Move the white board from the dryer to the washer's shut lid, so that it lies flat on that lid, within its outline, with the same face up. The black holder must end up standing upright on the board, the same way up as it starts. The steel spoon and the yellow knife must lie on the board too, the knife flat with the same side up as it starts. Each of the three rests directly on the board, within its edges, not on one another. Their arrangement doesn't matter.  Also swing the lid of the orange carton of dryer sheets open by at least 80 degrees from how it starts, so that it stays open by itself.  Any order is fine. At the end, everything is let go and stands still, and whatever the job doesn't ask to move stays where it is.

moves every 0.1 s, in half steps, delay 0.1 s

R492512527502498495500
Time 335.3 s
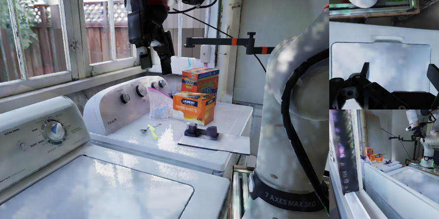C518 R497524372514592463457472414088e590442340

R484526551504496491500
R476536578507496487500
R476532571505496488500
R478534579504494486500
R480536587505494488500
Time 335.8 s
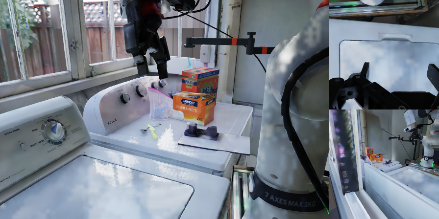C518 R495529379519592465456476413088e582439343

R483540597505494488500
R486532580504494491500
R489534583504494491500
R494536587504496491500
R497540597504496491500
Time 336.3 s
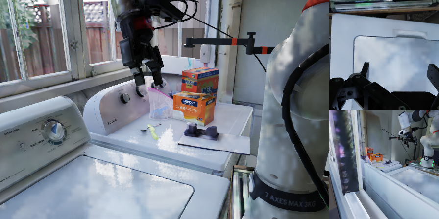C518 R492536392526591468457481412088e569436349

R498532582503496492500
R499534584503496492500
R501536588503496494500
R501540597503494494500
R503532582503496494500
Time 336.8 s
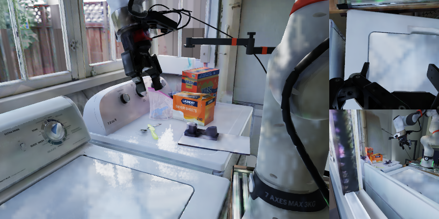C518 R492543405530591470457485411088e557435354

R505536583503496494495
R505538588503496494495
R509542595503494494500
R509534581503496494500
R510536583503496494500
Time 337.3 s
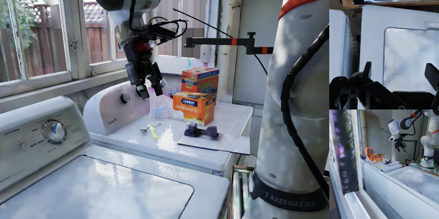C518 R493550419533590472457487410083e546437360

R512538587503494494500
R514542595503494494500
R513534581503494494500
R516536582503496494500
R518538586503496494500
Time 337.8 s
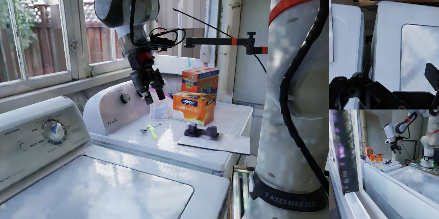C518 R495557432537589473458490410083e536440366

R522542593503494494500
R520534580503494494500
R522536581503494494500
R524538585503494494500
R528542592503494494500
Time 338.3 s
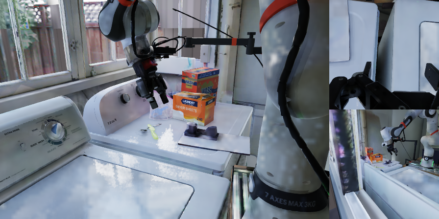C518 R499565444540588475459493409083e528445373

R525534577503496494500
R528536578503496492500
R528538583503494492500
R531542590503494494500
R527534576503494494500
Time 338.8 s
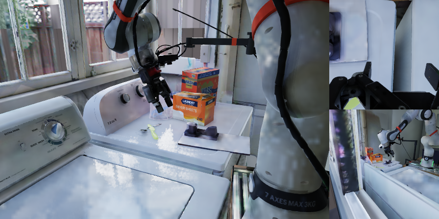C518 R504572456543587477459496409083e521451380

R532536578503496494500
R533538580503494494500
R538540589503494494500
R532534574503494494500
R536536574502496495500
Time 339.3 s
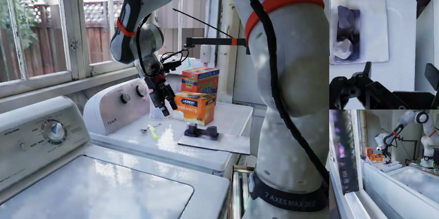C518 R509579469546586479460499408083e516458387

R540538576
R544540579
R539534570
R536532560
R530528552
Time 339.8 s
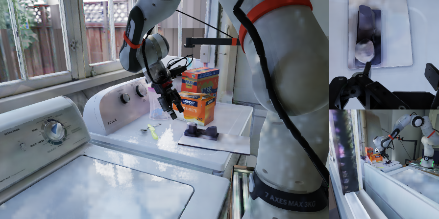C518 R517586480549585480461500408083e514466395

R523526544
R519522540
R515520533
R510516528
R509514525
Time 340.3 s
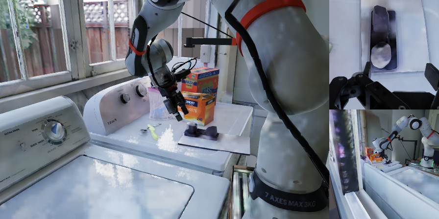C518 R523590486550584480462501408083e514470399

R508512523
R507512521
R507514521
R503512519
R501510515
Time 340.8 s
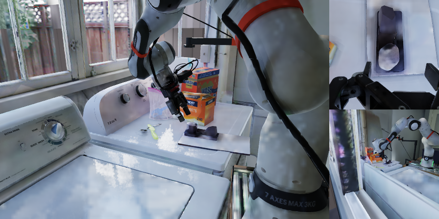C518 R525592488550584480462501408083e515472401

R498506513
R496504509
R495504507
R495504507
R497504506
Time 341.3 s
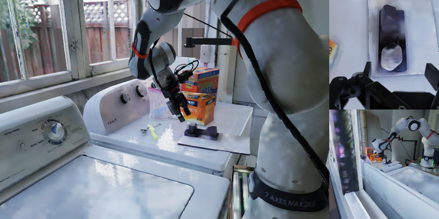C518 R525592489550585480462501408083e515473402

R498502505
R499502503
R498502501
hold
hold
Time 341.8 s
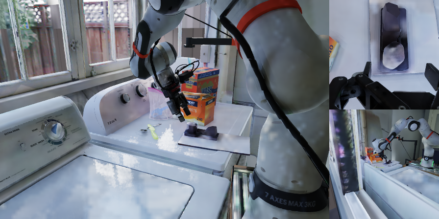C518 R525593490548585480462500408083e515474403

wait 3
R516516492
R531534486
R545546479
R551550473
R542536476
R535526477
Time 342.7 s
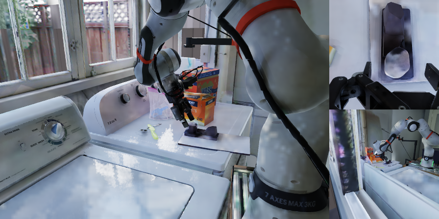C518 R530599489548585480462500408083e516475404

R530518480
R527514479
R526512482
R521506484
R519506485
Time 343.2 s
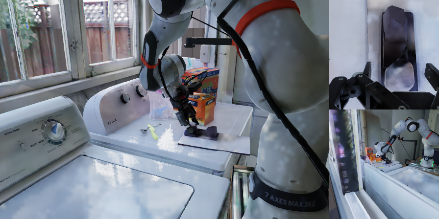C518 R534604487548585480461500408083e516475405

R518508486
R519510485
R518508486
R516508487
R512508489
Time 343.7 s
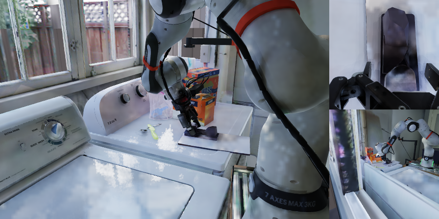C518 R536606486548586480461500408083e516476405

R511506490
R509502491
R509500491
R507498492
R507498492
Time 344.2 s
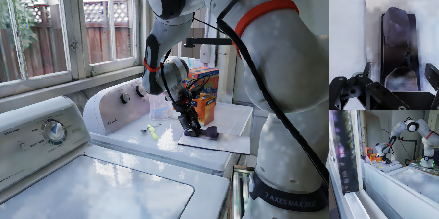C518 R537607486548585480461500408083e516476405

R507498492
R507498492
R505496493
R504494495
R503492496
R502490499
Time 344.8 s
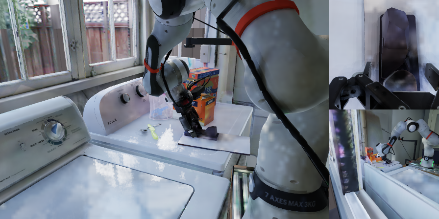C518 R537608485548585480462500408083e516476405

R502490499
R502492499
R501494497
hold
hold
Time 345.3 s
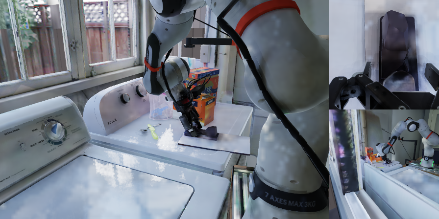C518 R537607485548586480462500408083e517475405

hold
hold
hold
R500502500500498500460
R500502500500498500460
R500502500500498500460
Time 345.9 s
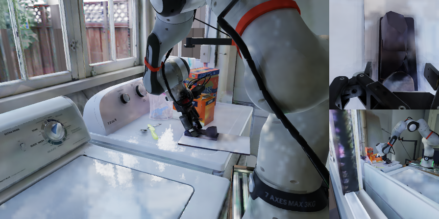C518 R538607485548585480462500407076e517475405

R501500502500500500460
R500500500500500500460
R500500500500500500460
R500500500500500500460
R500500500500500500460
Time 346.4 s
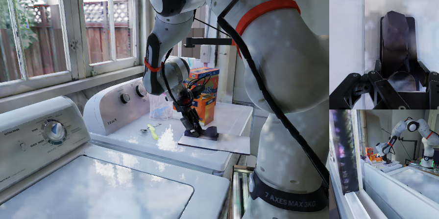C518 R538607485548585480463500407058e516474404

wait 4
R484472486
R465442473
R445436455500502500490
R431436437
R427444425500508500490
R446458436501510497490
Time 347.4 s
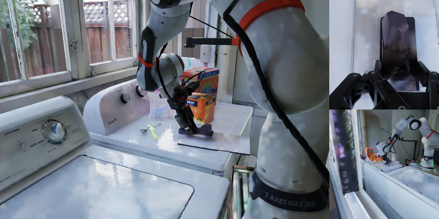C518 R530602480548586481465500407058e515470400

R453466432501510497490
R454470429501510497490
R450472422499510498490
R456472433500508500490
R453472428500508500490
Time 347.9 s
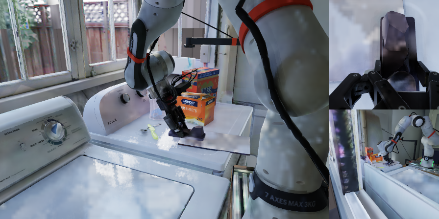C518 R520600468548585481463500407058e513465392

R453472423500510500490
R451472415502510499490
R457474428502510499490
R460474424502508499490
R463474420502508499490
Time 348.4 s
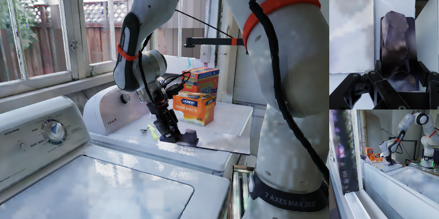C518 R511599455548585480462500407058e512460386

R463474413503510501490
R468476426503508501490
R471476423503508501490
R472476420504508503490
R472478413504508503490
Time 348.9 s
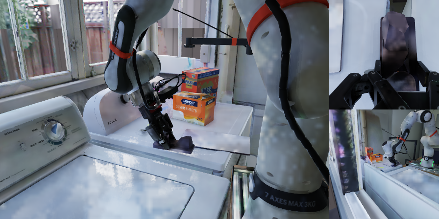C518 R506598440549585479461499408058e513456380

R477478426504508503490
R481478424504508503490
R483478421504510503490
R483480412504510503490
R483480425505510504490
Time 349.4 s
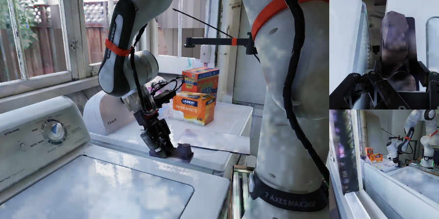C518 R503598425549584478460499408058e516451374

R486482422505508504490
R488482418505508504490
R491484410504508503490
R490484424504510503490
R493488422504510503490
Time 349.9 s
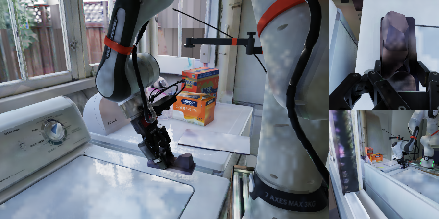C518 R503598409549584478460499408058e519447369

R497492425505510504490
R499494426505508504490
R500494432505508504490
R495490448504508503490
R489498467502510504490
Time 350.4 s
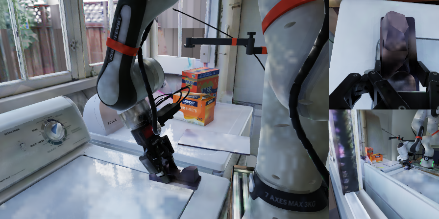C518 R506600396549584479461500408058e522445365

R486504482502510504490
R485510492504510503490
R485512497504508503490
R483514498503508501490
R483516498503508501490
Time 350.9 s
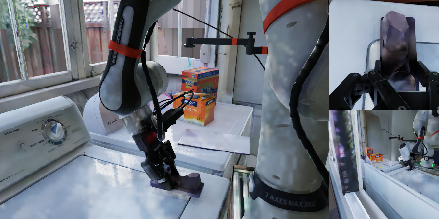C518 R506602392548585479460499408058e522444364

R484512499502508499490
R483514502502508499490
R484516504502508499490
R482512505503508501490
R480506506503508501490
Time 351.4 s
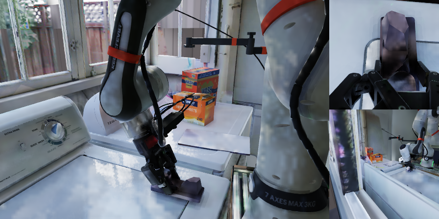C518 R507605391548585479460500408058e520446364

R480502506502508499490
R480498506502508499490
R480498506502508499490
R480498506502508499490
R483498507500506500490
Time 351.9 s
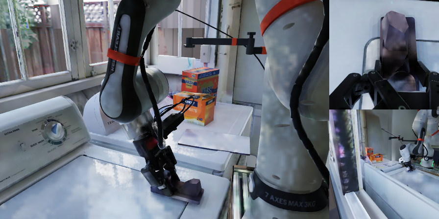C518 R506606391547586479459500409058e519446365

R488498507
R496498505
hold
R504498500
hold
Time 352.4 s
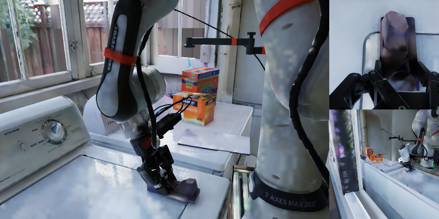C518 R504606392547586478457500410058e518447365

hold
hold
hold
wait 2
R500498500500500500516
R500498500500500500516
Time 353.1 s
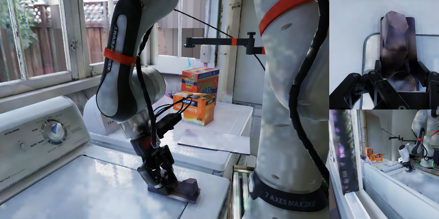C518 R504606392547585477457500410058e518447365

R500498500500500500516
R498500501501500502511
hold
hold
hold
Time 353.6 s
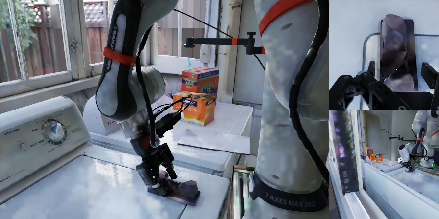C518 R504606392547585477457500410074e519446365

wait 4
R502462499
R502422499
R519404528510504497500
R537396557518510495500
R553424576523512492500
R561452581523514492500
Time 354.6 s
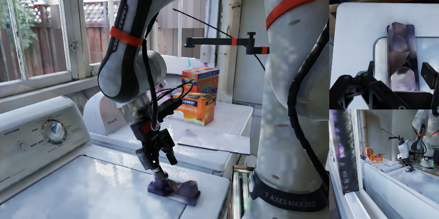C518 R505595397546586480454504411074e528442363

R563476582522514491500
R551488563518510491500
R548496565519510490500
R547500572524512490500
R547502577524512490500
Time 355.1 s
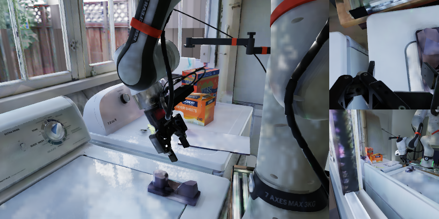C518 R514590410548587487447517417074e535439364

R552506586528514490489
R555510591532516488489
R550514587532516488491
R551516588532516488493
R553518592531516486493
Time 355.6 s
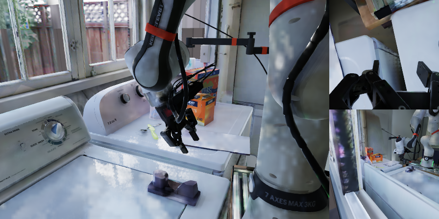C518 R523590423550586496439532427063e536440366

R556518597531516486493
R557518604533516485494
R559518607533516485493
R559518607533516485494
R559518607535516484493
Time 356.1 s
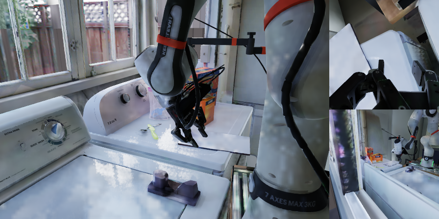C518 R533592437554584505433547443049e532442370

R559516609536516483493
R555516604534516482494
R556514606527512483500
R557514608524508485500
R559514612520506487500
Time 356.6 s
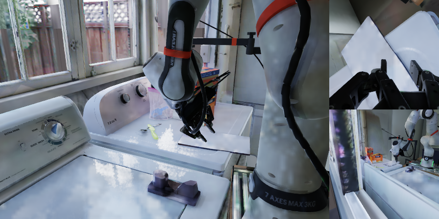C518 R542593452560579513430560461042e525447376

R547512590514502488500
R547510590512502489500
R549508594512500489500
R554508603514500488500
R547508589512500489500
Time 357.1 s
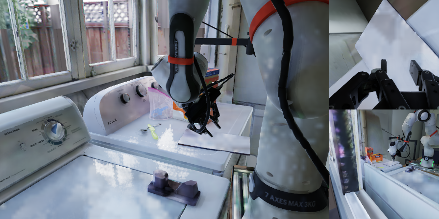C518 R551594465562577516429564470042e521452382

R548508592510500488500
R550510596510500488500
R552510604512500489500
R544510588511498490500
R543518586506498495500
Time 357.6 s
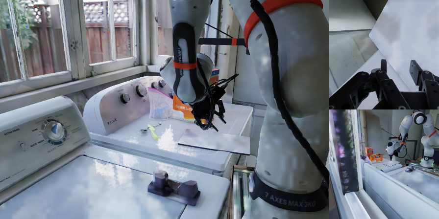C518 R559595478565574518430567477042e519458389

R541524582503498496500
R537526580502498499500
R529526568
R521530557496494502500
R514532549493492504500
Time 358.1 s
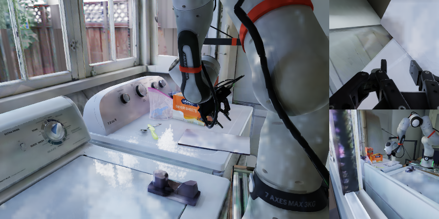C518 R567596489564574520428567481042e520463396

R511532542493492504500
R509530538493494504500
R507528535494494501500
R506526533494492501500
R505526531494492501500
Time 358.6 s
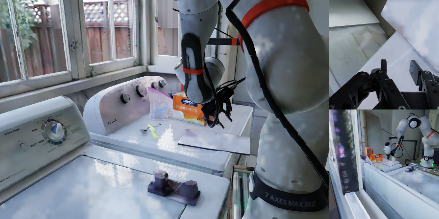C518 R569599494561577519425563481042e523465400

R507528530492492502500
R505526527494494501500
R502524521493494499500
R499522516495492498500
R496520514494492497500
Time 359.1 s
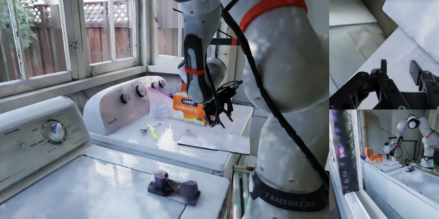C518 R571600497559579518423561480042e525466403

R498520513494492497500
R498520513495494496500
R499518512496496497500
R502512508
R503506505
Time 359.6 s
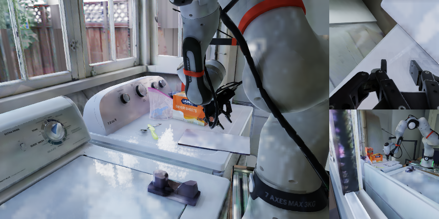C518 R570602498559579518425562477042e524468404

hold
hold
R499496498
R498496496
R497496495
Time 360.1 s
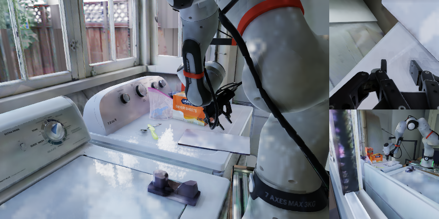C518 R570603499559579518425562476042e525469405

R497496495
R497496495e529484503
R497496495e557476509
R501494497e582470514
R507486501e588468513
R508484503
R503490501
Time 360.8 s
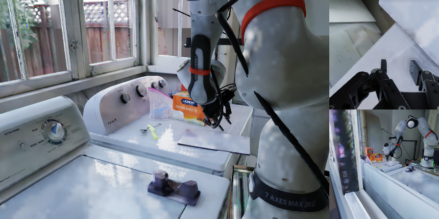C518 R570603499558579518424561476042e533466407

R495500496
R492510493
R494512492
R500510496
R505508497
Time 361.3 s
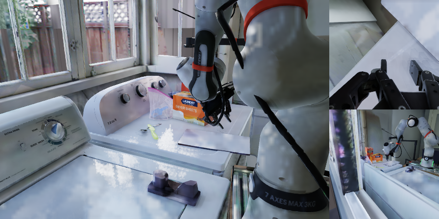C518 R569601499559579518425561477042e537464407

R506508499
R506506499
R505504502
R504502503
hold
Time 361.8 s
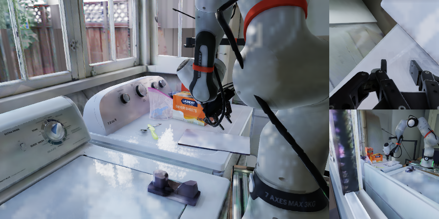C518 R570602498559579518425562477042e537465407

R500500504
R497500504
R497500504
R497500504
R497500504
R497500504
R499500503
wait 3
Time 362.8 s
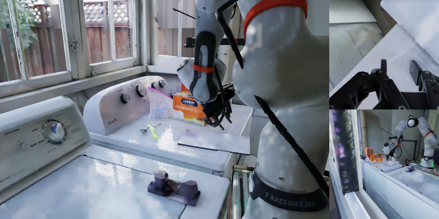C518 R570602498559579518425561477042e537465407

hold
R502508504
R503514505499498498500
R502518504
R499520503
R498518501
R496512497
R496508493
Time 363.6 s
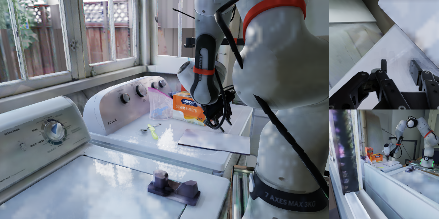C518 R570605498559579518425562475042e537466408

R493504488
R492504481
R491504473
R489504467
R488504461
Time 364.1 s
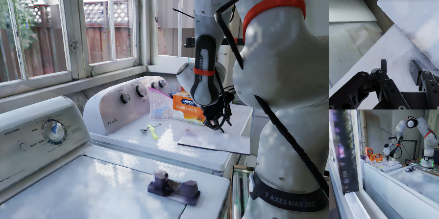C518 R570605498559578519426562476042e536467408

R486504448
R484504439
R482504431
R482504428
R482504423
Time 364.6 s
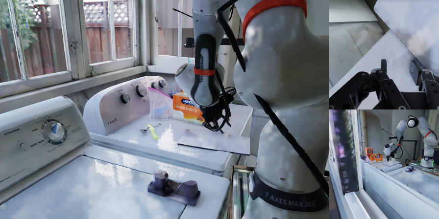C518 R569605494560577520426563476042e535465406

R484504422
R483504421
R481504422
R482504423
R482504423
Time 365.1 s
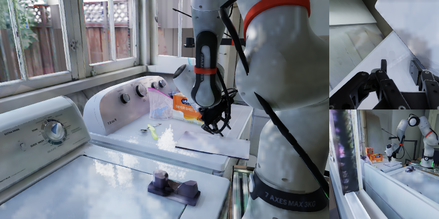C518 R566605487560578520426563476042e534462403

R482504423
R481502422
R481502422
R482502423
R486502435
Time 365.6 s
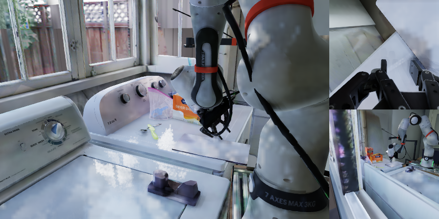C518 R564605479560578520426563476042e533459400

R487502441
R489502445
R490502447
R490502447
R491502448
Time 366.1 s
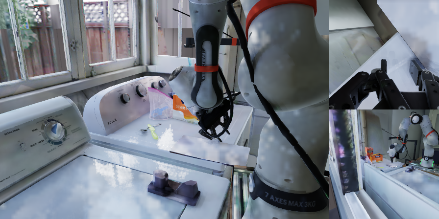C518 R562605474560578520426563476042e532457398

R491502448
R490502451
R493502456
R494502463
R496502466
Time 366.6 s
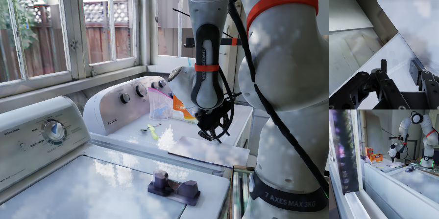C518 R561605471559578520426563476042e532456396

R497502468
R497502472
R498502479
R499502485
R501502488
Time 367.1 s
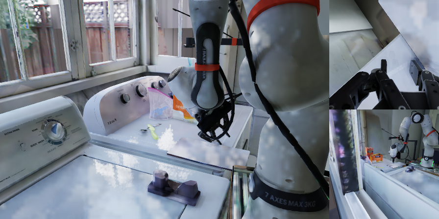C518 R561605468559578519425562476042e532455395

R500502491
R500502491
R500502491
R501502493
R499502494
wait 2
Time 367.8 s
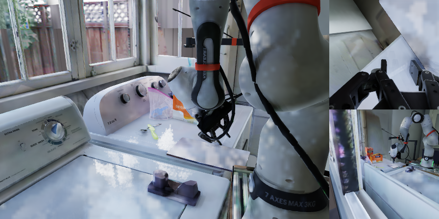C518 R561605467559578519425562476042e533455395

hold
R501478502
R503454505
R485452485500484500500
R468454465500470500500
R454460447500456500500
R447466438501452502500
R447470438502450504500
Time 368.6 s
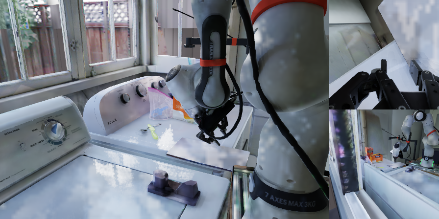C518 R556603460556579526430562464042e534450389

R447470442502450504500
R446472445503450505500
R445472447503452505500
R443474448505452504500
R441474452505452504500
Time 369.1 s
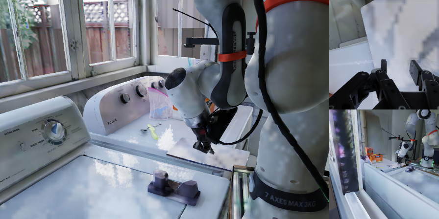C518 R545603445543581540444559441042e536445381

R455474474506466503500
R457478482506468503500
R459480487506470503500
R460482489506470503500
R469480501507480501500
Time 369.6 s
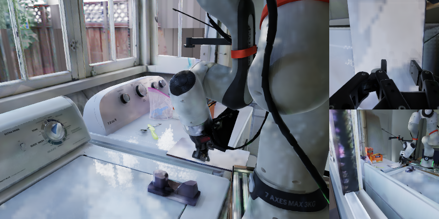C518 R538603433531582548458557429042e538442375

R471484506508488503500
R474484511510494502500
R476486515510496502500
R479488516509496500500
R481488519511498499500
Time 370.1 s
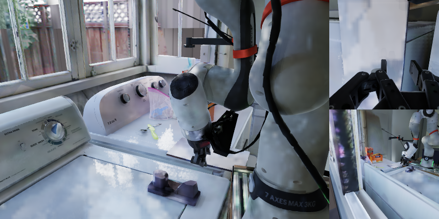C518 R535604428527583548462555426042e538442374

R483488520511498499500
R483490520511498499500
R486490521511500499500
R489488526511500499500
R491488530511500499500
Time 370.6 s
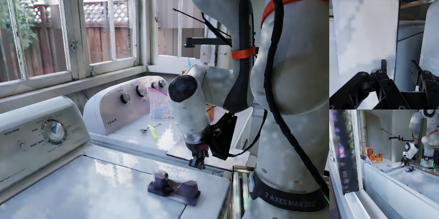C518 R533605425527583549463555426042e537442373

R491486534511500499500
R491486534511500499500
R492486536510500497500
R492486536510500497500
R489488531508500498500
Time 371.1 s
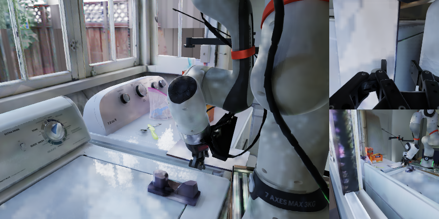C518 R533604426527582550463557427042e537442373

R490492523
R494494514
R498498505
hold
hold
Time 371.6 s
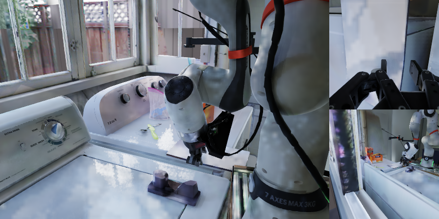C518 R532603429527580553463559429042e536442373

hold
R505512504497496499500
R507522510
R511530517
R513534520
R515534519
R516532518
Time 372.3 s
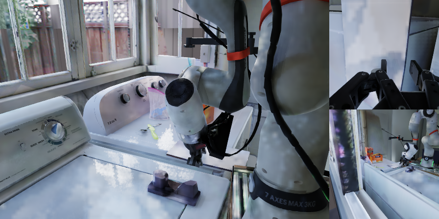C518 R532605431527580553465560428042e534443375

R516530517
R515528515
R513524511
R513524511
R512524510
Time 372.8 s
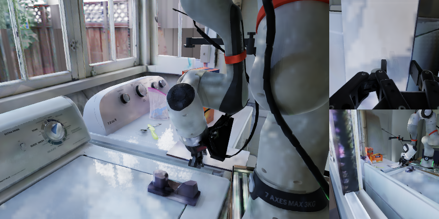C518 R533608434528580554466561428042e531445379

R510522506
R508520503496502505500
R507518501496502505500
R506516499496500505500
R506514499496500505500
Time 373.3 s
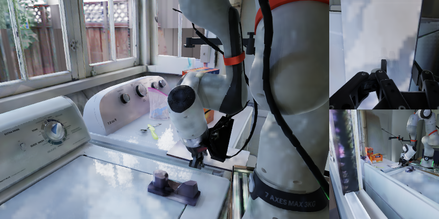C518 R534609435528579554466561428042e530447380

R506514499496502505500
R505512497496502505500
R502508499
R499506498
R497502499
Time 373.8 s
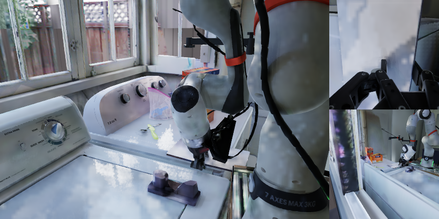C518 R535610435527581553464559427042e530447382

hold
hold
hold
hold
R500498500500500500460
R500498500500500500460
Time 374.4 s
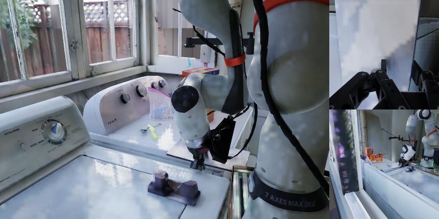C518 R535611435526581552464559427041e530448382

R499498498500500500460
R501500493499500498464
R501500493499500498464
R501500493499500498464
R501500493
R501500493
R501500493
R501500493
R500496491503500496490
R498490488506500495490
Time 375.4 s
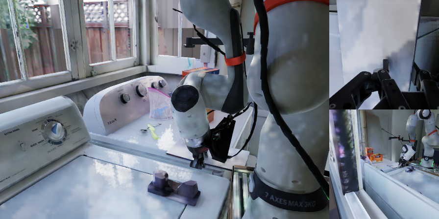C518 R535610435526581553464559428036e530447382

R500486487511500492490
R499480485518498491490
R500474487521498489466
R499468489526498489468
R498460492527500488470
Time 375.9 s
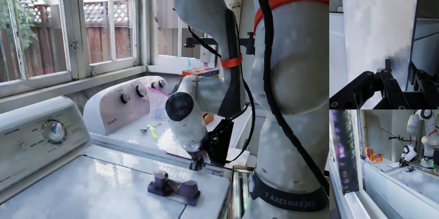C518 R534609434531575559468567433028e528447380

R500456496532500488473
R500448500534500487475
R502442504534498487478
R503434510530498489481
R504428516528498492483
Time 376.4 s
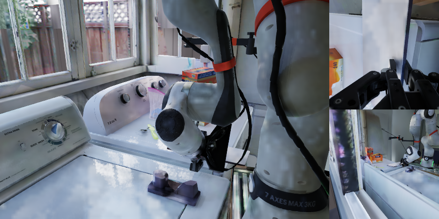C518 R535603433537560571475580445016e524447375

R507424521522500495485
R509420525517500498486
R492398520511498499488
R479378516508498498489
R450364517506498499490
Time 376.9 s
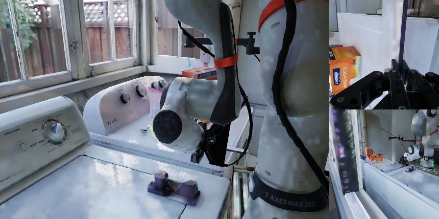C518 R535593436539552576478586453009e528444370

R427360516504498500491
R413382503505498502492
R408408492505496502492
R407430486506496499492
R433448492507498496492
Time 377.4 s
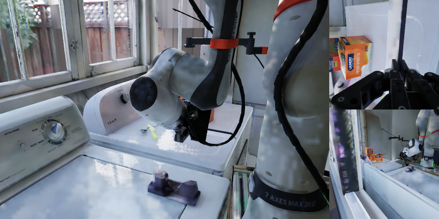C518 R521577436538553576477585453008e543437359

R432460491507500496492
R428466488507500496492
R416470483507500496492
R427474486506500495492
R426478480506500495492
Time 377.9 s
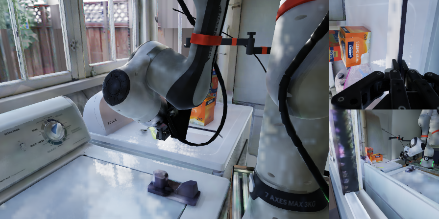C518 R508574430537553576476585453008e541437356

R426480476506500495492
R420480468506500495492
R432480475506500495492
R433482467506500495492
R435482462506500495492
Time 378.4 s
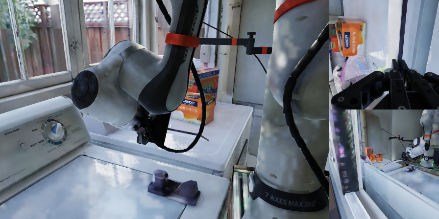C518 R495573422537553576476585452008e535438354

R430482453506500495492
R439480462506500495492
R439480457504500495492
R439482453504502495492
R435482446504502495492
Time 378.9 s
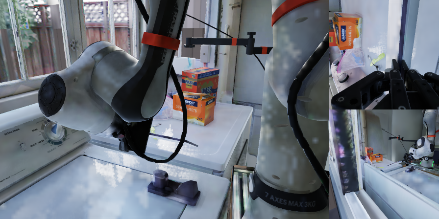C518 R484573412537553576477584452008e529440353

R445482455506502495492
R444482453506500495492
R442482449504502495492
R437482440505502497492
R445482452505502497492
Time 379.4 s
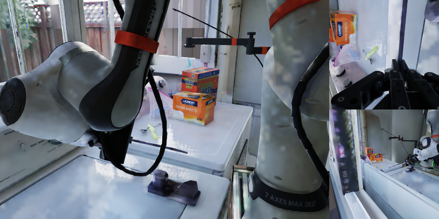C518 R474573401537554576477584451008e524442351

R444482450505502497492
R443484448505502497492
R437484440505502497492
R445484452507502496492
R443486448507502496492
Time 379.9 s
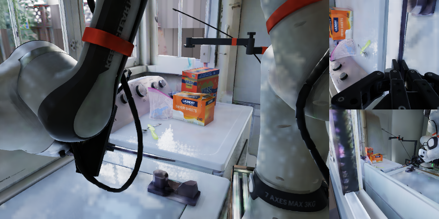C518 R465573389536555576477584450008e518444348

R442490445505504497492
R438494438505504497492
R446492449506504499492
R450508452506504499492
R454524452508504498492
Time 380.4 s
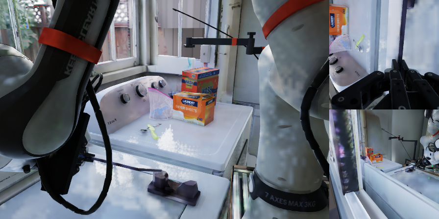C518 R455574377535555575478583449008e511449346

R457532453508506498492
R461548455508506498492
R465560460509506500492
R472560467509506500492
R477556478509506500492
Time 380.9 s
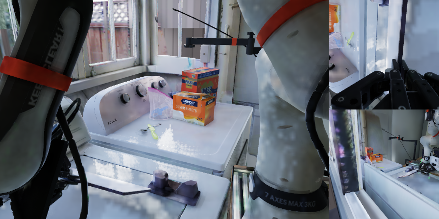C518 R449584367536556575479583448008e502456344

R480550488509504500492
R481544494510504502492
R481550494506502503491
R482550496
R483550498
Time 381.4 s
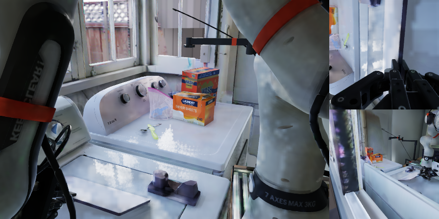C518 R447591364537554576479584451009e495464342

R484548499
R485546501
R486544503
R486542503
R485542506
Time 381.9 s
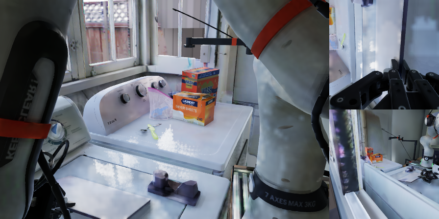C518 R447596362537553576479585451011e492467342

R485540506
R486538507
R486532507
R487526509
R487522509
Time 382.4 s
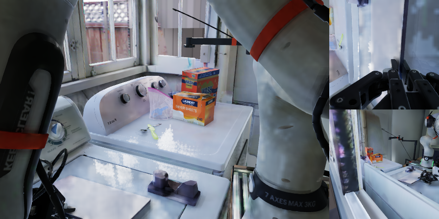C518 R447599362538553576479585452012e490470341

R487520509
R489520508
R489514506
R492508502
R495502498
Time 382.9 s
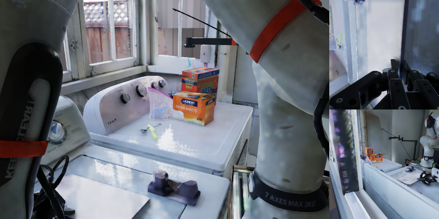C518 R446602363537553576478585452013e489472341

R496498497
R496496497
R496496497
R497496499500500500514
R497496499500500500508
R499496498500500500508
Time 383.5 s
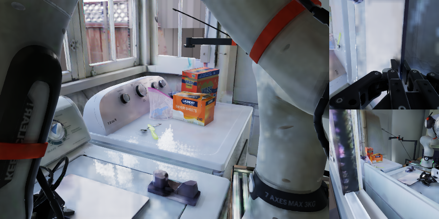C518 R445603363537553576477585452017e488472341

R504492503
R506492503
R506492503
R506492503
R506492503
R506492503
R506492503
R503492496
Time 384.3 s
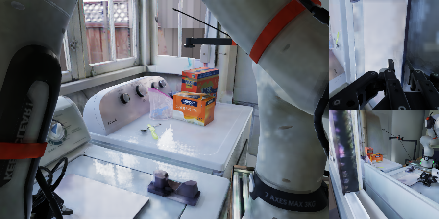C518 R445603363537554576477584452021e488472341

R498492488
R490492476
R484492465
R483480459
R485472458
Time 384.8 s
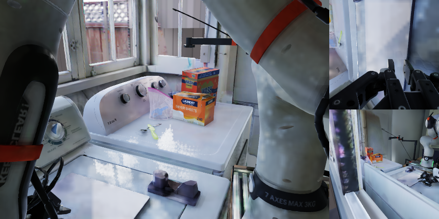C518 R443601361536552578477585453021e489472340

R509448475490504498500
R532428497482504500500
R560430520474504502511
R583440538468504503511
R599458547463504506509
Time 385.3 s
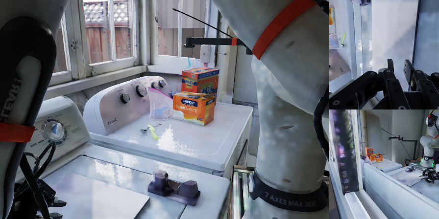C518 R444593359537555575476584451028e493466340

R590472538467502506500
R596480536463502506513
R597484530455500510513
R585486523460500510511
R588484530458502511514
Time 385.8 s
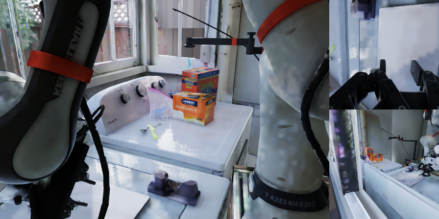C518 R458590367537569562473572436045e507452348

R593484530455502513512
R580488523459502512512
R584486531459502512514
R586486534456502514510
R574486529462502513508
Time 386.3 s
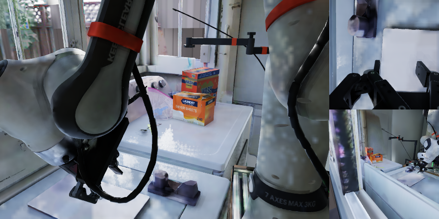C518 R472590373536583542468553421064e524442351

R577486534461502516507
R579486535459502517508
R569488529465500516507
R572490534465502516500
R575494535466502518500
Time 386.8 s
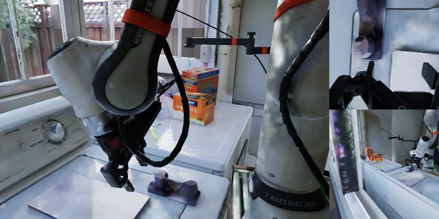C518 R486590379534592519464531412076e538437352

R573496536466502518500
R567498537473502517500
R557500531479502516500
R544500524482500514500
R535500520486500512500
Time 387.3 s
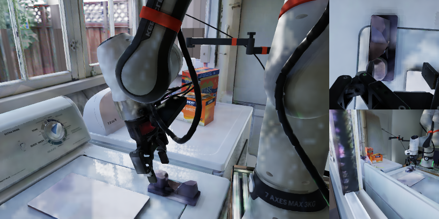C518 R499591386530595500461512409076e545436352

R527498517490500512500
R522498516492502511500
R518498513493502513500
R516496514495502512500
R515496515495502512500
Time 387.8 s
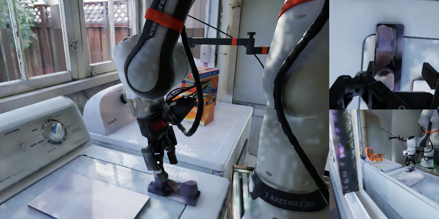C518 R504592388529595493461504408076e547436354

R515496515495502512500
R511496512497502511500
R507496510498502510500
R501494506500502509500
R500494504500502509500
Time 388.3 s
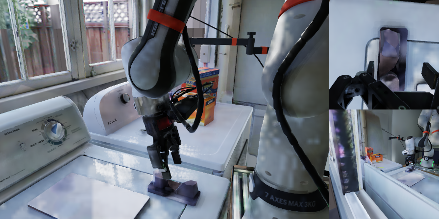C518 R506592389528595489461501408076e547436354

R498494505502502508500
R498494505502502508500
R500494504502502508500
R501494502501500506500
R500496500
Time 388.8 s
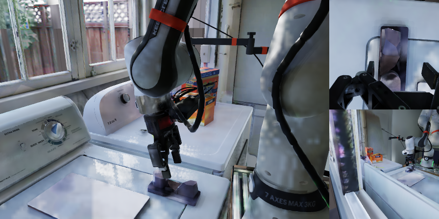C518 R506592390525596489460500408076e548435354

hold
hold
hold
hold
hold
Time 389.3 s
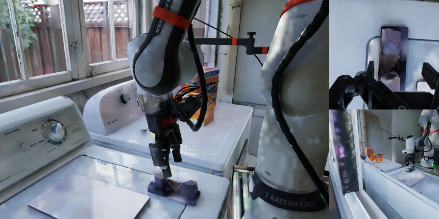C518 R506591390524597490460500408076e550435353

hold
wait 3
R499520503
R499536503499502498500
R501552502
R503562501
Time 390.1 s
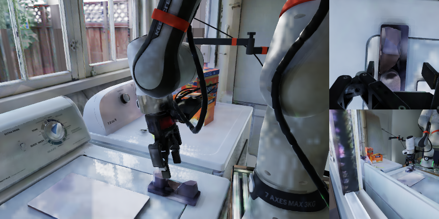C518 R506593390523597490461500408076e548435354

R501552502
R501546502
R497540504
R494536505
R494532505
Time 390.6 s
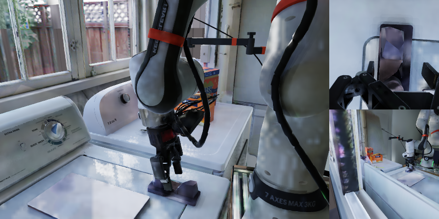C518 R507601389523597489461499408076e540438360

R494524505
R494522505
R494522505
R494522505
R494522505
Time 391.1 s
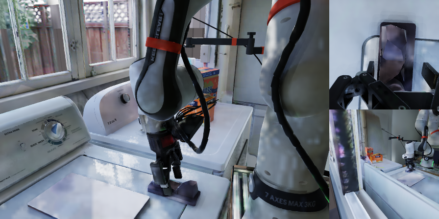C518 R507604390523597489461499408076e536439363

R494522505
R494518505
R494512505
R494510505
R494506505
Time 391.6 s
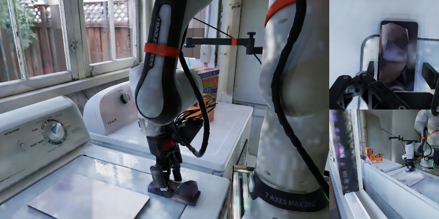C518 R507607390524597489461499408076e533440365

R496506505
R499504503
hold
hold
hold
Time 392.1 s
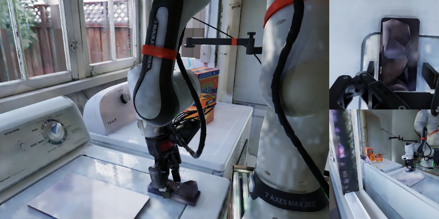C518 R506608390524596489460500408076e531441365

hold
hold
R500498500500500500460
R500498500500500500460
R500498500500500500460
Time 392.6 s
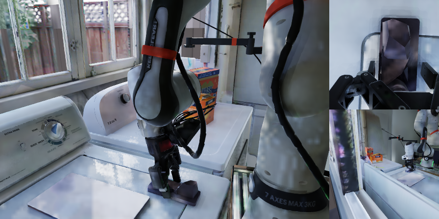C518 R506608390524596489459500409068e531441366

R500498500500500500460
R500498500500500500460
R500498500500500500460
R500498500500500500460
hold
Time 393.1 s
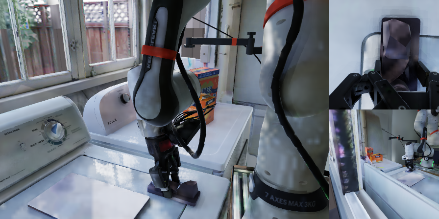C518 R506608390524596489459500409058e532441365

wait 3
R484466490
R467434481
R443428469
R424430459
R415440450
R433458454
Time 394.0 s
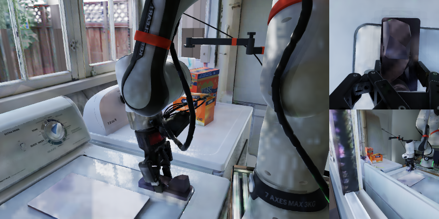C518 R499601387525596490460501408058e535439360

R432470452
R429478451
R420482447
R431486455
R427492452
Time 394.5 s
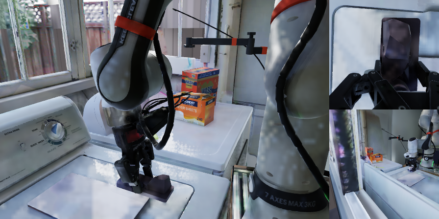C518 R486596380524597491460501408058e535438357

R422496451497504499490
R413498446
R427500452
R427508450496502497490
R429514451495502496490
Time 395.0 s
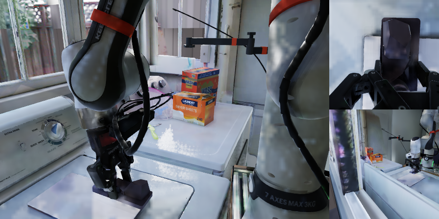C518 R473595373523597492460502409058e530440356

R429518451494502497490
R434518456494502497490
R449516463496502497490
R465522473
R478526480
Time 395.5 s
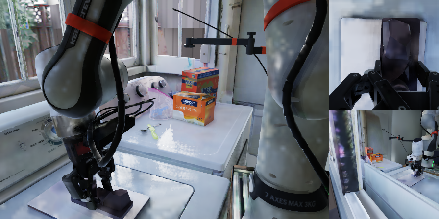C518 R463597367523597491459501409058e523443357

R485528485
R486528487
R485528490
R485526490
R485526490
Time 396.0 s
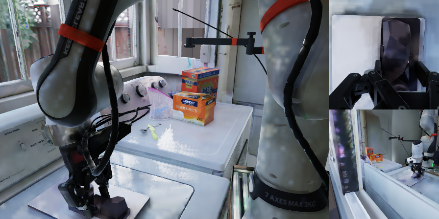C518 R462601365524596490459501409058e518445359

R488524490
R489518492
R490512494
R490508494
R490506494
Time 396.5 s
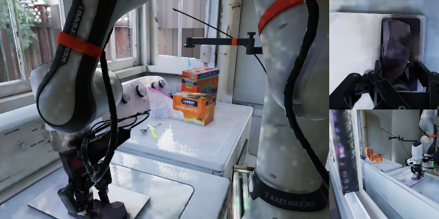C518 R461604365524596489458500409058e516447360

R491506496
R495506498
R496506502
R499504503
R499504503
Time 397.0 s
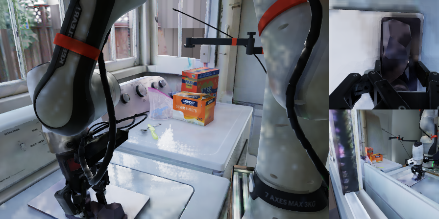C518 R460604364524597490459501409058e515447359

R499504503
hold
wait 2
R503502501497500499516
R503502501497500499516
R503502501497500499516
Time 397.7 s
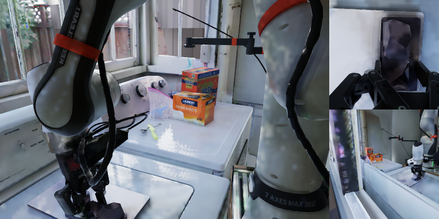C518 R460604364524597490459501409061e515447359

R503502501497500499511
hold
R503498496
R503496496
R503496496
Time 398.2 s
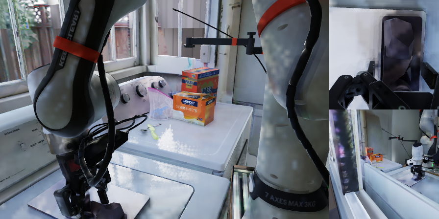C518 R460605365524597490458501409074e514448359

R503496496
R502496499
R503496496
R502458499
R503422501
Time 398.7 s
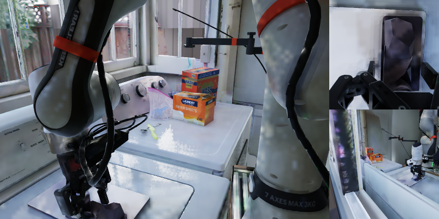C518 R460605365524596489459500409074e515447359

R511398537501492502496
R518386572502484504500
R525408595502482504493
R532434603501482502500
R536458603503482501500
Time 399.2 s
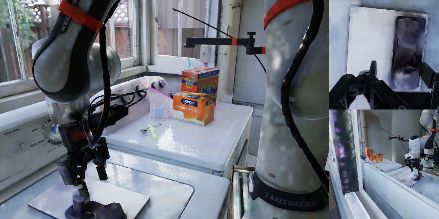C518 R459591374522597489464498407068e525442358

R531478572502486499500
R528486571503480501495
R524488576503472501495
R521486579504472503500
R520488589503470505495
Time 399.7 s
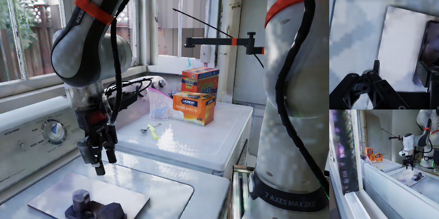C518 R463587388521597490476496403061e529441360

R519490596503468505495
R518492603504466507500
R517496606504466507500
R516500607504466507500
R515504605503466505500
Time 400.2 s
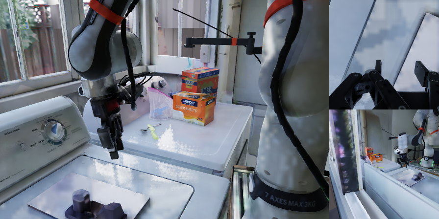C518 R467586405519598493495494400056e530441363

R508508579504476503500
R506510580504476503492
R504512586504474503492
R509512599503470505493
R507512582504478503500
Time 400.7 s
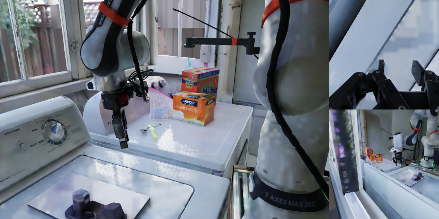C518 R470585419516599495511494401048e530442368

R509512586504476503500
R508512588504474503500
R507510600505470504500
R507510582504478503500
R509512586504476503494
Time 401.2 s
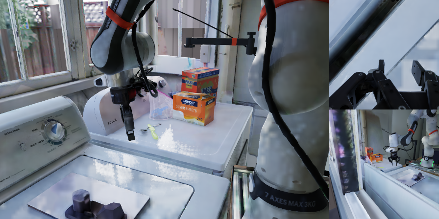C518 R473586434513599497526494404048e529444373

R508512588504474503494
R509512599503470505495
R506512580504478503500
R506512585502478504500
R505514588502474504500
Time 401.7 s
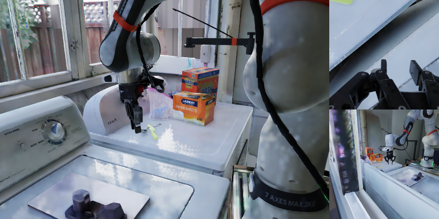C518 R476586448510599499540495409042e529447379

R504512597502472504500
R502512576502478504500
R501514579500478504495
R500516581498474505495
R501516592499470507500
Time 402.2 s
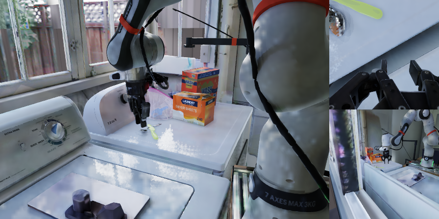C518 R478587463508600501554496416039e529450386

R499514571498478505500
R500518572498476505500
R500520577497470504500
R499518575497470504500
R501524583497476504500
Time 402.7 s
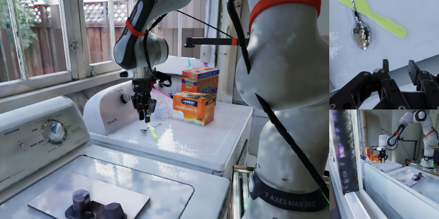C518 R481588477504600502567499426036e530455393

R504530588497480504500
R503534587496484502500
R498532569496488502500
R495534559496490502500
R492532549496490502500
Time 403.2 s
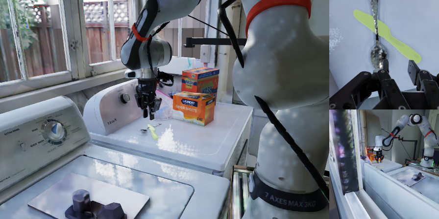C518 R484591492502600502575500434036e531462402

R492530545496490502500
R494528539496490502500
R494526532496492500500
R493524526497494499500
R493522522497494499500
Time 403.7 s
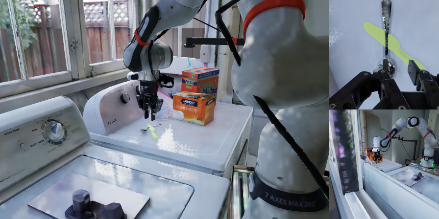C518 R484595499500600501579500438036e531468407

R492520520
R494518519498494501500
R496518518
R495516512
R495514507
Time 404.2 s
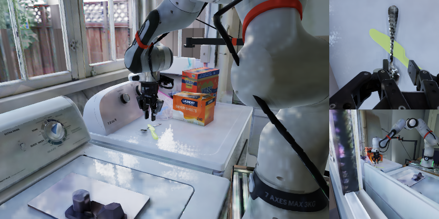C518 R484597503500600501580501441036e531471410

R494512501
R493510499
R495510498
R495508498
R496508500
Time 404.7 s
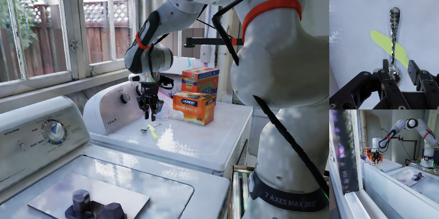C518 R484597503499600501581501441036e531472411

R497506499
hold
hold
hold
hold
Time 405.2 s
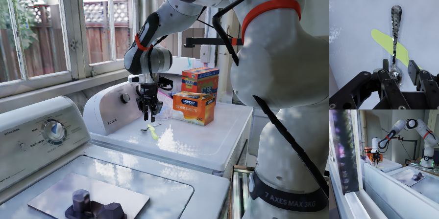C518 R484599503499600500581500441036e531474411

hold
R505514506
R509526513499498498500
R510528515
R507532514
R507532512
R505528509
R502520508
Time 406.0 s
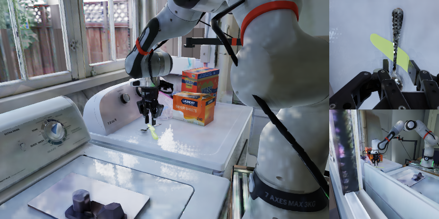C518 R484603504500600499581499442036e530477413

R502518508
R502518508
R502518508
R502518508
R500518509
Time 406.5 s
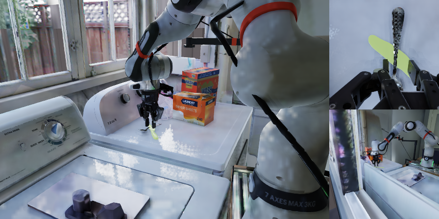C518 R485606504501600498581498442036e530479414

R501514511
R499508512
R499506512505500502500
R499504512505500502500
R498504510505500502500
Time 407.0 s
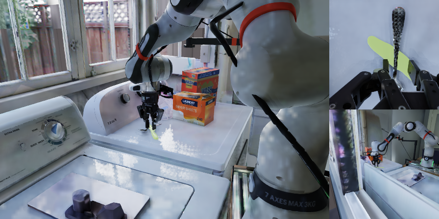C518 R485608504501600497581498442036e530480415

R500504509
R501504506
R502502504
hold
hold
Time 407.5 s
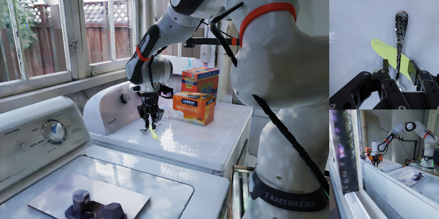C518 R485608505500600500581500442036e530480415

hold
R500500496
R500500496
R500500496
R500500496
R500500496
R500500496500500500463
R500500496500500500463
R502500495500500500466
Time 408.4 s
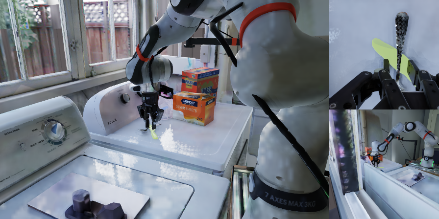C518 R485608506500600500582500442029e530480415

R502502495500500500477
R502504495500500500487
R502502495500500500493
R502502495499500498493
R502502495499500498493
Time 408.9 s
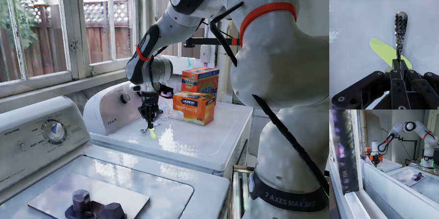C518 R485608506500600501582501442007e530480415

R502502495
R502502495
R502502495
R502502495
R497472477497506499493
R489442458497510499493
R481438433500516500493
R475434418500520500493
R474440407502522499493
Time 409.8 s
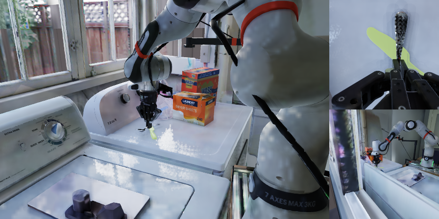C518 R482605500499600499579500439007e530476412

R482454426502518499493
R483462425502522499493
R483466425502526499493
R482468428502528499493
R477466422502532499493
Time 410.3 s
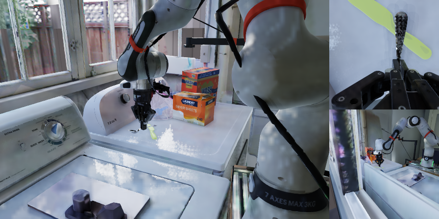C518 R478601485500600499571499430007e529466405

R472466417503536501493
R475466423503536501493
R474466421503538501493
R476466420503538501493
R475468418503540501493
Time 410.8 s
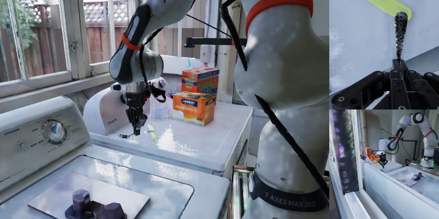C518 R472600469501600499556498417007e527460398

R482470444503530501493
R481468442504530503493
R478468441504532503493
R474470430504536503493
R478470446503530501493
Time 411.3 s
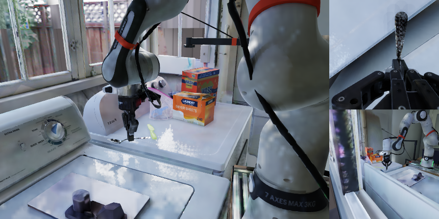C518 R468599454501600498540498408007e526455391

R475470443503530501493
R474468441504532503493
R469468433504536503493
R476470449504530503493
R474470446504530503493
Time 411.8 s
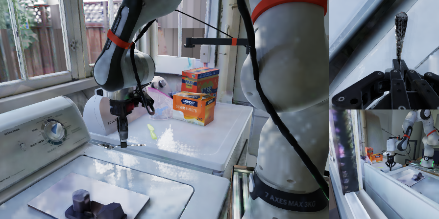C518 R464599439501600498524498403007e524451384

R472468442504532503493
R467470434504536503493
R471470450504530503493
R469470446504530503493
R468470444504534503493
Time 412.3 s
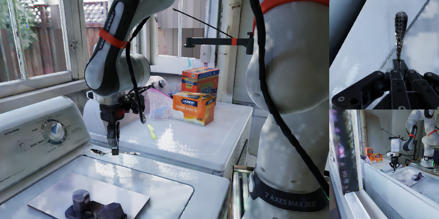C518 R459598425501600499507499400007e523449377

R466470434504538503493
R461470426504540503493
R459472422504544503493
R464472435504540503493
R465474437502534504493
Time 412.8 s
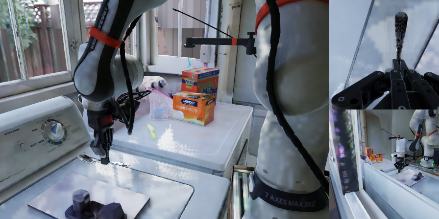C518 R454597410502600499485499401007e522447371

R465476437502530504493
R461478435502528504493
R457484428502528504493
R457488428502528504493
R459490436502526504493
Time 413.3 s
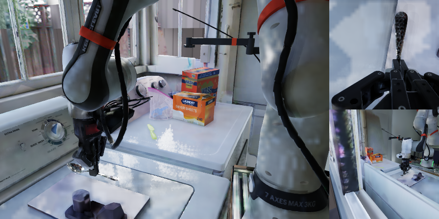C518 R450597395502600499469500405007e521446366

R464492449502522504493
R468490469504516503493
R473498487503512501493
R476506501503508501493
R477512508
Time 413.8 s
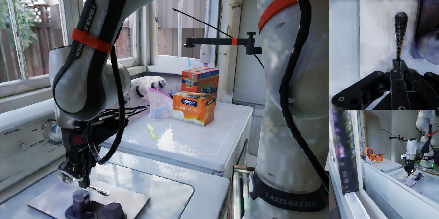C518 R447599384501600499460500408007e519446363

R476516510
R476518510
R474516511
R474514511
R473512512
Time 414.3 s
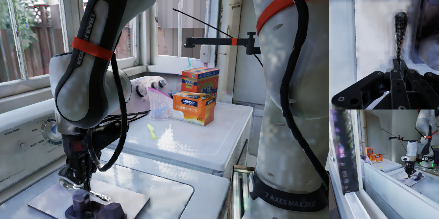C518 R448602383502600499459500409007e517447364

R472506515
R473502517
R473500517
R473500517
R473500517
R473500517
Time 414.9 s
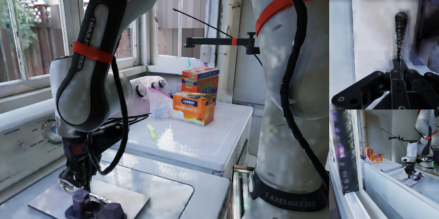C518 R448604383501600499459500409007e515448364

R476500515
R481500510
R489500506
hold
hold
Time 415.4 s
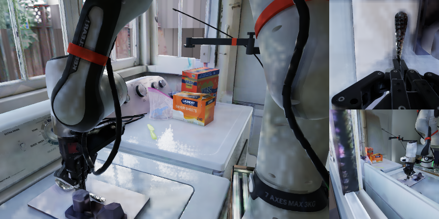C518 R444604385500600500458500409007e514449364

R506500499
R506500499
R506500499499500498516
R506500499499500498516
R506500499500500500516
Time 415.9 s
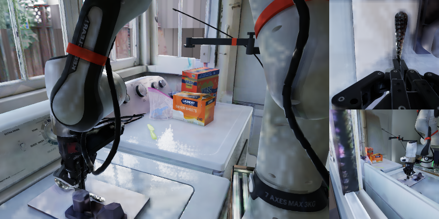C518 R444604385501600500458501409012e514449364

R502498499500500500507
R500496500
R500494500
R500494500
R500494500
R500496500
R500496500
R500496500
R512466519501496497500
R522436538501492493500
R537436562501490488500
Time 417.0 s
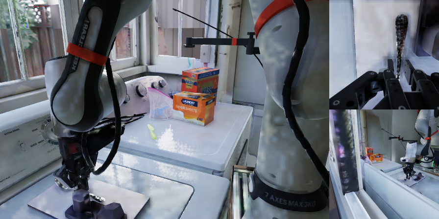C518 R445603386502600500458501409023e514449364

R546448580501486488500
R555468587501484486500
R545486569501486488500
R544496567499484485493
R543500568499480480494
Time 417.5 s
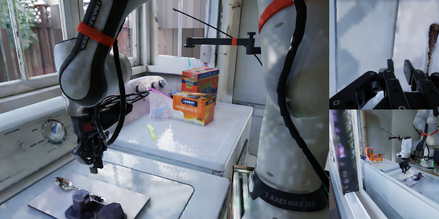C518 R453595399510599502463506407023e521445365

R542502571499480480495
R541504578500478478500
R543510581499476473500
R540516581499474471500
R539520583499474471495
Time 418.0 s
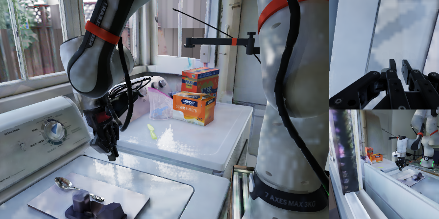C518 R463593413524597506474512404017e521446368

R537522584497474472495
R539522588497474472500
R527522569496480480500
R530522570496480480500
R534522573497478477500
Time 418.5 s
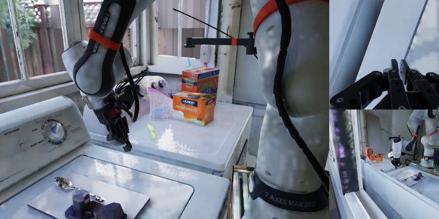C518 R472594427538592512489517402011e518449373

R538520582496476475500
R529520568496480480500
R530522570496482480495
R534522573497480477495
R539522579496478475500
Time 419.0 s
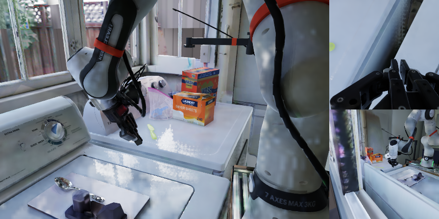C518 R480594441549585518502519402009e515453377

R530524566495480478500
R532524569495480478500
R534524573494480476500
R538524582495478473500
R531526567493482479500
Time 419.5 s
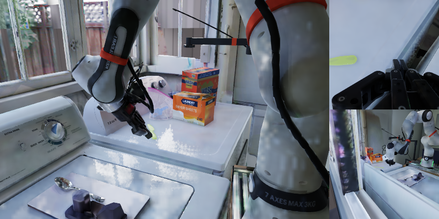C518 R488594454559577525515520403006e511458381

R532528569493482479500
R534526573495480478500
R537526580496478475500
R530526566493482479500
R533528566494482476495
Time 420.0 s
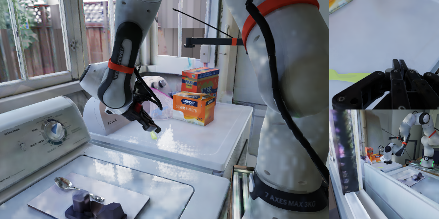C518 R496595468566568532528518406006e508463385

R535528572493480474495
R539528579494476471500
R529528559493482479500
R531530563494480476500
R532530569494478471500
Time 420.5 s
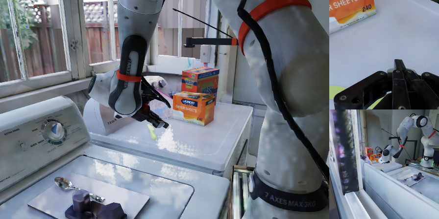C518 R504595481571557541540514409001e505469389

R531530567494478471498
R535534572493482474498
R539538574493484479498
R541538578492486481498
R531538563493488486498
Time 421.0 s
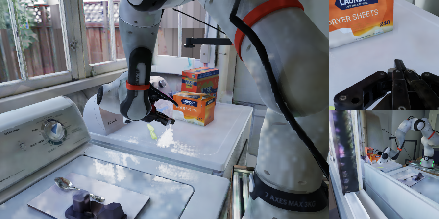C518 R512595494574545549551509414001e503476393

R525542557492490489498
R517546550491488491498
R513546545491488491498
R512546539492490493498
R511546533490490494498
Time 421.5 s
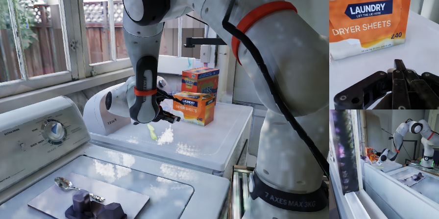C518 R518596504576539553555506417001e503481397

R508546528491492496498
R506544524489492497498
R505542522489492497498
R504542520489492497498
R506542520489492497498
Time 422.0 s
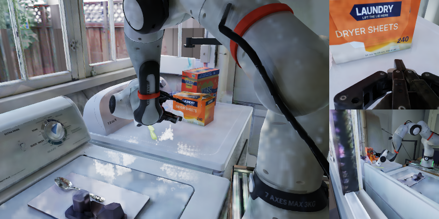C518 R520598508576536555557504418001e502485399

R504542516490494498498
R501540511490494498498
R498540505489496501498
R496538502489496501498
R496538502489496501498
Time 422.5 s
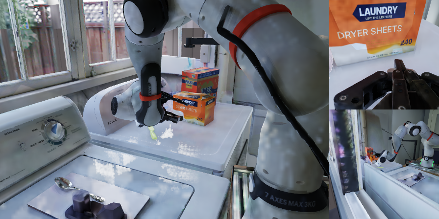C518 R521598510576534556558503419001e502487400

R496538502489496501498
R498534501491498500498
R500524500494498501498
R499514498
R498506496
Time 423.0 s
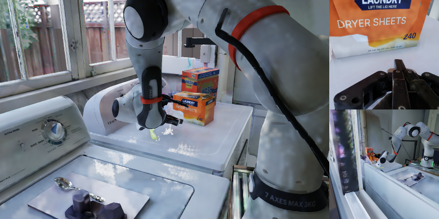C518 R521603511574536556560500420001e502489401

R497500495
R497498495
R499498494
R502496495
R503496496
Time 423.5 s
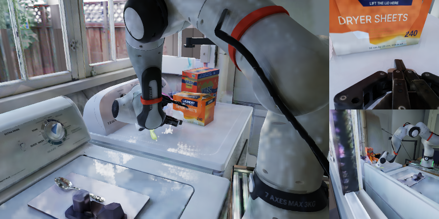C518 R520603511574537556561500420001e502489401

R503496496
R503496496
R501496497
R501496497
R500496496
R501496497
R503496496
R503498496
R503498496
R502500495
R502500495
R503498496
hold
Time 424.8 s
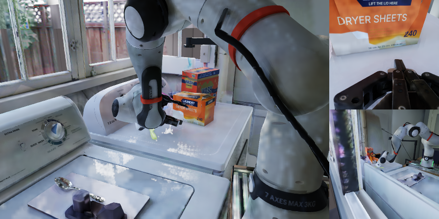C518 R520603511574538556560499420001e502489401

hold
hold
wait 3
R509502513
R521506527
R530508541
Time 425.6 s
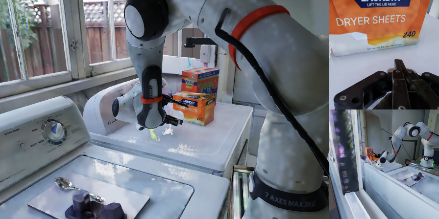C518 R521603511574537555560499420001e503489402

R537510553500496500498
R535514563502492499498
R532518569503490501498
R525522568502490499498
R518524565502490499498
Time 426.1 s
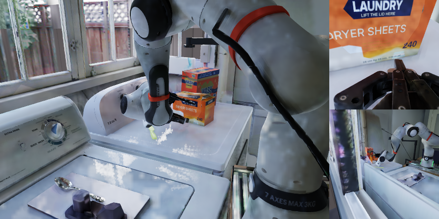C518 R529603516575538554559499419001e506489405

R509522556502492499498
R502520551504492498498
R496510543504492495498
R494504539507490492498
R494496535510490488498
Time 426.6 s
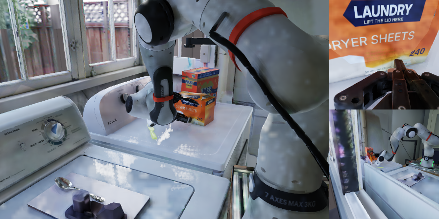C518 R533603520575538554559499419001e508491407

R497488533512492485498
R494480528516492483498
R490476523518492482498
R482472518518492482498
R481472515518494484498
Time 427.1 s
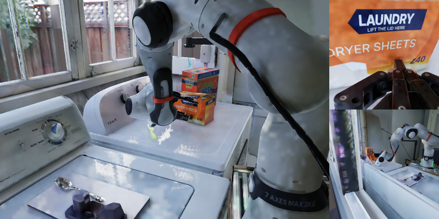C518 R533600521577532556560498420001e506492406

R480466508518494486498
R477460503516494487498
R478446500516492487498
R478434496516494487498
R482418496516494487498
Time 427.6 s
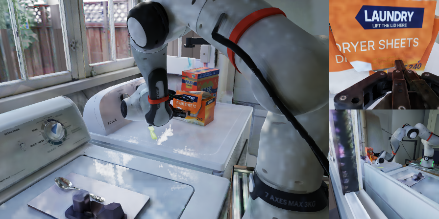C518 R530594520578523558560497420001e503492403

R486406496517494489498
R494398501517494489498
R500394504515494490498
R507396512514494488498
R509398518514494488498
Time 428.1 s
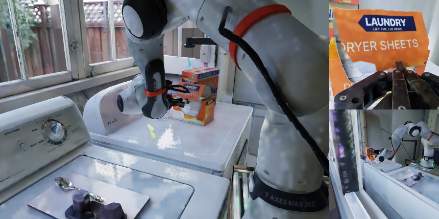C518 R529578520580513559560499420001e502486399

R514404527513494486498
R518410534513494486498
R521418541510494485498
R521424545510494485498
R521436548509494486498
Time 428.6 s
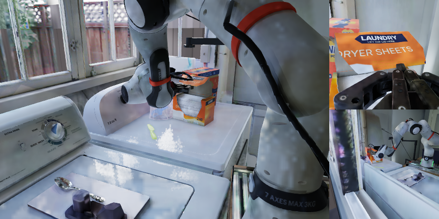C518 R535562525580504560560500420001e503481398

R518444552509494486498
R504462543506494490498
R494476535505494493498
R485486528504494495498
R482490525504492495498
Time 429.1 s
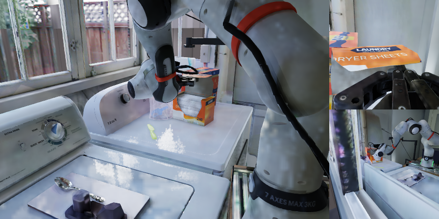C518 R540556529581499559559500419001e505480398

R481490524504492495498
R481490524504492495498
R484494522503494496498
R489498517
R495502512
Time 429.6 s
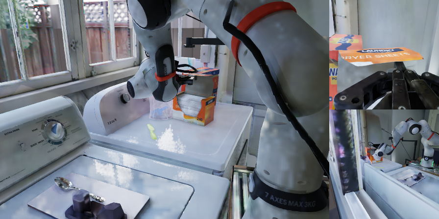C518 R538554531579497561561500421001e505481399

R497504508
R499504503
hold
hold
hold
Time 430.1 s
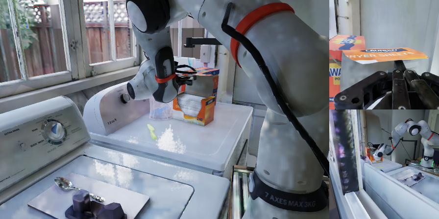C518 R538554532579496562562499421001e504482399

hold
hold
hold
R482504474
R467510450
R460512437
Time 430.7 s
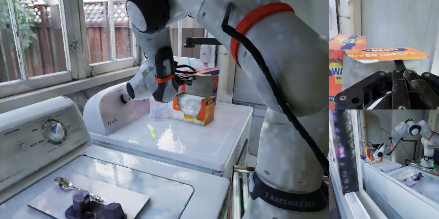C518 R536555532578496563563499422001e503482398

R457514419
R457514405502506504498
R466512409503506505498
R466532427489500510498
R466552448476494515498
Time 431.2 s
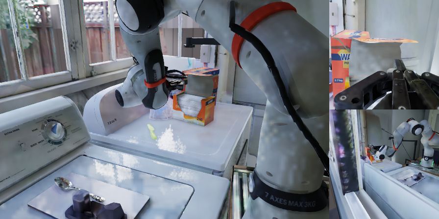C518 R525558522576495565565497424001e499482393

R480550463476494515498
R476556472468492517514
R470564477461488516505
R475552479466490513500
R475550479463488515500
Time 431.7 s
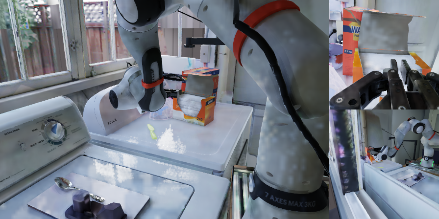C518 R517569518571511570571490430010e499479391

R471552479459484517505
R468550478453480518510
R470544477449478520509
R472534476449478520510
R473528474449476520506
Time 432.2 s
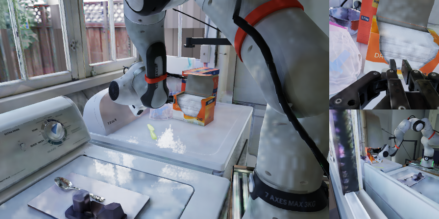C518 R510580517560535572580481443017e504474393

R473524471448476518510
R473526467448478518505
R473526462447478519510
R472528460448478518506
R476528458448478518508
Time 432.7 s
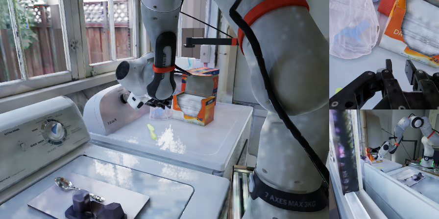C518 R503587515543562566590475465030e514468396

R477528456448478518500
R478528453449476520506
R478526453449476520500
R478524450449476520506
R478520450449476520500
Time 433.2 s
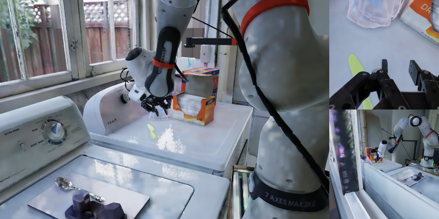C518 R498594510527583549596477486040e524465401

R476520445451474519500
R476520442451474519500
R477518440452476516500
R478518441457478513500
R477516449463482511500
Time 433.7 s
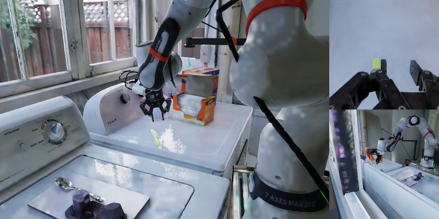C518 R493598502510596525599487507042e535465407

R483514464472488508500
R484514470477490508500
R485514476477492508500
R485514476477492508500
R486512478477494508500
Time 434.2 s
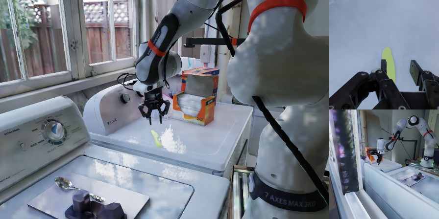C518 R491600496505599513598493517042e540466409

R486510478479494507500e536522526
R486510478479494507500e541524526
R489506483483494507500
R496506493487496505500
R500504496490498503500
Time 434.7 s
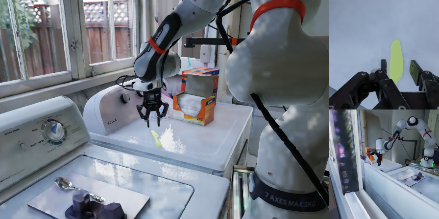C518 R489601493501600503598498521042e544468412

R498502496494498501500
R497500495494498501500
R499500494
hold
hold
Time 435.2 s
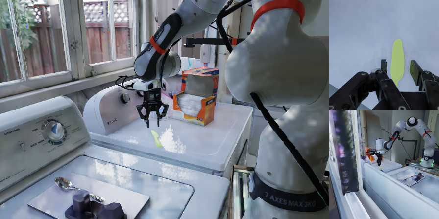C518 R488601492500600501597500522042e546469413

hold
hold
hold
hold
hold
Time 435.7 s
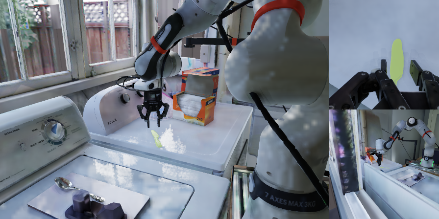C518 R488602492500600500597500522042e546470413

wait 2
R507502471507502501500
R515506442513504502500
R516506444513504502500
R526502430516506501500
R533494430518508500500
R533490430519508501500e506440452
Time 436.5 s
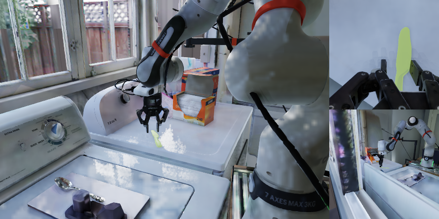C518 R488605486498600504597501523042e547467411

R533496438516508501500e503450458
R528498447513508500500
R525502457512508501500
R521502466510506502500
R517498476510506502500
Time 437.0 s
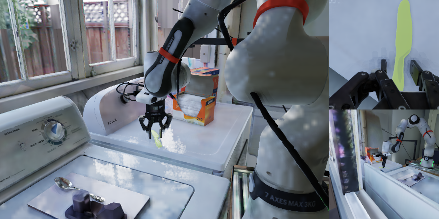C518 R491608477497599510598500522042e547463408

R511498483507506501500
R510498488507506501500
R507498492507506501500
R505502493507506501500
R507506492504504500500
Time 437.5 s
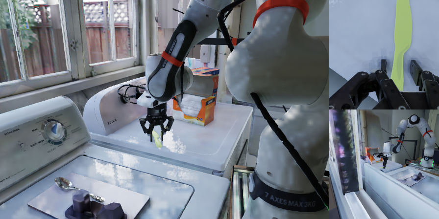C518 R492609476497599511598500522042e547463408

R506506490504504500500
R506504490504504500500
R506504490504504500500
R506506490503506501500
R506506490504506503500
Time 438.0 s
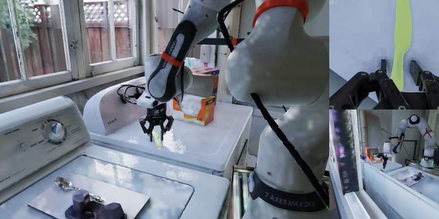C518 R492609476498599512598500522042e546463408

R506506490504506503500
R506506490503506501500
R507506487
R507506487
R507506487
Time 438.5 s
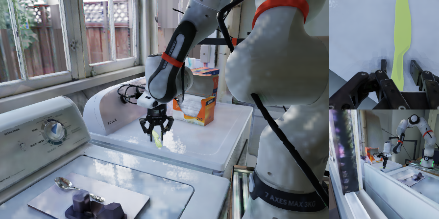C518 R492609476497599513598500521042e546463407

R507506487
R507506487500502500460
R507506487500502500460
R507506487500502500460
R507508487500502500471
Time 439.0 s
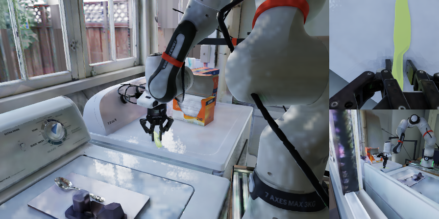C518 R492609476497599514598500521024e546462407

R506502486500502500481
R506502486500502500483
R506502486500502500483
R506502486500502500483
R506502486
R506502486
R506502486
R506502486
R506502486
R506502486
R506502486
R506502486
R506502486
R506502486
R506502486
R506502486
R500474475500510500490
R496446466500516500490
R481438442500530500490
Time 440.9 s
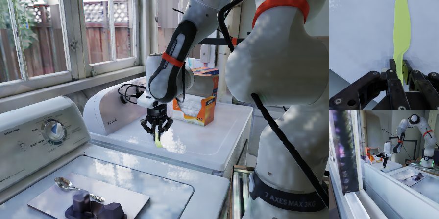C518 R492609475497599514598500519017e546461406

R468432426500542500490
R475444434501536497490
R473452426500536496490
R473456424501542497490
R482464435501538497490
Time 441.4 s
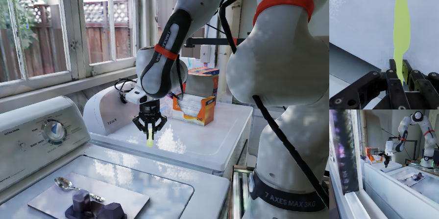C518 R486602465499599514600501499017e542455399

R484466440501542497490
R488468447501548497490
R486468448501554497490
R485470445501556497490
R480470440501558497490
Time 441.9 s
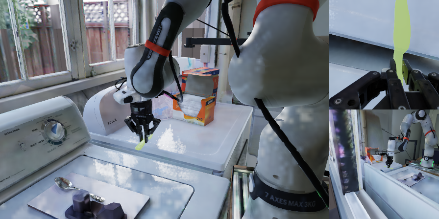C518 R481600454503599512596500472017e537452393

R479470439501558497490
R477472440504558498490
R477472440504558498490
R476472438504558498490
R476472438502558499490
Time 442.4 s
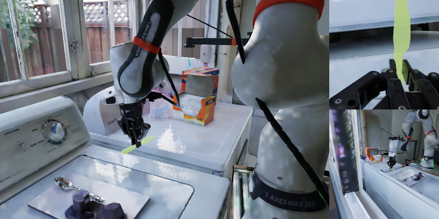C518 R475599442508599510580500440017e532450387

R476472438502558499490
R477472440502558499490
R477472440501558497490
R477472440501558497490
R475472439502558499490
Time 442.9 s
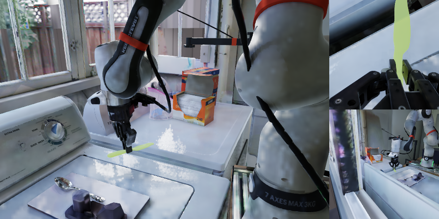C518 R469598431512599507554499416017e529448383

R473474440502558499490
R475474439502558499490
R475474439502558499490
R475474439502558499490
R476476441502558499490
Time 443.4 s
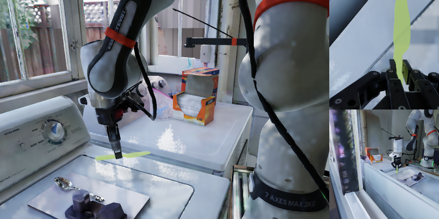C518 R463597420513599503521500402017e526448379

R471476436499558498490
R469478433499558498490
R463480425500556500490
R457484419500554500490
R465484433500540500490
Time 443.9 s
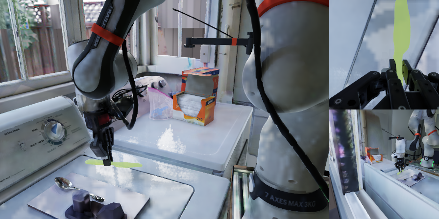C518 R457597408514599498486500401017e524447376

R469488437499538498490
R473492444499538498490
R475496448499538498490
R481506460499528498490
R485516472497516499490
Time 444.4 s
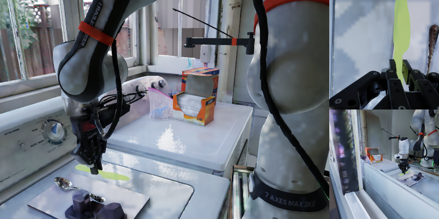C518 R452597398513599496463501407017e521448373

R491520482497510499490
R490522489498506501490
R486520494
R485518497
R484518499
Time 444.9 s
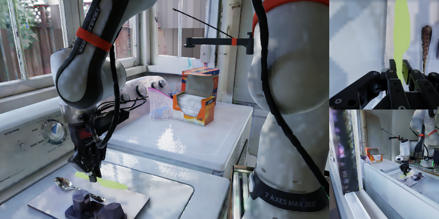C518 R452601394514599494459500409017e519449374

R485518501
R484512504
R484506504
R483500507
R483498507
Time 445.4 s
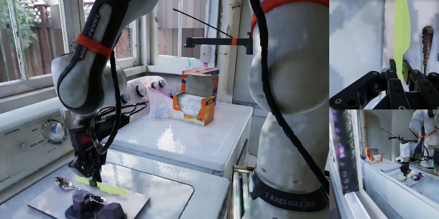C518 R452604394514599493458499409017e517451375

R483496507
R487498505
R492500502
hold
hold
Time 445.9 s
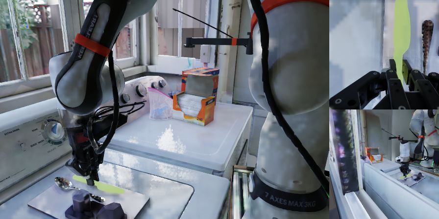C518 R450603394513599494458500409017e517451375

hold
hold
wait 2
R500498500500500500515
R500498500500500500515
R500498500500500500515
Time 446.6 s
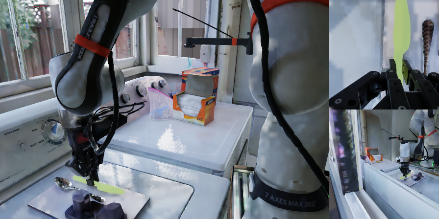C518 R450603394513599494458500409021e517451375

R500498500500500500507
hold
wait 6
R504468500500500500505
R504436500501500502505
R514400501503500505522
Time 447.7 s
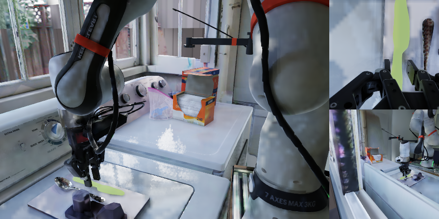C518 R449603395512599495458500409035e518450374

R526374498503500510517
R541362496504498512532
R554358496504498512522
R561362495506496511534
R561364495507496512529
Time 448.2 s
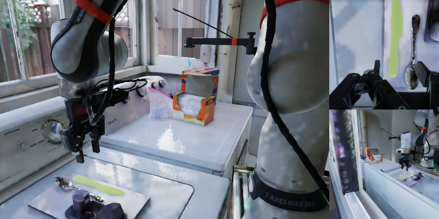C518 R449582397505600497456500410064e529442364

R553404493505496509519
R545444490502496504509
R537478489
R527498491
R520504492
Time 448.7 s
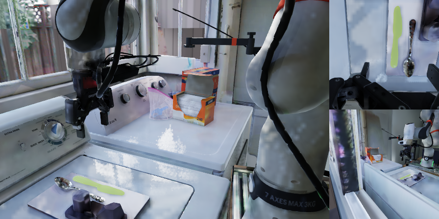C518 R453567397500600501457501410088e542436351

R517502493
R513500495
R510496497
R505494497
R504494498
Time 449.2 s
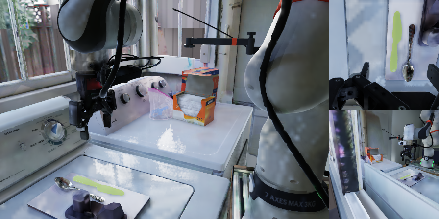C518 R456568396501600499458500409088e542436350

hold
hold
hold
hold
hold
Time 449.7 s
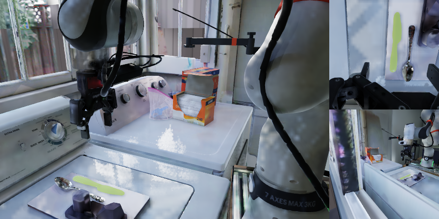C518 R456567396501600500458500409088e543436349

hold
hold
hold
hold
hold
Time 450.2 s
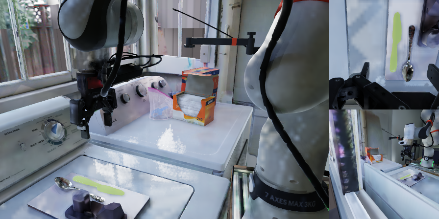C518 R456567396501600500458500409088e543436349

hold
hold
hold
hold
hold
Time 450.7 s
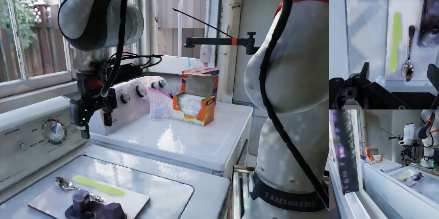C518 R456567396501600500458500409088e543436349

done
